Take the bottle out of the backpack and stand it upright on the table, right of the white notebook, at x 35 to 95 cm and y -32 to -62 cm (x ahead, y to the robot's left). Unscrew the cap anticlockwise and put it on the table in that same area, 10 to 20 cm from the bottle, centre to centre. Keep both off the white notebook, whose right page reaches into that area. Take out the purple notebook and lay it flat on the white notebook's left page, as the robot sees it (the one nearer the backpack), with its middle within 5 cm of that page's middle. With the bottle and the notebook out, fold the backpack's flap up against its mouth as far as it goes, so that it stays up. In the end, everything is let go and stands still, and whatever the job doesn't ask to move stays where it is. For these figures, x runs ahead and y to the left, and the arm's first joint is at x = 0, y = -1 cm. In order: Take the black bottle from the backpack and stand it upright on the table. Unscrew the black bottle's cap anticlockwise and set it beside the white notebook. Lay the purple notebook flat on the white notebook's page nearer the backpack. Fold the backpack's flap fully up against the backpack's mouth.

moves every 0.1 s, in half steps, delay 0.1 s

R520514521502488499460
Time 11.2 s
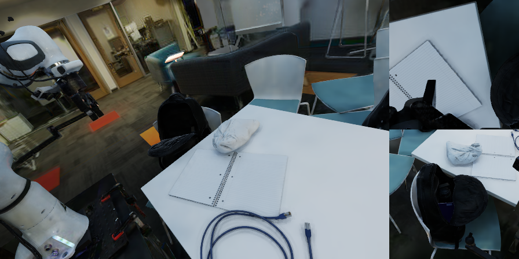C530 R385554407521596482466525591088e309462320

R540528543504476498460
R567550571505458497460
R587568588505446497470
R603582600506438499480
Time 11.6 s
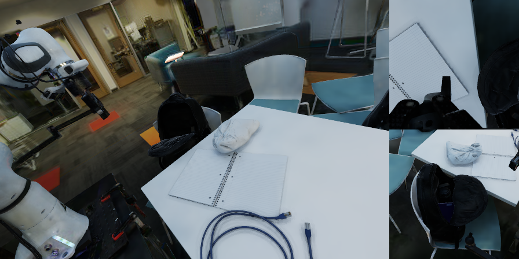C530 R392558416527596490452522585054e315459326

R608588607504436500490
R610590610504434500500
R609590617504434500500
R608592620507434501500
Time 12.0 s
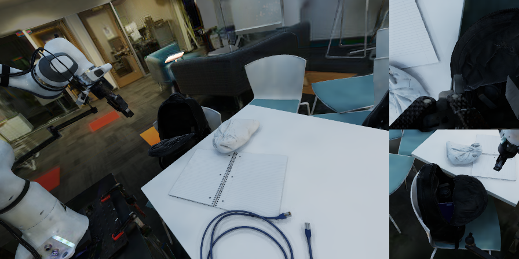C530 R407570430531595503428522566044e332454339

R606596621507436501500
R602600617507438501500
R597602612507442501500
R593602608507444501500
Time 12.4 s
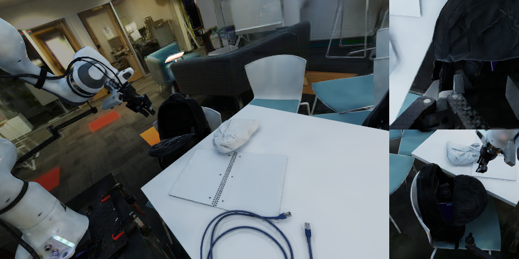C530 R421583446530594516411521541044e356456353

R591604604506446499500
R587606601508448498500
R586608598508450498500
R576598587508456498500
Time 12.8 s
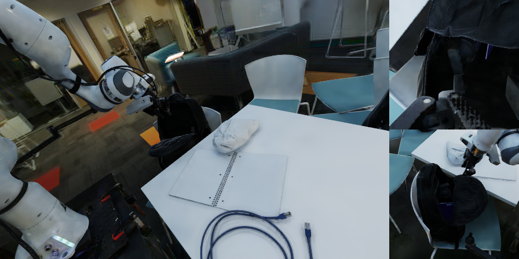C530 R432597459524593526404520518044e377465363

R568588577505462497500
R550558555505474497500
R532532537503484496500
R520512521503490496500
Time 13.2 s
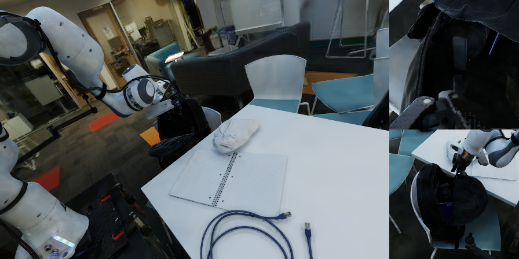C530 R440609467520593531402520505044e390476369

R511500512501494497500
R507496505
R504496503
hold
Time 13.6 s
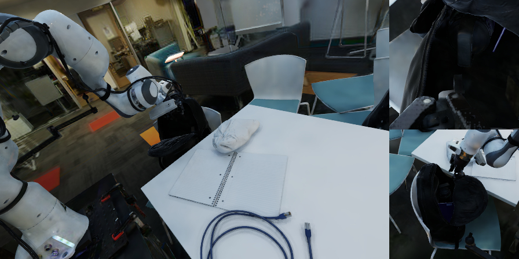C530 R441609469520592532402521503044e392477370

hold
hold
hold
hold
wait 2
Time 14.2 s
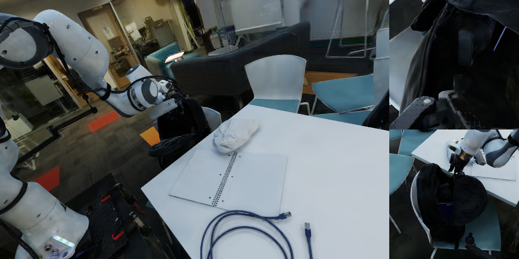C530 R441608469520592532402521502044e392478370

hold
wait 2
R509528509
R516554519
R519556520
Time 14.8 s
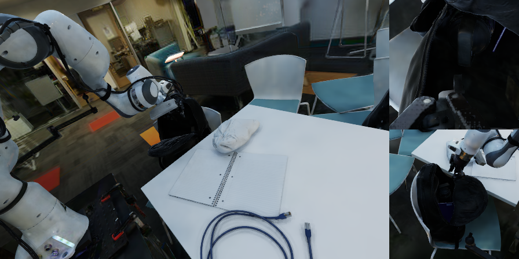C530 R441610469520593532402521501044e393479371

R524572530
R528578537
R526570538
R527574540
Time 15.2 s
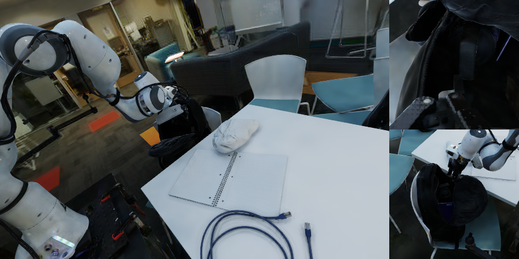C530 R444621471519593532402520500044e397487375

R527572540503504496500
R525564537503506496500
R522558534503506496500
R520548530503504496500
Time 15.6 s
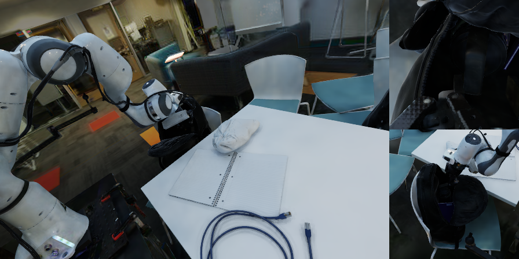C530 R447630475519593532402520501044e400495380

R518540527
R515526521
R514522518
R510518515
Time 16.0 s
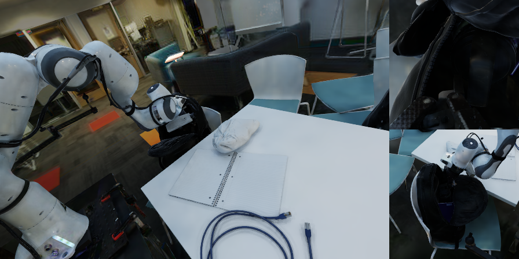C530 R448635477519593532402520501044e401500383

R510518515
R509520513
R509520513
R509520513
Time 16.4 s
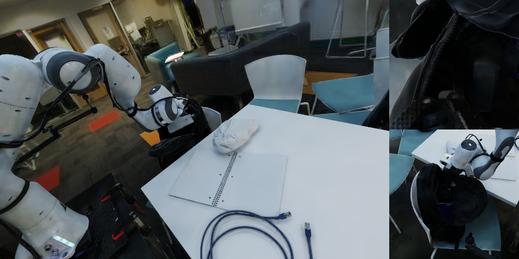C530 R449638478519593532402520501044e402503384

R506514512
R505510511
R505504509
R504502507
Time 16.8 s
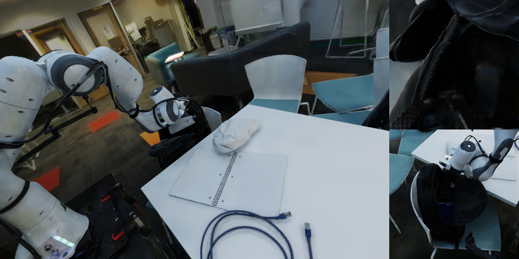C530 R450640479519593533402520501044e402504385

R503502505
R503502505
R502502504
hold
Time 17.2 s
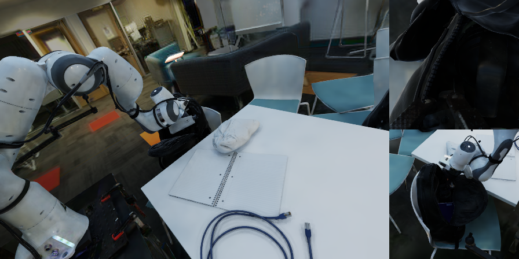C530 R450640479521592533402521501044e402505385

hold
hold
hold
hold
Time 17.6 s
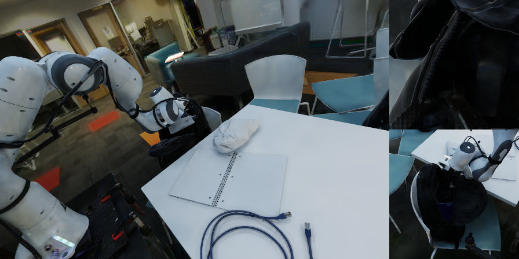C530 R450640480521592532402522502044e401505386

hold
hold
hold
R498500501500500500460
R498500501500500500460
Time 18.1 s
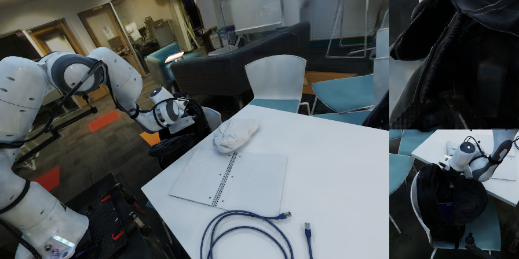C530 R450640479521592532402522502041e401505386

R498500501498500501460
R498500501498500501470
R500500500498500501477
R500500500498500501477
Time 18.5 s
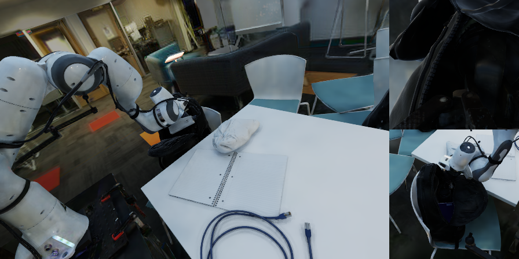C530 R450640480521592532402522502024e401505386

R500500500498500501477
hold
hold
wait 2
R498468496502500499490
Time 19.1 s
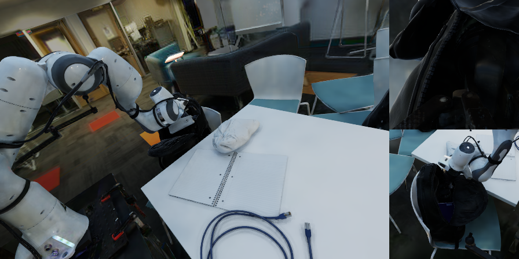C530 R450640480521592532402522502024e401505386

R496436493
R495398489504500498490
R491358487
R487330480507498496490
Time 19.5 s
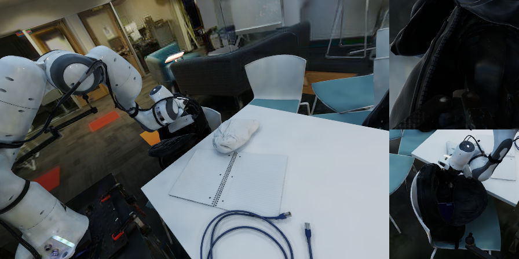C530 R450635480520592533402521503024e401501384

R488356477504498496490
R482356469504498496490
R475358463506500495490
R471348461508502494490
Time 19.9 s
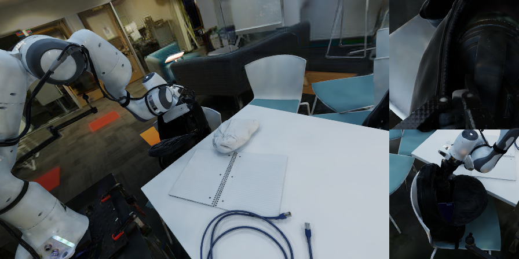C530 R450618480522591536402522504024e398490377

R469336457510508493490
R475366463508508494490
R474362462509514495490
R473358460512522496490
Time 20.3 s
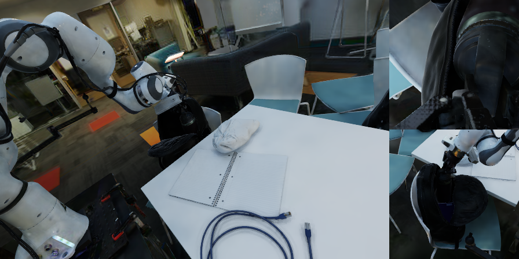C530 R447602477524589538403523508024e392479371

R474346457512530496490
R476332454510538497490
R481364458507530496490
R484360454505532497490
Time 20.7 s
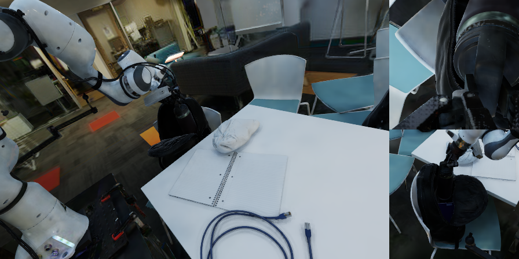C530 R445586474528588538405521522024e383469365

R487360448504538498490
R493350441503546501490
R499342431498552501490
R502338425496554500490
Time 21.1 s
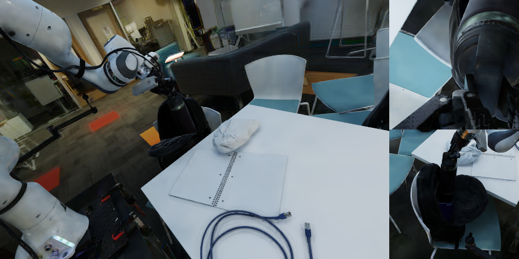C530 R444571468532590531410519539024e372461360

R505350426496550500490
R506364432496546500490
R506396454499532498490
R505428475503518496490
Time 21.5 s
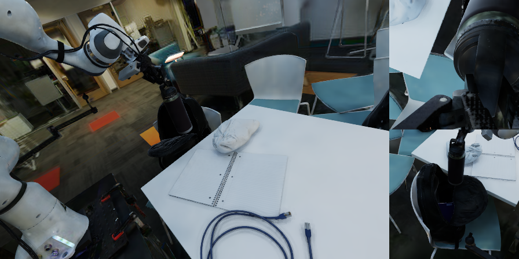C530 R445556458535592518420520557024e361456355

R503450492504510496490
R504462500507506496490
R504464500507506496490
R504462500507504496490
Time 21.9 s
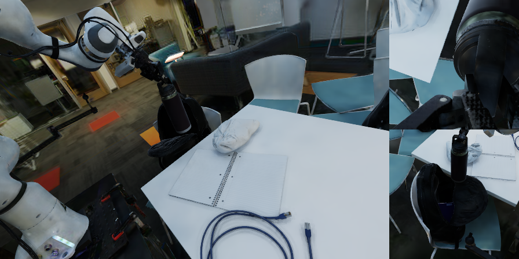C530 R444554457536592516422520559024e358456354

R504464500504504496490
R504468500504502496490
R503480501
R502492499
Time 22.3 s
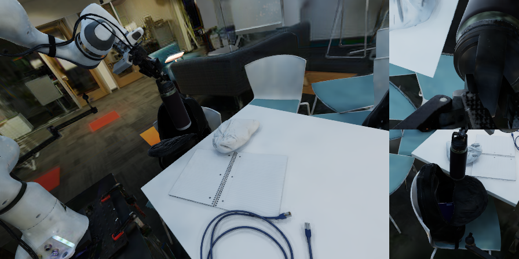C530 R445549457538591518423520560024e356455353

hold
R502508499
R500508500
R500508500
R500508500
R500506500
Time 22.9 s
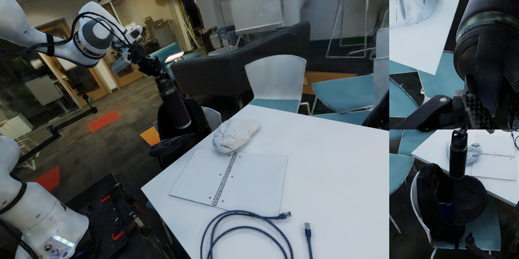C530 R445549457538591518423520561024e356455352

R519504475500502500490
R539502449
R567500410500506500490
R585496381499506498490
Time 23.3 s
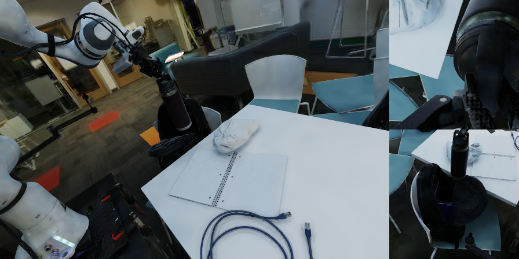C530 R449550452537591517424519563024e356455351

R596492362498506496490
R594488354498504496490
R590488355498504496490
R588490359499504498490
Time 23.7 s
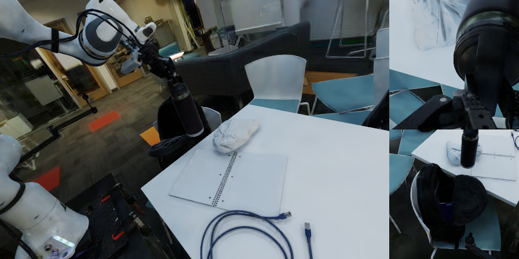C530 R465551430537592514428519567024e356454348

R588492364499504498490
R589494365499504498490
R592498368498504496490
R597500372498504496490
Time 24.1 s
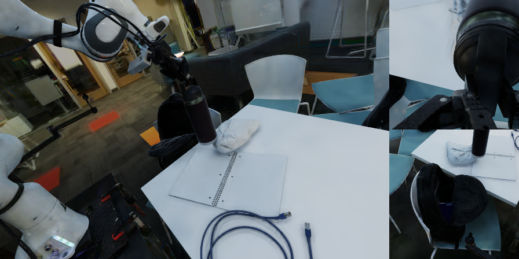C530 R479550407537592511432520570024e358454345

R604504378499504498490
R611508383499504498490
R620512387500504500490
R625516389500504500490
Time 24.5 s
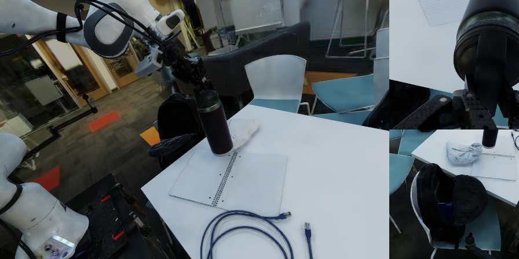C530 R493551386538592508435521574024e363455343

R631520391
R635522391500502500490
R637526390500502500490
R637528390498504501490
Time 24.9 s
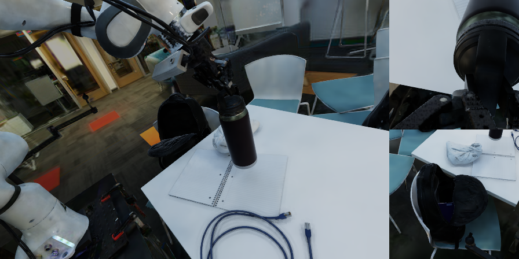C530 R509553367539592506439521576024e374459341

R637528390
R636530393497502504490
R625536405497502504490
R615542417
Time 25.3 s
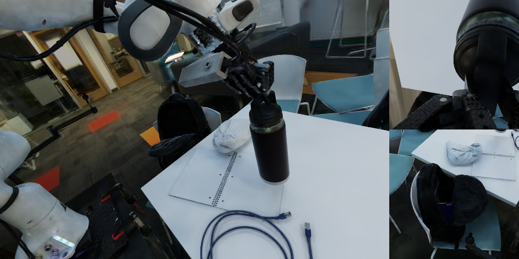C530 R526556348539592504442522579024e387466338

R592560442
R573574463499498503490
R551580481
R539580494
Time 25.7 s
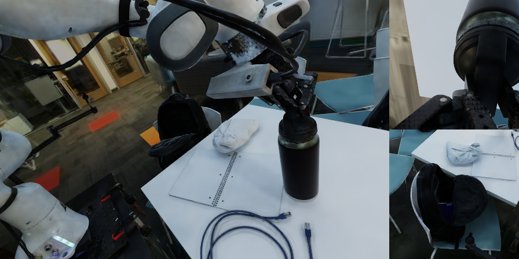C530 R536565338538592502443521580024e397473336

R530568501
R524558503
R518538504
R515522503
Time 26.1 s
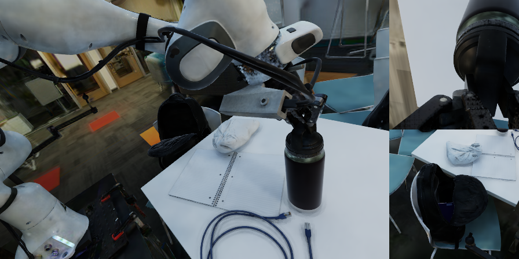C530 R538574338537593503443521580024e401477335

R513510504
R511510504
R511512504
R511512504
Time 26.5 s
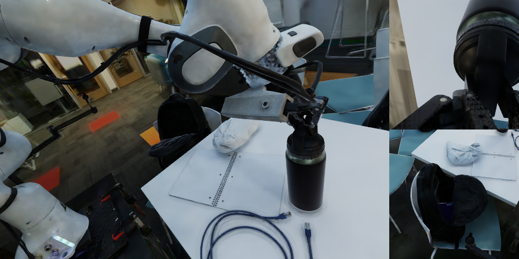C530 R539574338538593503443521579024e402478335

R511510504
R508510503
R504510503
R502510504
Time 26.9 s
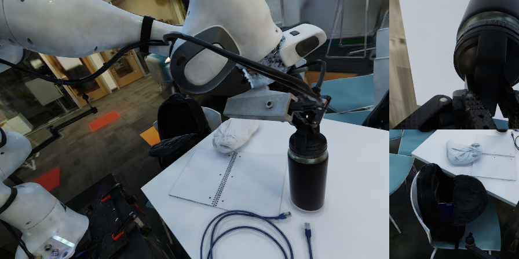C530 R540574338539592503442522579024e402479335

R499510503
R497510504
R496510502
R496510502
R496510500
R496510500
R496510500501500502525
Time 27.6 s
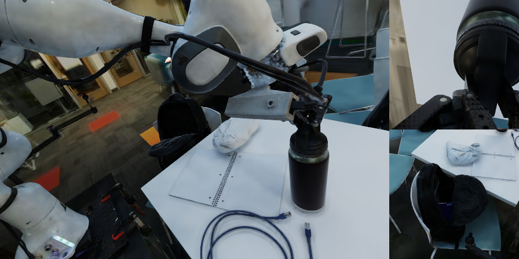C530 R540574338539592503442522578024e403479335

R496510500501500502525
R496510500501500502525
R497504499500500500516
R495498498500500500506
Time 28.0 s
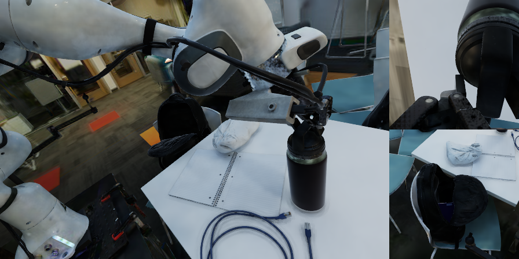C530 R541576338539592503442521579049e403480335

R495496498
R495496498
R495496498
R495496498
R495496498
R495496498
R495496498
R492496497499502516500
R490496498497502530500
R490494498496504545500
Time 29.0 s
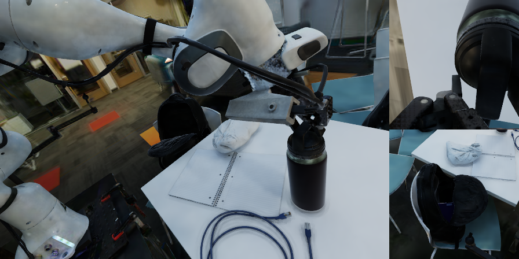C530 R538576338533594503441518578048e404481336

R504492500496506549500
R516498501493508548500
R524508499492508547500
R530516494491508531500
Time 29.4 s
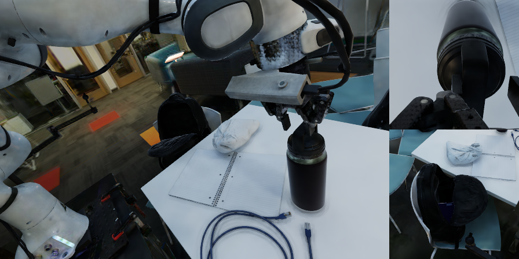C530 R534572339508600503438502578048e409488336

R533520490493508517500
R530518489492508506500
R522512486493508504500
R514504488492508502500
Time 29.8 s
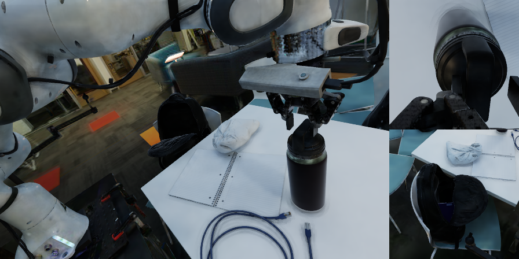C530 R537575340501600503437498578048e416499337

R512500487492508502500
R513498491494506501500
R512492494496504497500
R512488496e500500500
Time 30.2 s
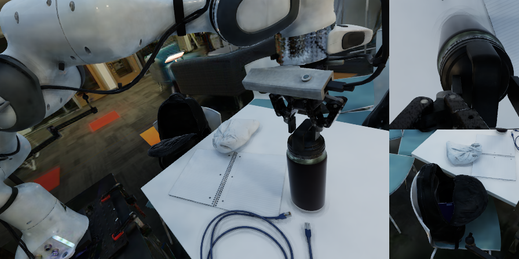C530 R537576338499600500440499580048e418502337

R505490497
R502492499
hold
hold
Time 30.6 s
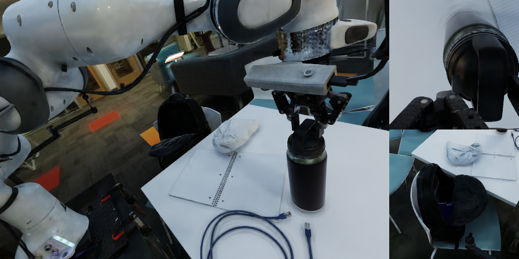C530 R539575338501600500440501580048e418503337

R496500500
R496500500
R496500500
R496500500
R496500500
R496500500
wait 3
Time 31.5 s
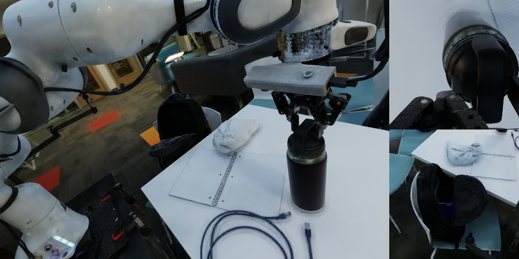C530 R538575338500600500440500580048e418503337

hold
hold
hold
hold
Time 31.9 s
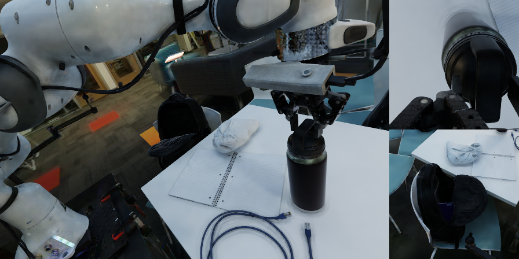C530 R538575338500600500440501580048e418502337

hold
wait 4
R498502501
R496504504
R495504503
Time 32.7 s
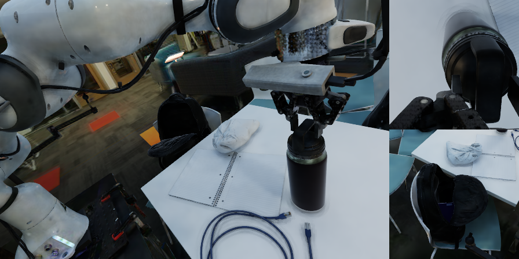C530 R538575338501600500440501580048e418502337

R495502503
R495500503501500502460
R497498504500500500460
R497498504500500500460
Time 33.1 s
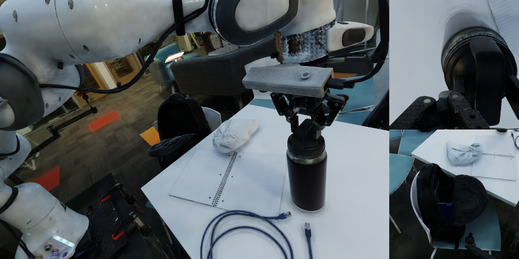C530 R538576338501600500440501580034e417501337

R497498504500500500466
R497498504500500500476
R499498503501500502477
R499498503501500502478
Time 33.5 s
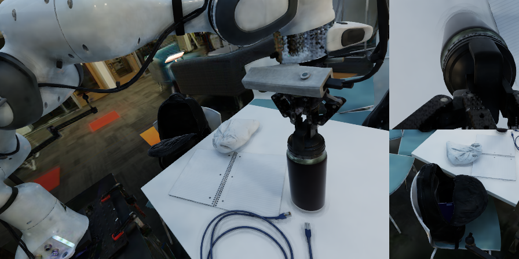C530 R538575338501600500440501580023e417501337

R499498503501500502478
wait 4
R498508501
R498516501
R498516501501488502490
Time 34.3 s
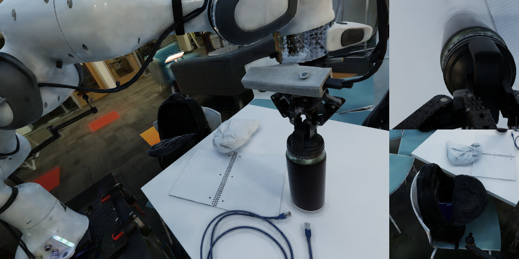C530 R537575338500600500440500580023e417501337

R498516501501478502490
R498516501501452502490
R500516500501432502490
R499516498501410502490
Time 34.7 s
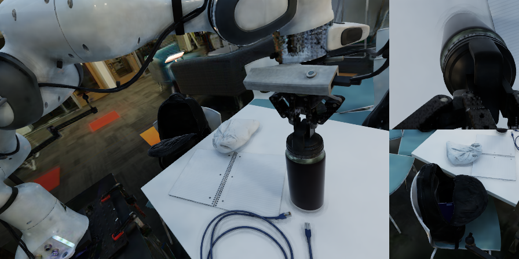C530 R537575339500600500427500568023e417501337

R500516496501396502490
R501516493501384502490
R503516492500378500490
R504516491502376499490
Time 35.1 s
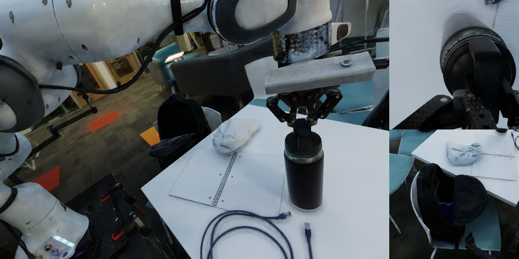C530 R536575340500600500402500519023e417501336

R504516491502376499490
R504516491500380500490
R504516491500386500490
R506516490500406500490
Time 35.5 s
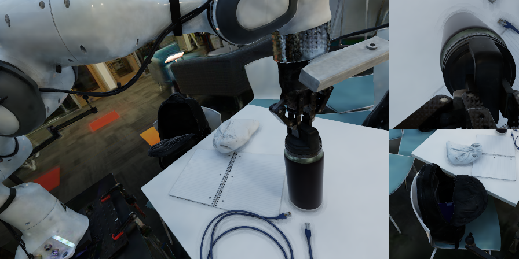C530 R536575340499600500409499458023e417501334

R506516490502424499490
R509508491502452499490
R509498491501472497490
R509486491501486497490
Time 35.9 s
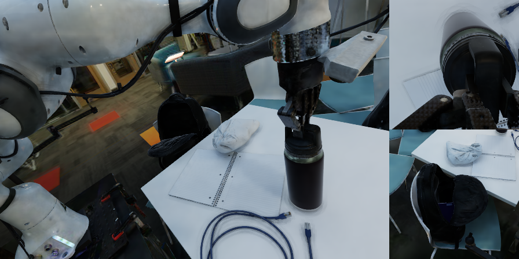C530 R536575340499600500425500433023e417501334

R509476491501492497490
R509462491
R509452491
R509464491
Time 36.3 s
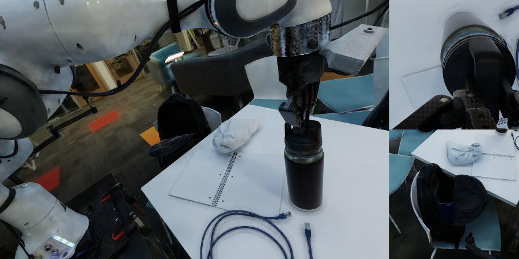C530 R536571340499600501427500432023e417501334

R509478491
R508494494
R508502494
R508504494
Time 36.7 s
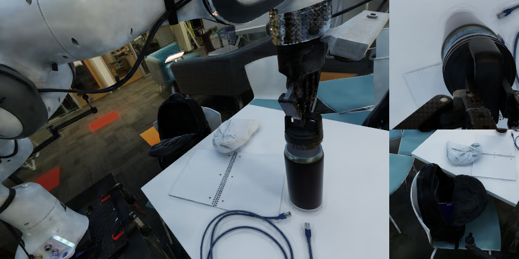C530 R537568340499600501427500432023e417501334

R508504494
R508504494
R507504496
R507504496
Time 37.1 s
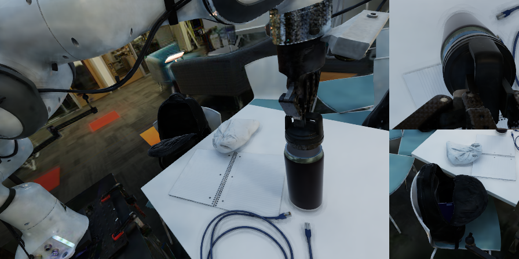C530 R537568339500600500428500431023e417501334

R505504497
R504502500
hold
hold
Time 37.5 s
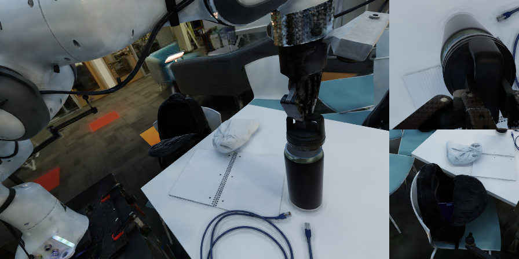C530 R537568339500600501428500431023e418502334

hold
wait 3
R515500530498488492490
R531498561499476485490
R548498599497462477490
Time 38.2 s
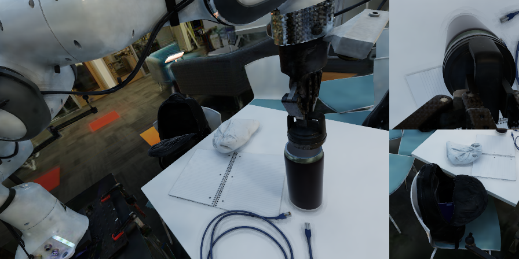C530 R541567343505600502433505426023e418502336

R554500625495452473490
R555514636494446471490
R555526636494446470490
R537570600495458478490
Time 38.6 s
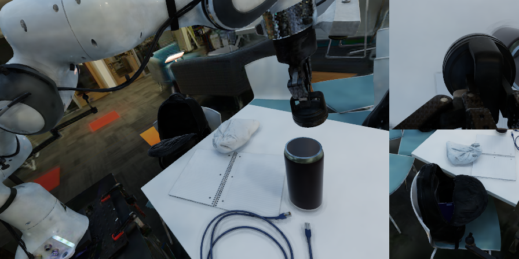C530 R549567362519598503453512413023e418504340

R520610566495470487490
R503640528498484496490
R495654507498492501490
R488656499
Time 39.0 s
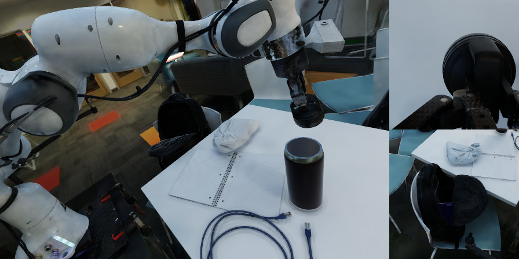C530 R552585370523597505464513407023e420509342

R487654496497498504490
R486648494
R488644495
R491620496
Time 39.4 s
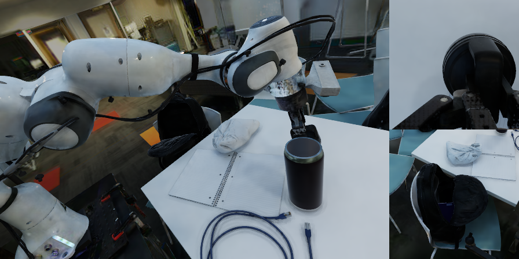C530 R550608370521598505465512407023e422518342

R494598496496500502490
R497574499
R504558500
R509536500
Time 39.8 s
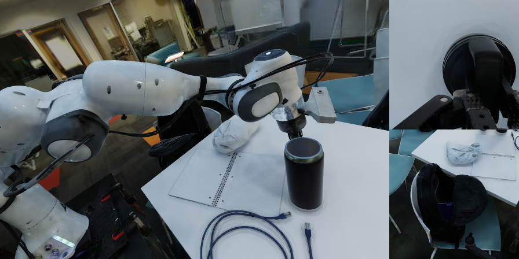C530 R548623370519598505465512407023e424525342

R509520500
R509508500
R504504500
R503504501
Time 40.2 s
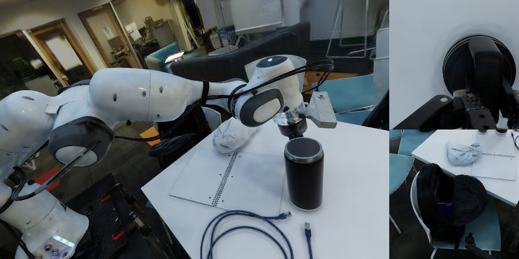C530 R549625370520598506465512407023e424528343

R502504499
R501504502
hold
R500504500
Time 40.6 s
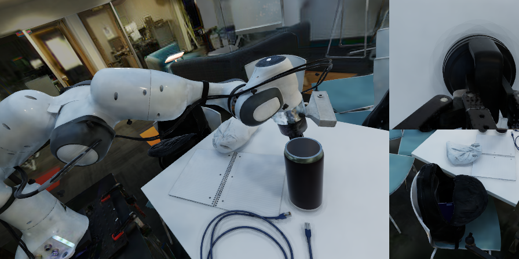C530 R550625370520598503466510407023e424528343

R497504499
R497504499
R497504499
R497504499
R497504499
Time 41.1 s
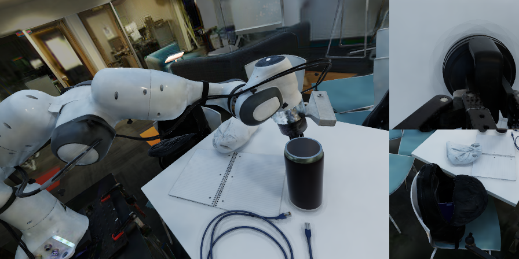C530 R550625370521598503466510407023e424528344

R497504499
R498504501
R498504501
R498504501501502502530
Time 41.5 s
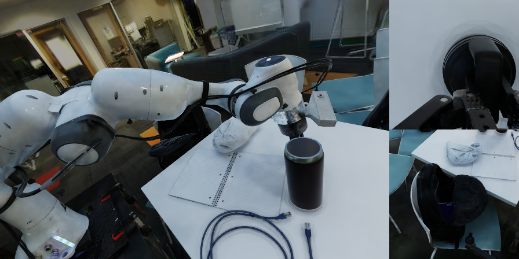C530 R550625370521598503465511407023e424529344

R496504502501502502530
R496504502501500502529
R500498500500500500520
R504488500500500500511
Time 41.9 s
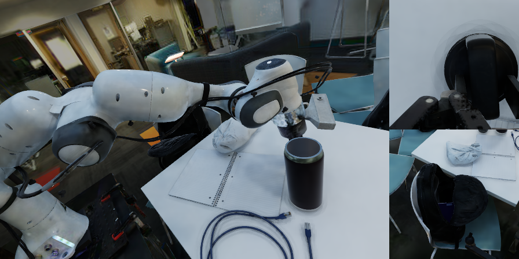C530 R549627370519598504465510407051e424529344

R504484500
R503488501
R498494501
R495496503
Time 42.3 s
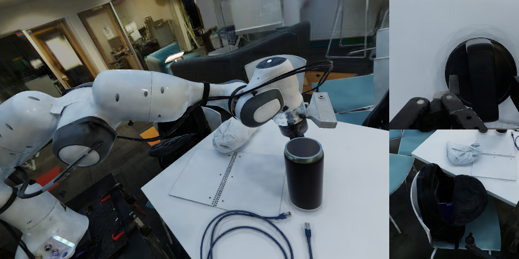C530 R550625370521598504465511407052e424529344

R495498503
R495498503
R496498502
hold
R489464501
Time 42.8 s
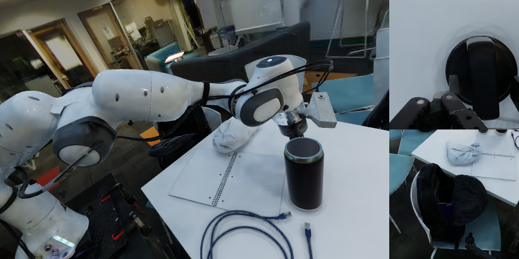C530 R550625370520598504465511407052e424528344

R481430503
R463388507500504500500
R444358513501508502500
R416344525503522505500
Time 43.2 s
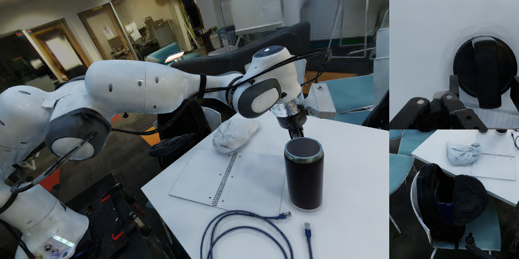C530 R550614372522598504464512408052e422519344

R392342535506532508500
R370366548508542512500
R355388555511548512500
R339428568511558512500
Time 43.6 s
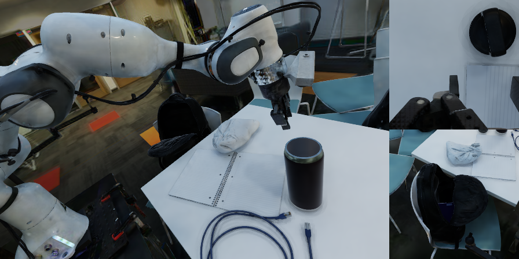C530 R539591382520598506448516416052e415498344

R330458580512564514500
R323492592513572512500
R324512600513576509500
R326524599514578506500
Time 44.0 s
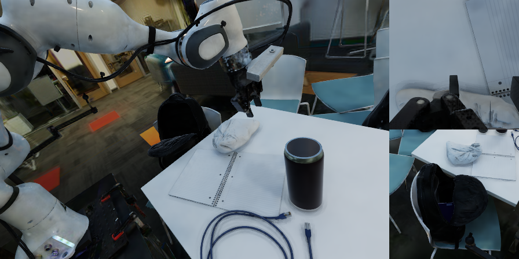C530 R517586399513599508422515439052e405483348

R330528598516580505500
R334526593516580505500
R339524593516580505500
R344522595515578503500
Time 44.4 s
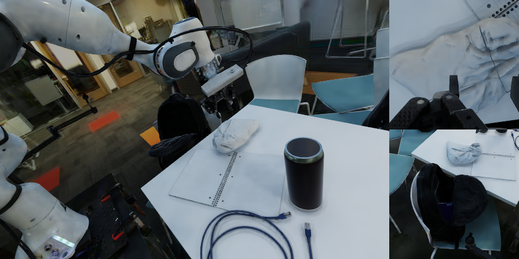C530 R492592418510599511404513475052e396475354

R348522597515576503500
R351524600514572502500
R355526603514568502500
R362528604513562500500
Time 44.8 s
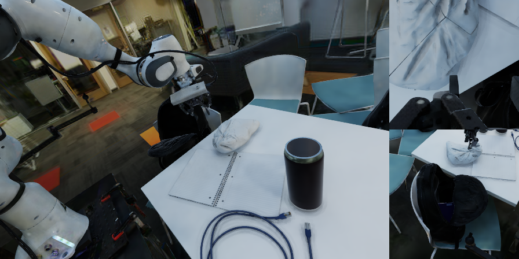C530 R469598437510599514401509512052e389471361

R368528603513558500500
R377530603513552498500
R383532604511548499500
R390536605510542497500
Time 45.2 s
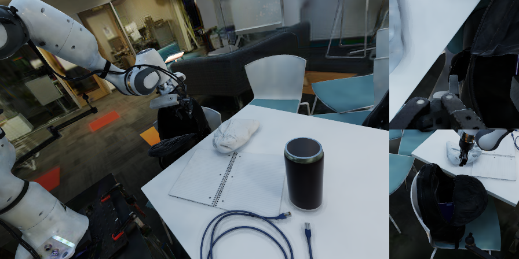C530 R448603455511598516408504540052e383471370

R394542610510538497500
R413544598510532497500
R432540586508528498500
R470526556507518496500
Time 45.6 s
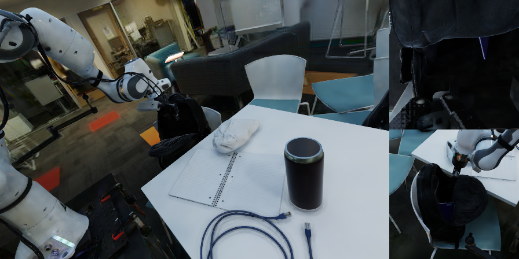C530 R429608470512598517417501555052e378473379

R501514533506510495500
R519506515504504494500
R523502506504502494500
R519502506504500494500
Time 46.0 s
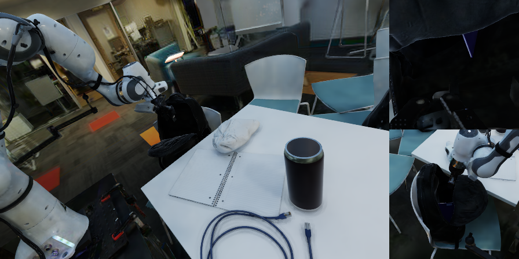C530 R428610473513598517419500559052e376475382

R513502507504500494500
R508504507
R503504505
R500502504
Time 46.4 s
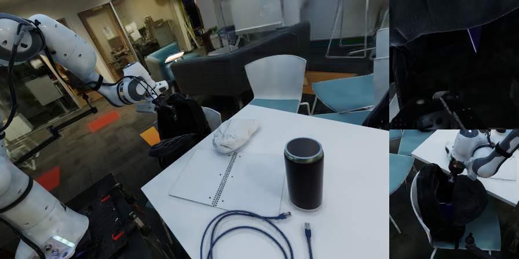C530 R429610474515597518419501559052e377475383

hold
hold
hold
hold
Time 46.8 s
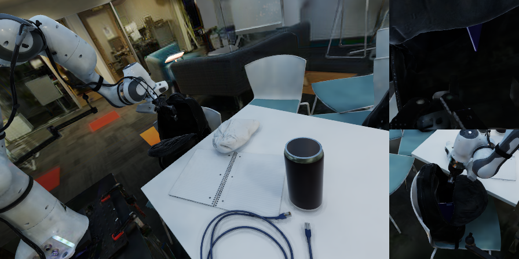C530 R429610474516597519419502559052e377476384

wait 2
R499528507
R498556514
R500584522
R501600529499500498500
R504588529
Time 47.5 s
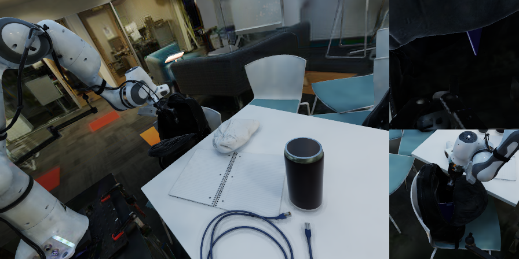C530 R429619476516597518419502559052e378481388

R505588531
R507586532
R507574528501500497500
R508578525499498498500
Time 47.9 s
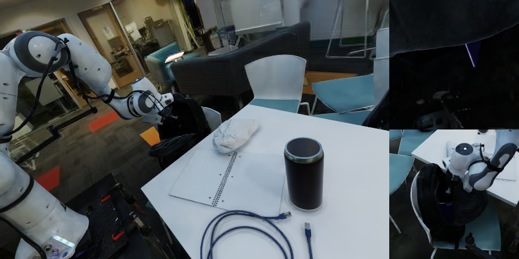C530 R428631479516597518419503559052e380490395

R507582523497496499500
R510586520491492500500
R511588517489490501500
R511586512486486503500
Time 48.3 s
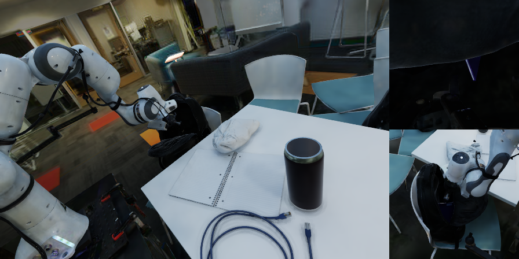C530 R429643481516597516418504557052e382499400

R511582508482484505500
R510558506484486504500
R505548506485486505500
R503542505485486505500
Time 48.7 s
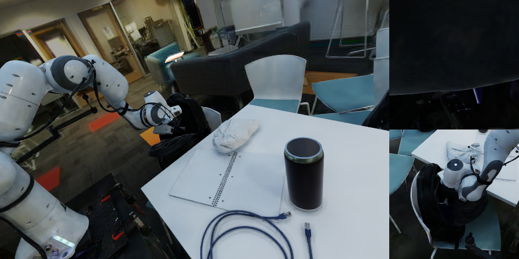C530 R430653481515598510415508552052e383508403

R500538504488488506500
R499536503490490507500
R498534501490490507500
R496530497492492506500
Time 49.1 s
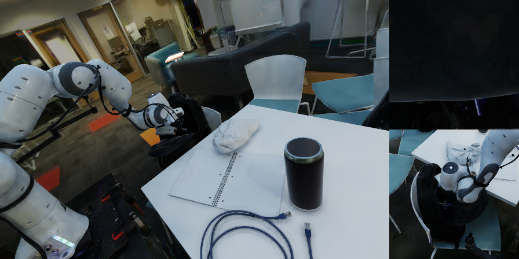C530 R431658482514599505413510548052e384513404

R497520499494494505500
R496518497495494507500
R496518496493494508500
R496520496493496508500
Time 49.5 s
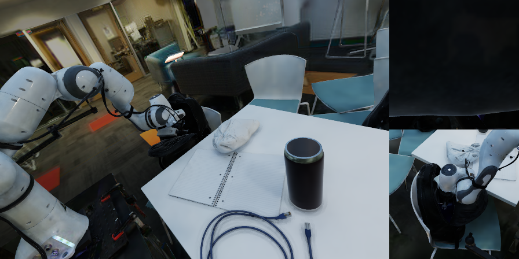C530 R431660482514599504412510546052e384516405

R496520496495496507500
R496516496496496506500
R496512496496496506500
R496506496496496506500
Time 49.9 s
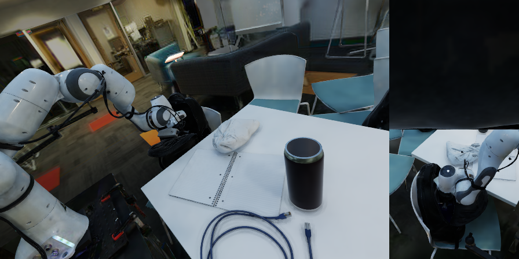C530 R431662482513599502412511546052e385518405

R496504496496496506500
R496502496496498506500
R494502496496498506500
R495502498498498505500
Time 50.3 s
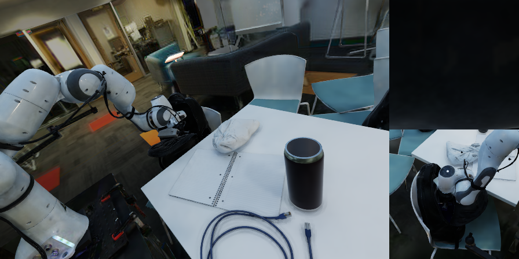C530 R431663481513599501411511545052e385518405

R496502497
hold
hold
hold
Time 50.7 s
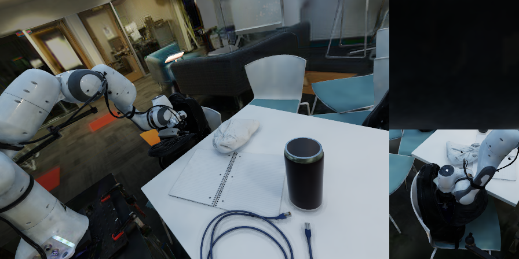C530 R430663481511599501411509544052e386518405

hold
hold
R492500502501500502460
R485500505500500504460
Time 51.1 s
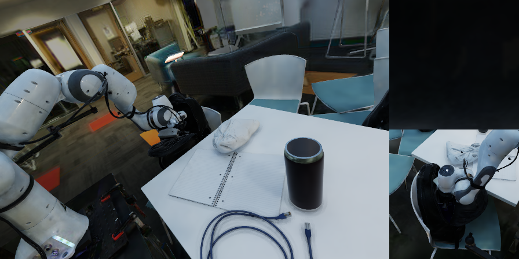C530 R430663481511599501411509544048e386518405

R479500506500502504460
R476500506500502504462
R476498506500502504472
R475498504498502505482
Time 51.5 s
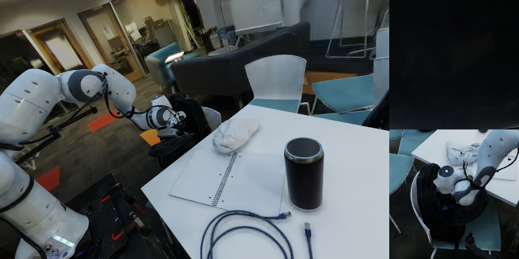C530 R426663483508600501411507544008e386518405

R480500501500502504492
R491500496499502503494
R492484497499516503495
R489466501502530504495
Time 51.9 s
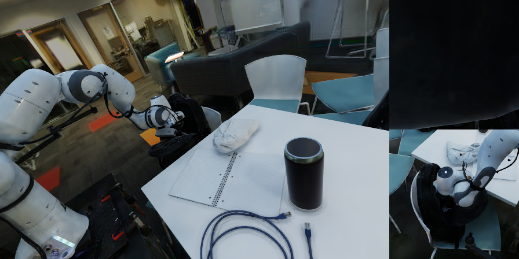C530 R424663484506600502411505545005e385518405

R484454504503544505495
R480442505503552505495
R479440504500556504495
R479440497498558505495
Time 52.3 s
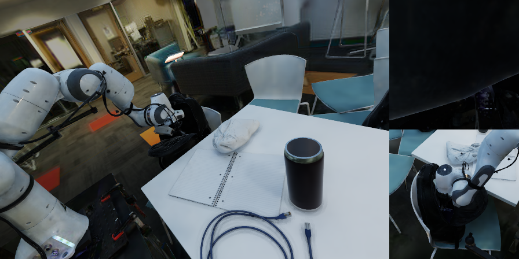C530 R423659487503600503422500563005e385516405

R480438492500558504495
R483434488499560503495
R487418484502560499495
R486404482503558496495
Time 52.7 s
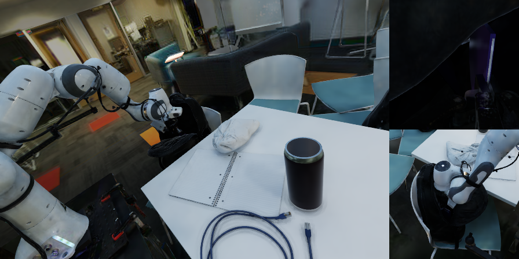C530 R421652489500600504443496582005e382510404

R486376476506548495495
R486356469510536493495
R491342460513522491495
R495338451517514489495
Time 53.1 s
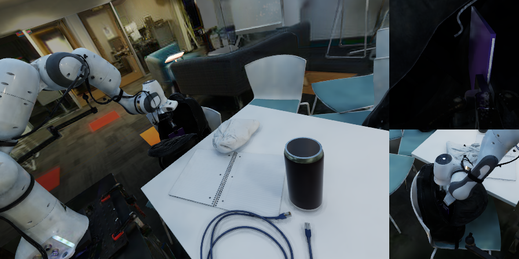C530 R420636490502600509457493590005e378498401

R497338441516504487495
R497342432513498487495
R497344428507492483495
R500346424503486479495
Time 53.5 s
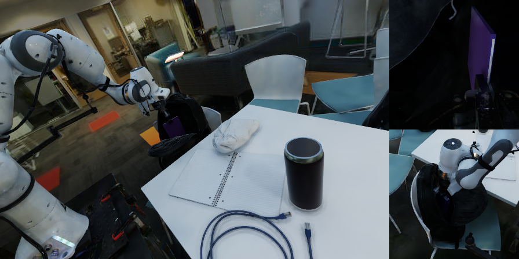C530 R421615486507599515456489589005e373482392

R502348420496482475495
R498352416493480472495
R495354411488480472495
R493356407486480471495
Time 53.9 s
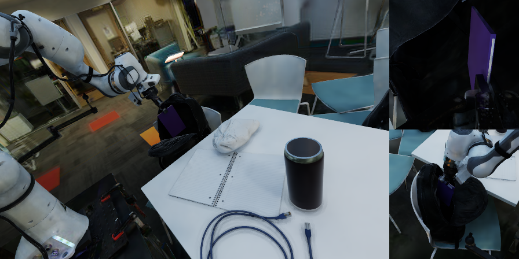C530 R423594479518597514446498584005e366470381

R493370411487484475495
R491382417488486477495
R491420437494492483495
R490454454497498490495
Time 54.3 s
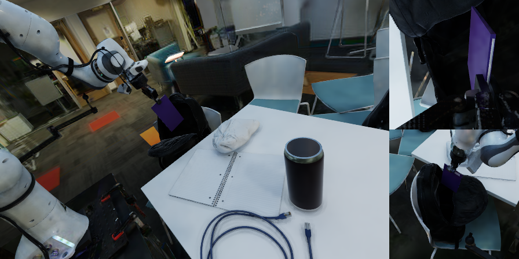C530 R423577470528595510438510578005e360462370

R489480470
R493492477
R494494483
R495490485
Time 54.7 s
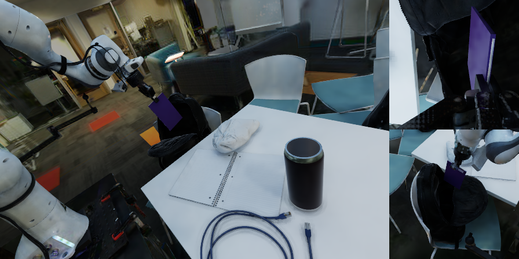C530 R423576468529595509438512577005e358460367

R495490489
R495490491
R497492495
R499496498
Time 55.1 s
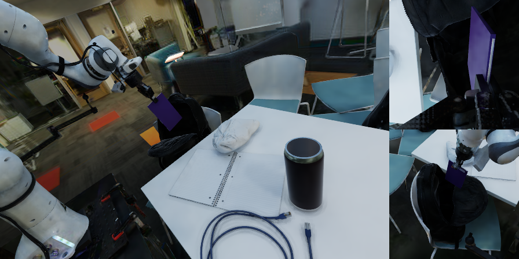C530 R422575466530595509439512578005e358459365

hold
R502502504
R503504505
R503502505
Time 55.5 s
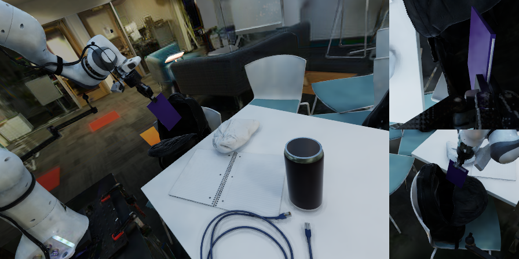C530 R422574465530595509439512578005e357458364

R503502505
R503504505
R502504504
R502504504
R502504504
R502504504
R502504504
R504502503
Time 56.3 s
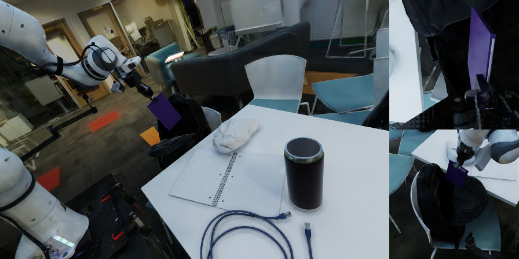C530 R422575466530595510439511578005e357459365

hold
R504498503
R504498503
R504498503
R513500473492496493496
R524504445483492488495
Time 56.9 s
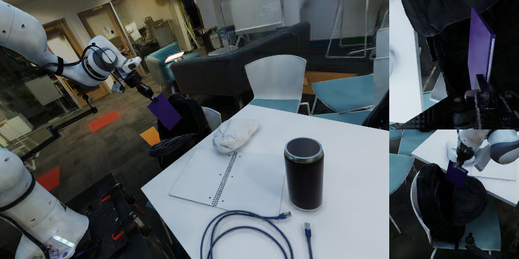C530 R422575466531595510438512578005e357459365

R522504437483494488496
R521506418478494487496
R519504405475494486496
R519500392471492483496
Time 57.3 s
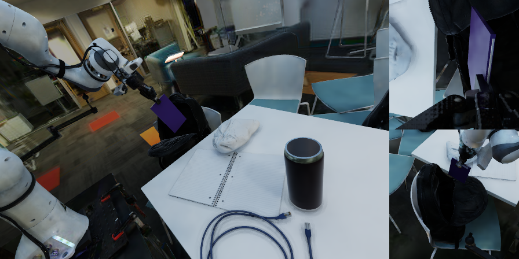C530 R428577458538592502436525573005e358458364

R520498385471492483496
R521494382471490483496
R520494380473490482496
R508492409480494488495
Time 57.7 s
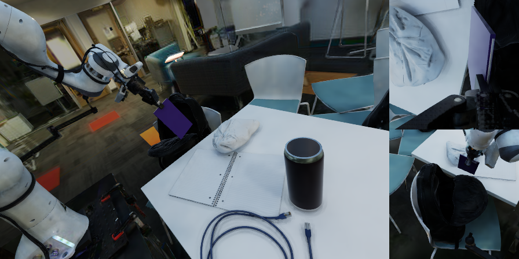C530 R433578444547588491435541564005e357457361

R508492409480494488496
R510492405477494485495
R517494393473492482495
R520496385473492482495
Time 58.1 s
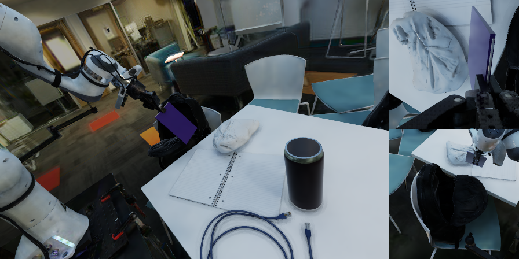C530 R437579433554582484436553556005e357456358

R521496382473492482496
R519494383472490480496
R509490412481494485496
R507496416481494485495
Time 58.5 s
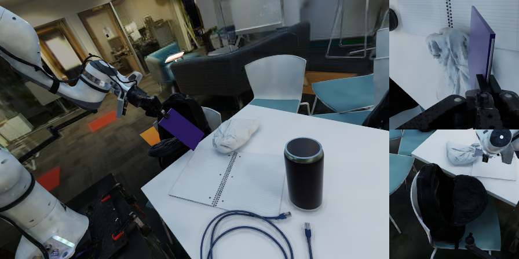C530 R442580419563574477439566544005e357456355

R511500411478494482496
R515504405477492480496
R511528411475494477496
R507548420476496474496
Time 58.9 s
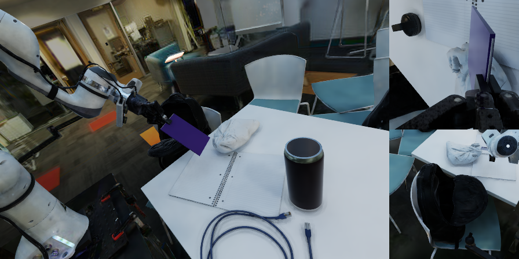C530 R445582409570565472444575534005e358456356

R502560434476496474496
R497576454478498475496
R493586472483500475496
R491590487485500474496
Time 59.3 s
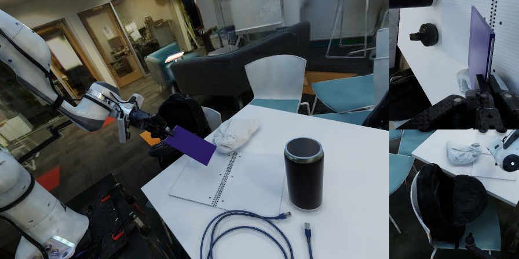C530 R446593400578554467452584525005e361459364

R494566496487500480496
R497568504488500477496
R501570506488500477496
R500578504487500475495
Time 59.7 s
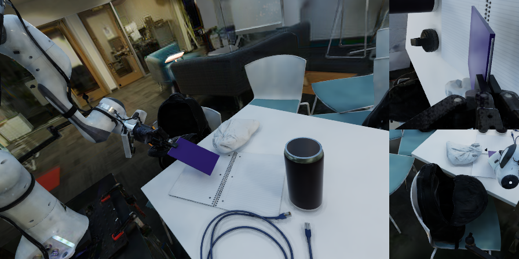C530 R444604399582545465460589520005e365467378

R497580504487500475496
R497578504488500477496
R498566505490500480496
R499554507491500482496
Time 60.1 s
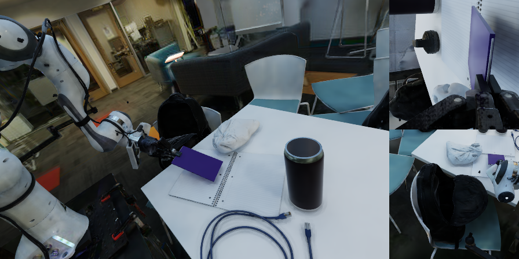C530 R443616399586535463468594516005e368478391

R501544506493500486496
R498538505493500486496
R496522502495500489496
R496512500496500493495
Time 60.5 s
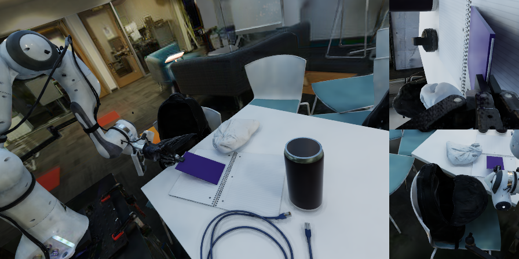C530 R444623400588529463474596513005e369487398

R495504498
R495498498498502496537
R494496496499502498537
R494496496499502498535
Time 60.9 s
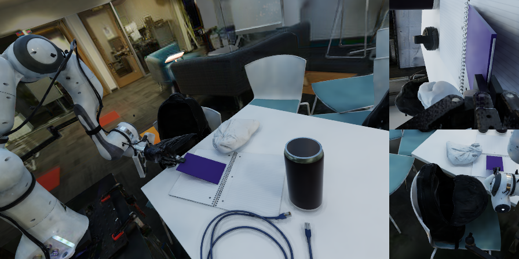C530 R444624400588528463475596512017e369489400

R493496495499502498525
R493496495499502498516
R495496494499502498506
R495498494
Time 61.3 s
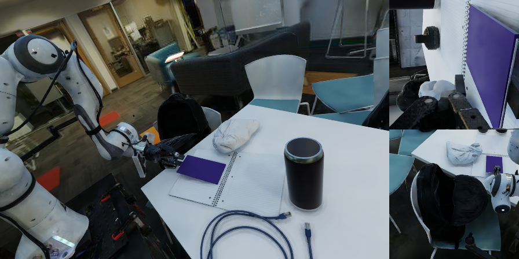C530 R443624400589527463475596512042e369489400

R497498495
R498498496
R498498496
hold
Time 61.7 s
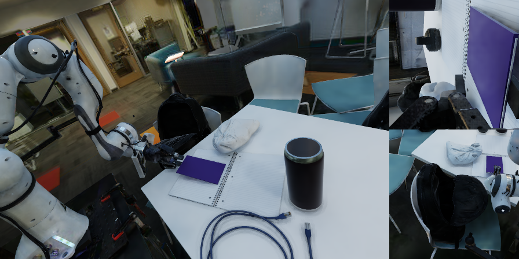C530 R443624399588527462476596512042e370489399

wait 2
R499504498505500515500
R502508499513500529500
R502514499520500544500
R506510499522500552500
R508506498522498556500
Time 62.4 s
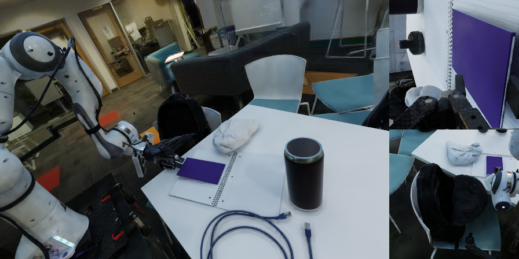C530 R442628400583542463463591520042e372485395

R506504499522496556500
R504498500515494539500
R498498501515494539500
R493504504516492541500
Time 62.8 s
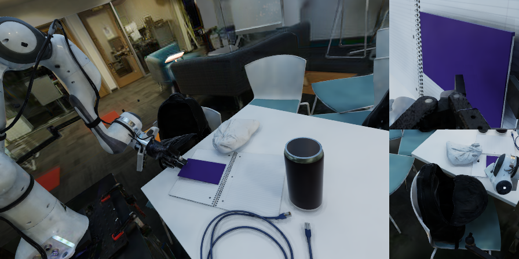C530 R443630399571563467445578529042e377478385

R490508507520492548500
R494504505522492552500
R498496501515494537500
R502490499509494522500
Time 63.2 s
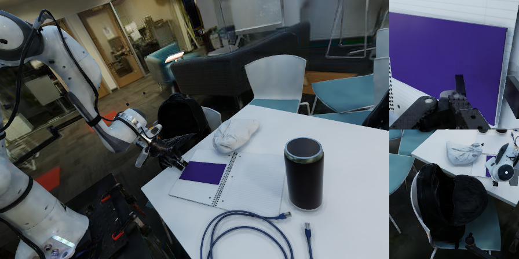C530 R441633400555580475429561535042e381476379

R499488503504494512500
R494490505502494508500
R494492505501494506500
R496490504501494506500
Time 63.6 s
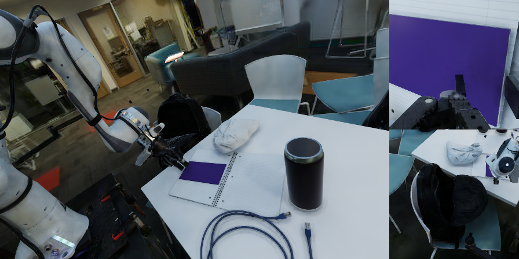C530 R441633400552582476426558536042e382474377

R498490501
R501492497
R502494495
R502498495
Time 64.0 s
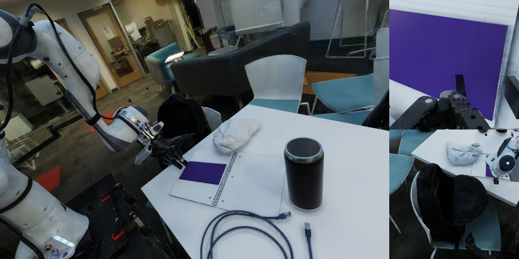C530 R441631401551583478425556534042e382474376

hold
hold
hold
hold
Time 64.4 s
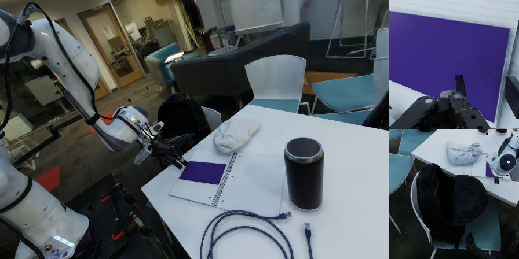C530 R441631400551583478424556534042e381473375

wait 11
R478486514511496499500
R454470524521490501500
R430468534525488501460
R413466537527488500460
R409470537526490498462
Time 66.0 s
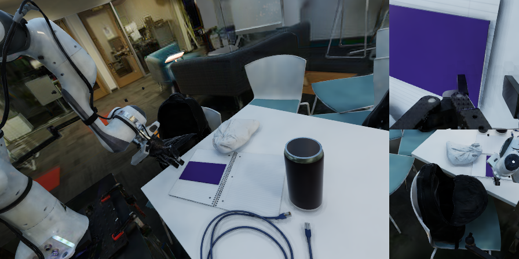C530 R433630404550586488421551535028e380471374

R406476541526490498472
R406482541524490499482
R409484542523490497492
R410486543523490497500
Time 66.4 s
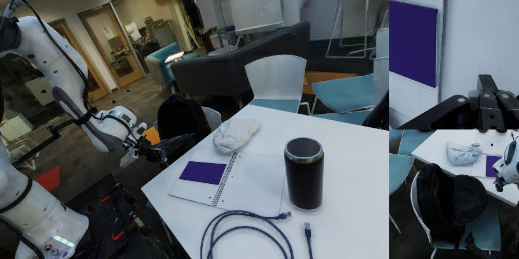C530 R420629410549587500419546536000e376468373

R411486545523490497500
R416486543523492497500
R419486543524492494500
R419486543524492494500
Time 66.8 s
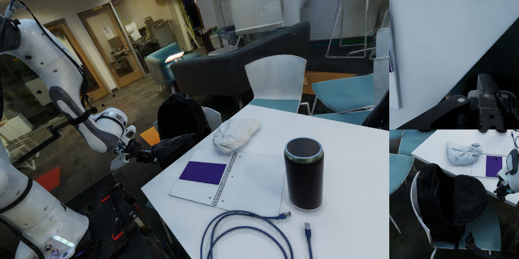C530 R406630417546588511416540537000e373468374

R422486544524490494500
R430496551526490494500
R441506557526490494500
R466522557524492494500
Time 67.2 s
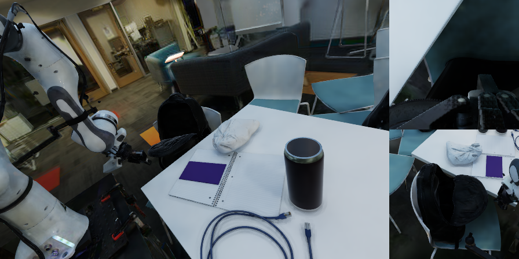C530 R394630423546586522414537536000e371468376

R489538557519494497500
R507552555515494499500
R520558557514496502500
R517548547512498501500
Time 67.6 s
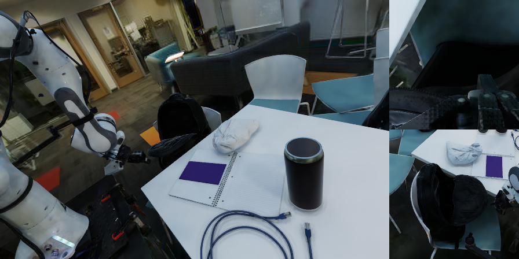C530 R393635429546583530414536536000e373471380

R511534535510500502500
R506494542510500502500
R506458555510498502500
R505424567512498501500
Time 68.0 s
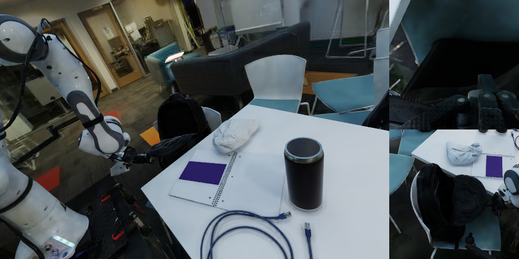C530 R395638433546583531413534536000e376474382

R506402569512498501500
R511388571512496501500
R515382573513496500500
R520386579513496498500
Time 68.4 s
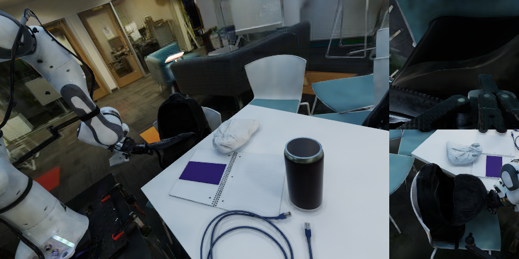C530 R396626442544582536413531538000e372470378

R522394583511496499500
R525408588511496499500
R527418594511494499500
R530432595510494502500
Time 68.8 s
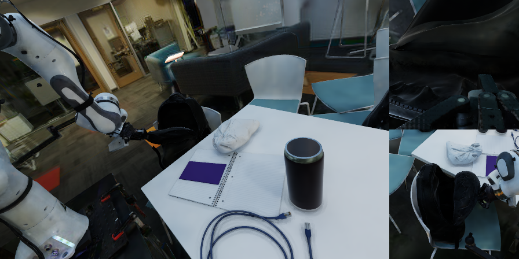C530 R399613454544580540412529538000e369466373

R530442595510496502500
R525458575507496501500
R525468577506496504500
R527476580504496504500
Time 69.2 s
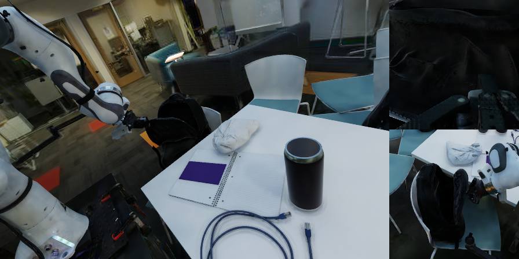C530 R403604466544578545412527538000e369466373

R524488564
R525496563503498505500
R525502562
R525506563503498505500
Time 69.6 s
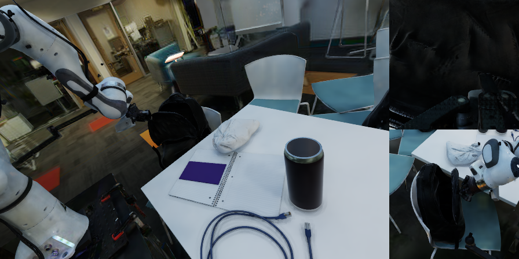C530 R406601474542578546411525539000e371467375

R525508562504496504500
R518510549
R516514541e515526530
R515514537e512524528
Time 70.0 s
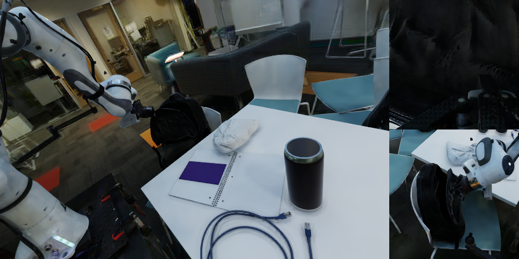C530 R409601481541578548411523539000e373470378

R514512536
R506510530
R504510529501498502500
R503510528
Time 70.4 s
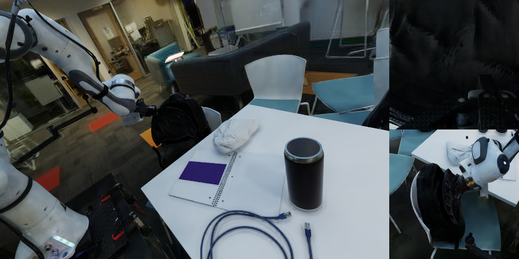C530 R411602484540578548411522539000e375472379

R504510529
R506510529
R505510527
R502510521
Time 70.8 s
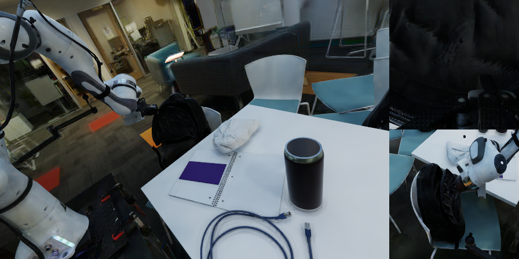C530 R412602486540578548411522539000e376473381

R499510516
R497510513
R496508511
R498506510
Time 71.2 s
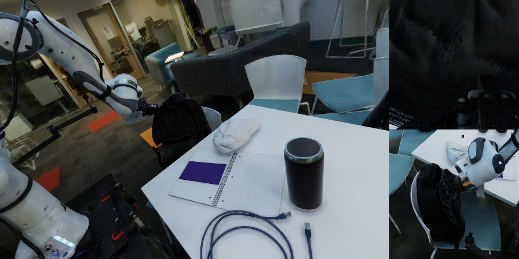C530 R412602487540578548410522539000e376474382

R498506510
R499504507
R500502504
hold
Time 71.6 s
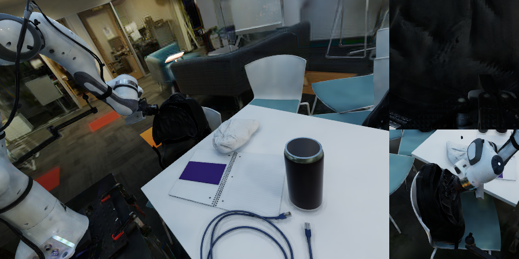C530 R412603488540578548410522538000e376474382

hold
R490486485
R479470468
R464450442501500502540
R452428419502500499540
R446412397502502499540
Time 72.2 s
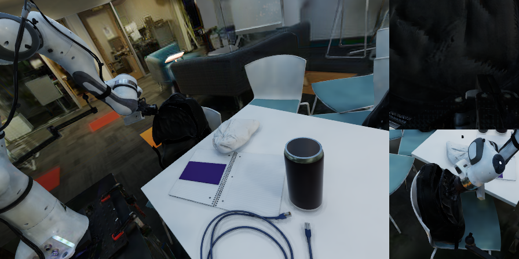C530 R409601486537579549409520536013e373472380

R443404383501504497540
R448410385501506497540
R454422391501506497540
R469446413500506496540
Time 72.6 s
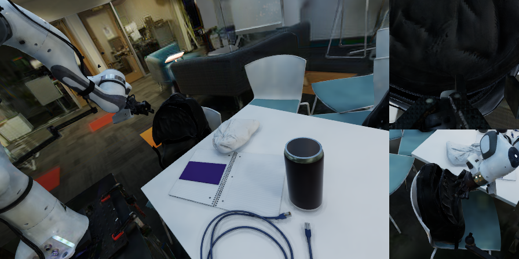C530 R402590477537578550409520536051e367464371

R481466431498506496537
R490482449498506496528
R495490460498504496518
R498494465498504496509
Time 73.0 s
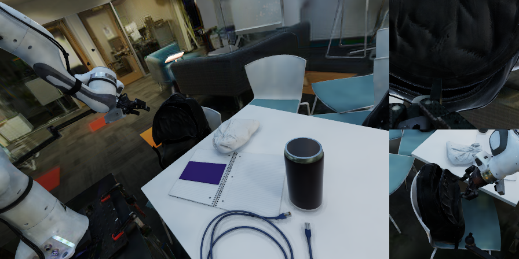C530 R400586472537578550409520537088e362460365

R499494467
R501492470
R504490478
R504492487
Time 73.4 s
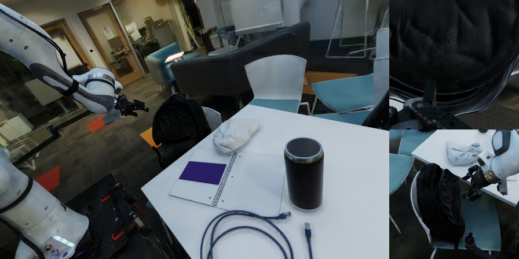C530 R399586469538578549409521537088e361459364

R505496493
hold
R502504504
R499504507
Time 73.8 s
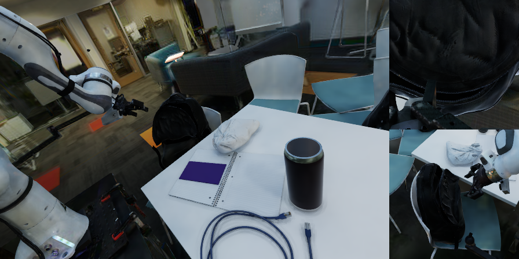C530 R400585467540578549410522538088e359458362

R497504508
R497504508
R497504508
R499504507
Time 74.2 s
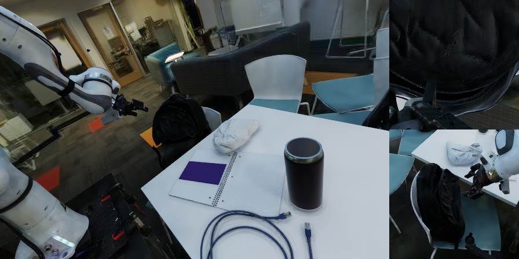C530 R400585468540578549410522538088e359458362

R501504506
R502504504
R503504505
R501502506
R501502506
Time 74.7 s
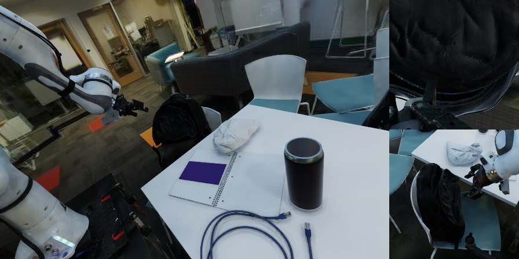C530 R400585468540578549410522539088e360458362

hold
hold
hold
hold
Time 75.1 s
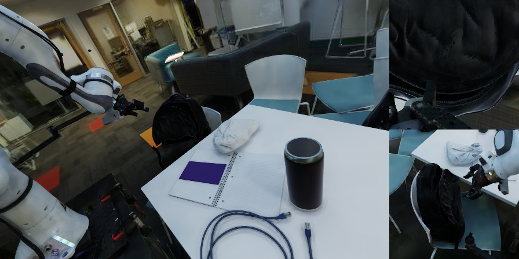C530 R400586468539578549410521539088e360459363

hold
hold
hold
hold
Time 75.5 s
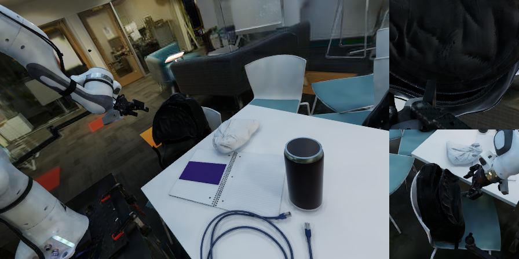C530 R400586468539578549410521539088e360459363

hold
hold
hold
hold
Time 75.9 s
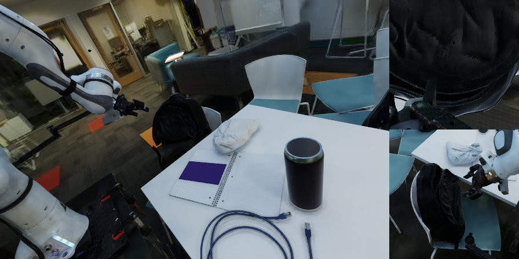C530 R400586468539578549410521539088e360459363

hold
hold
hold
hold
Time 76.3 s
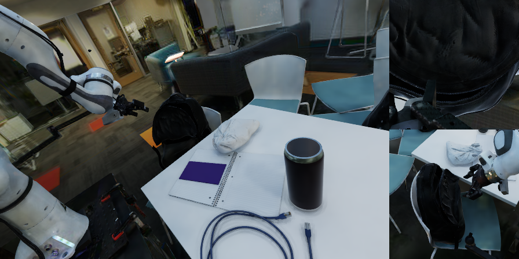C530 R400586468539578549410521539088e360459363

done
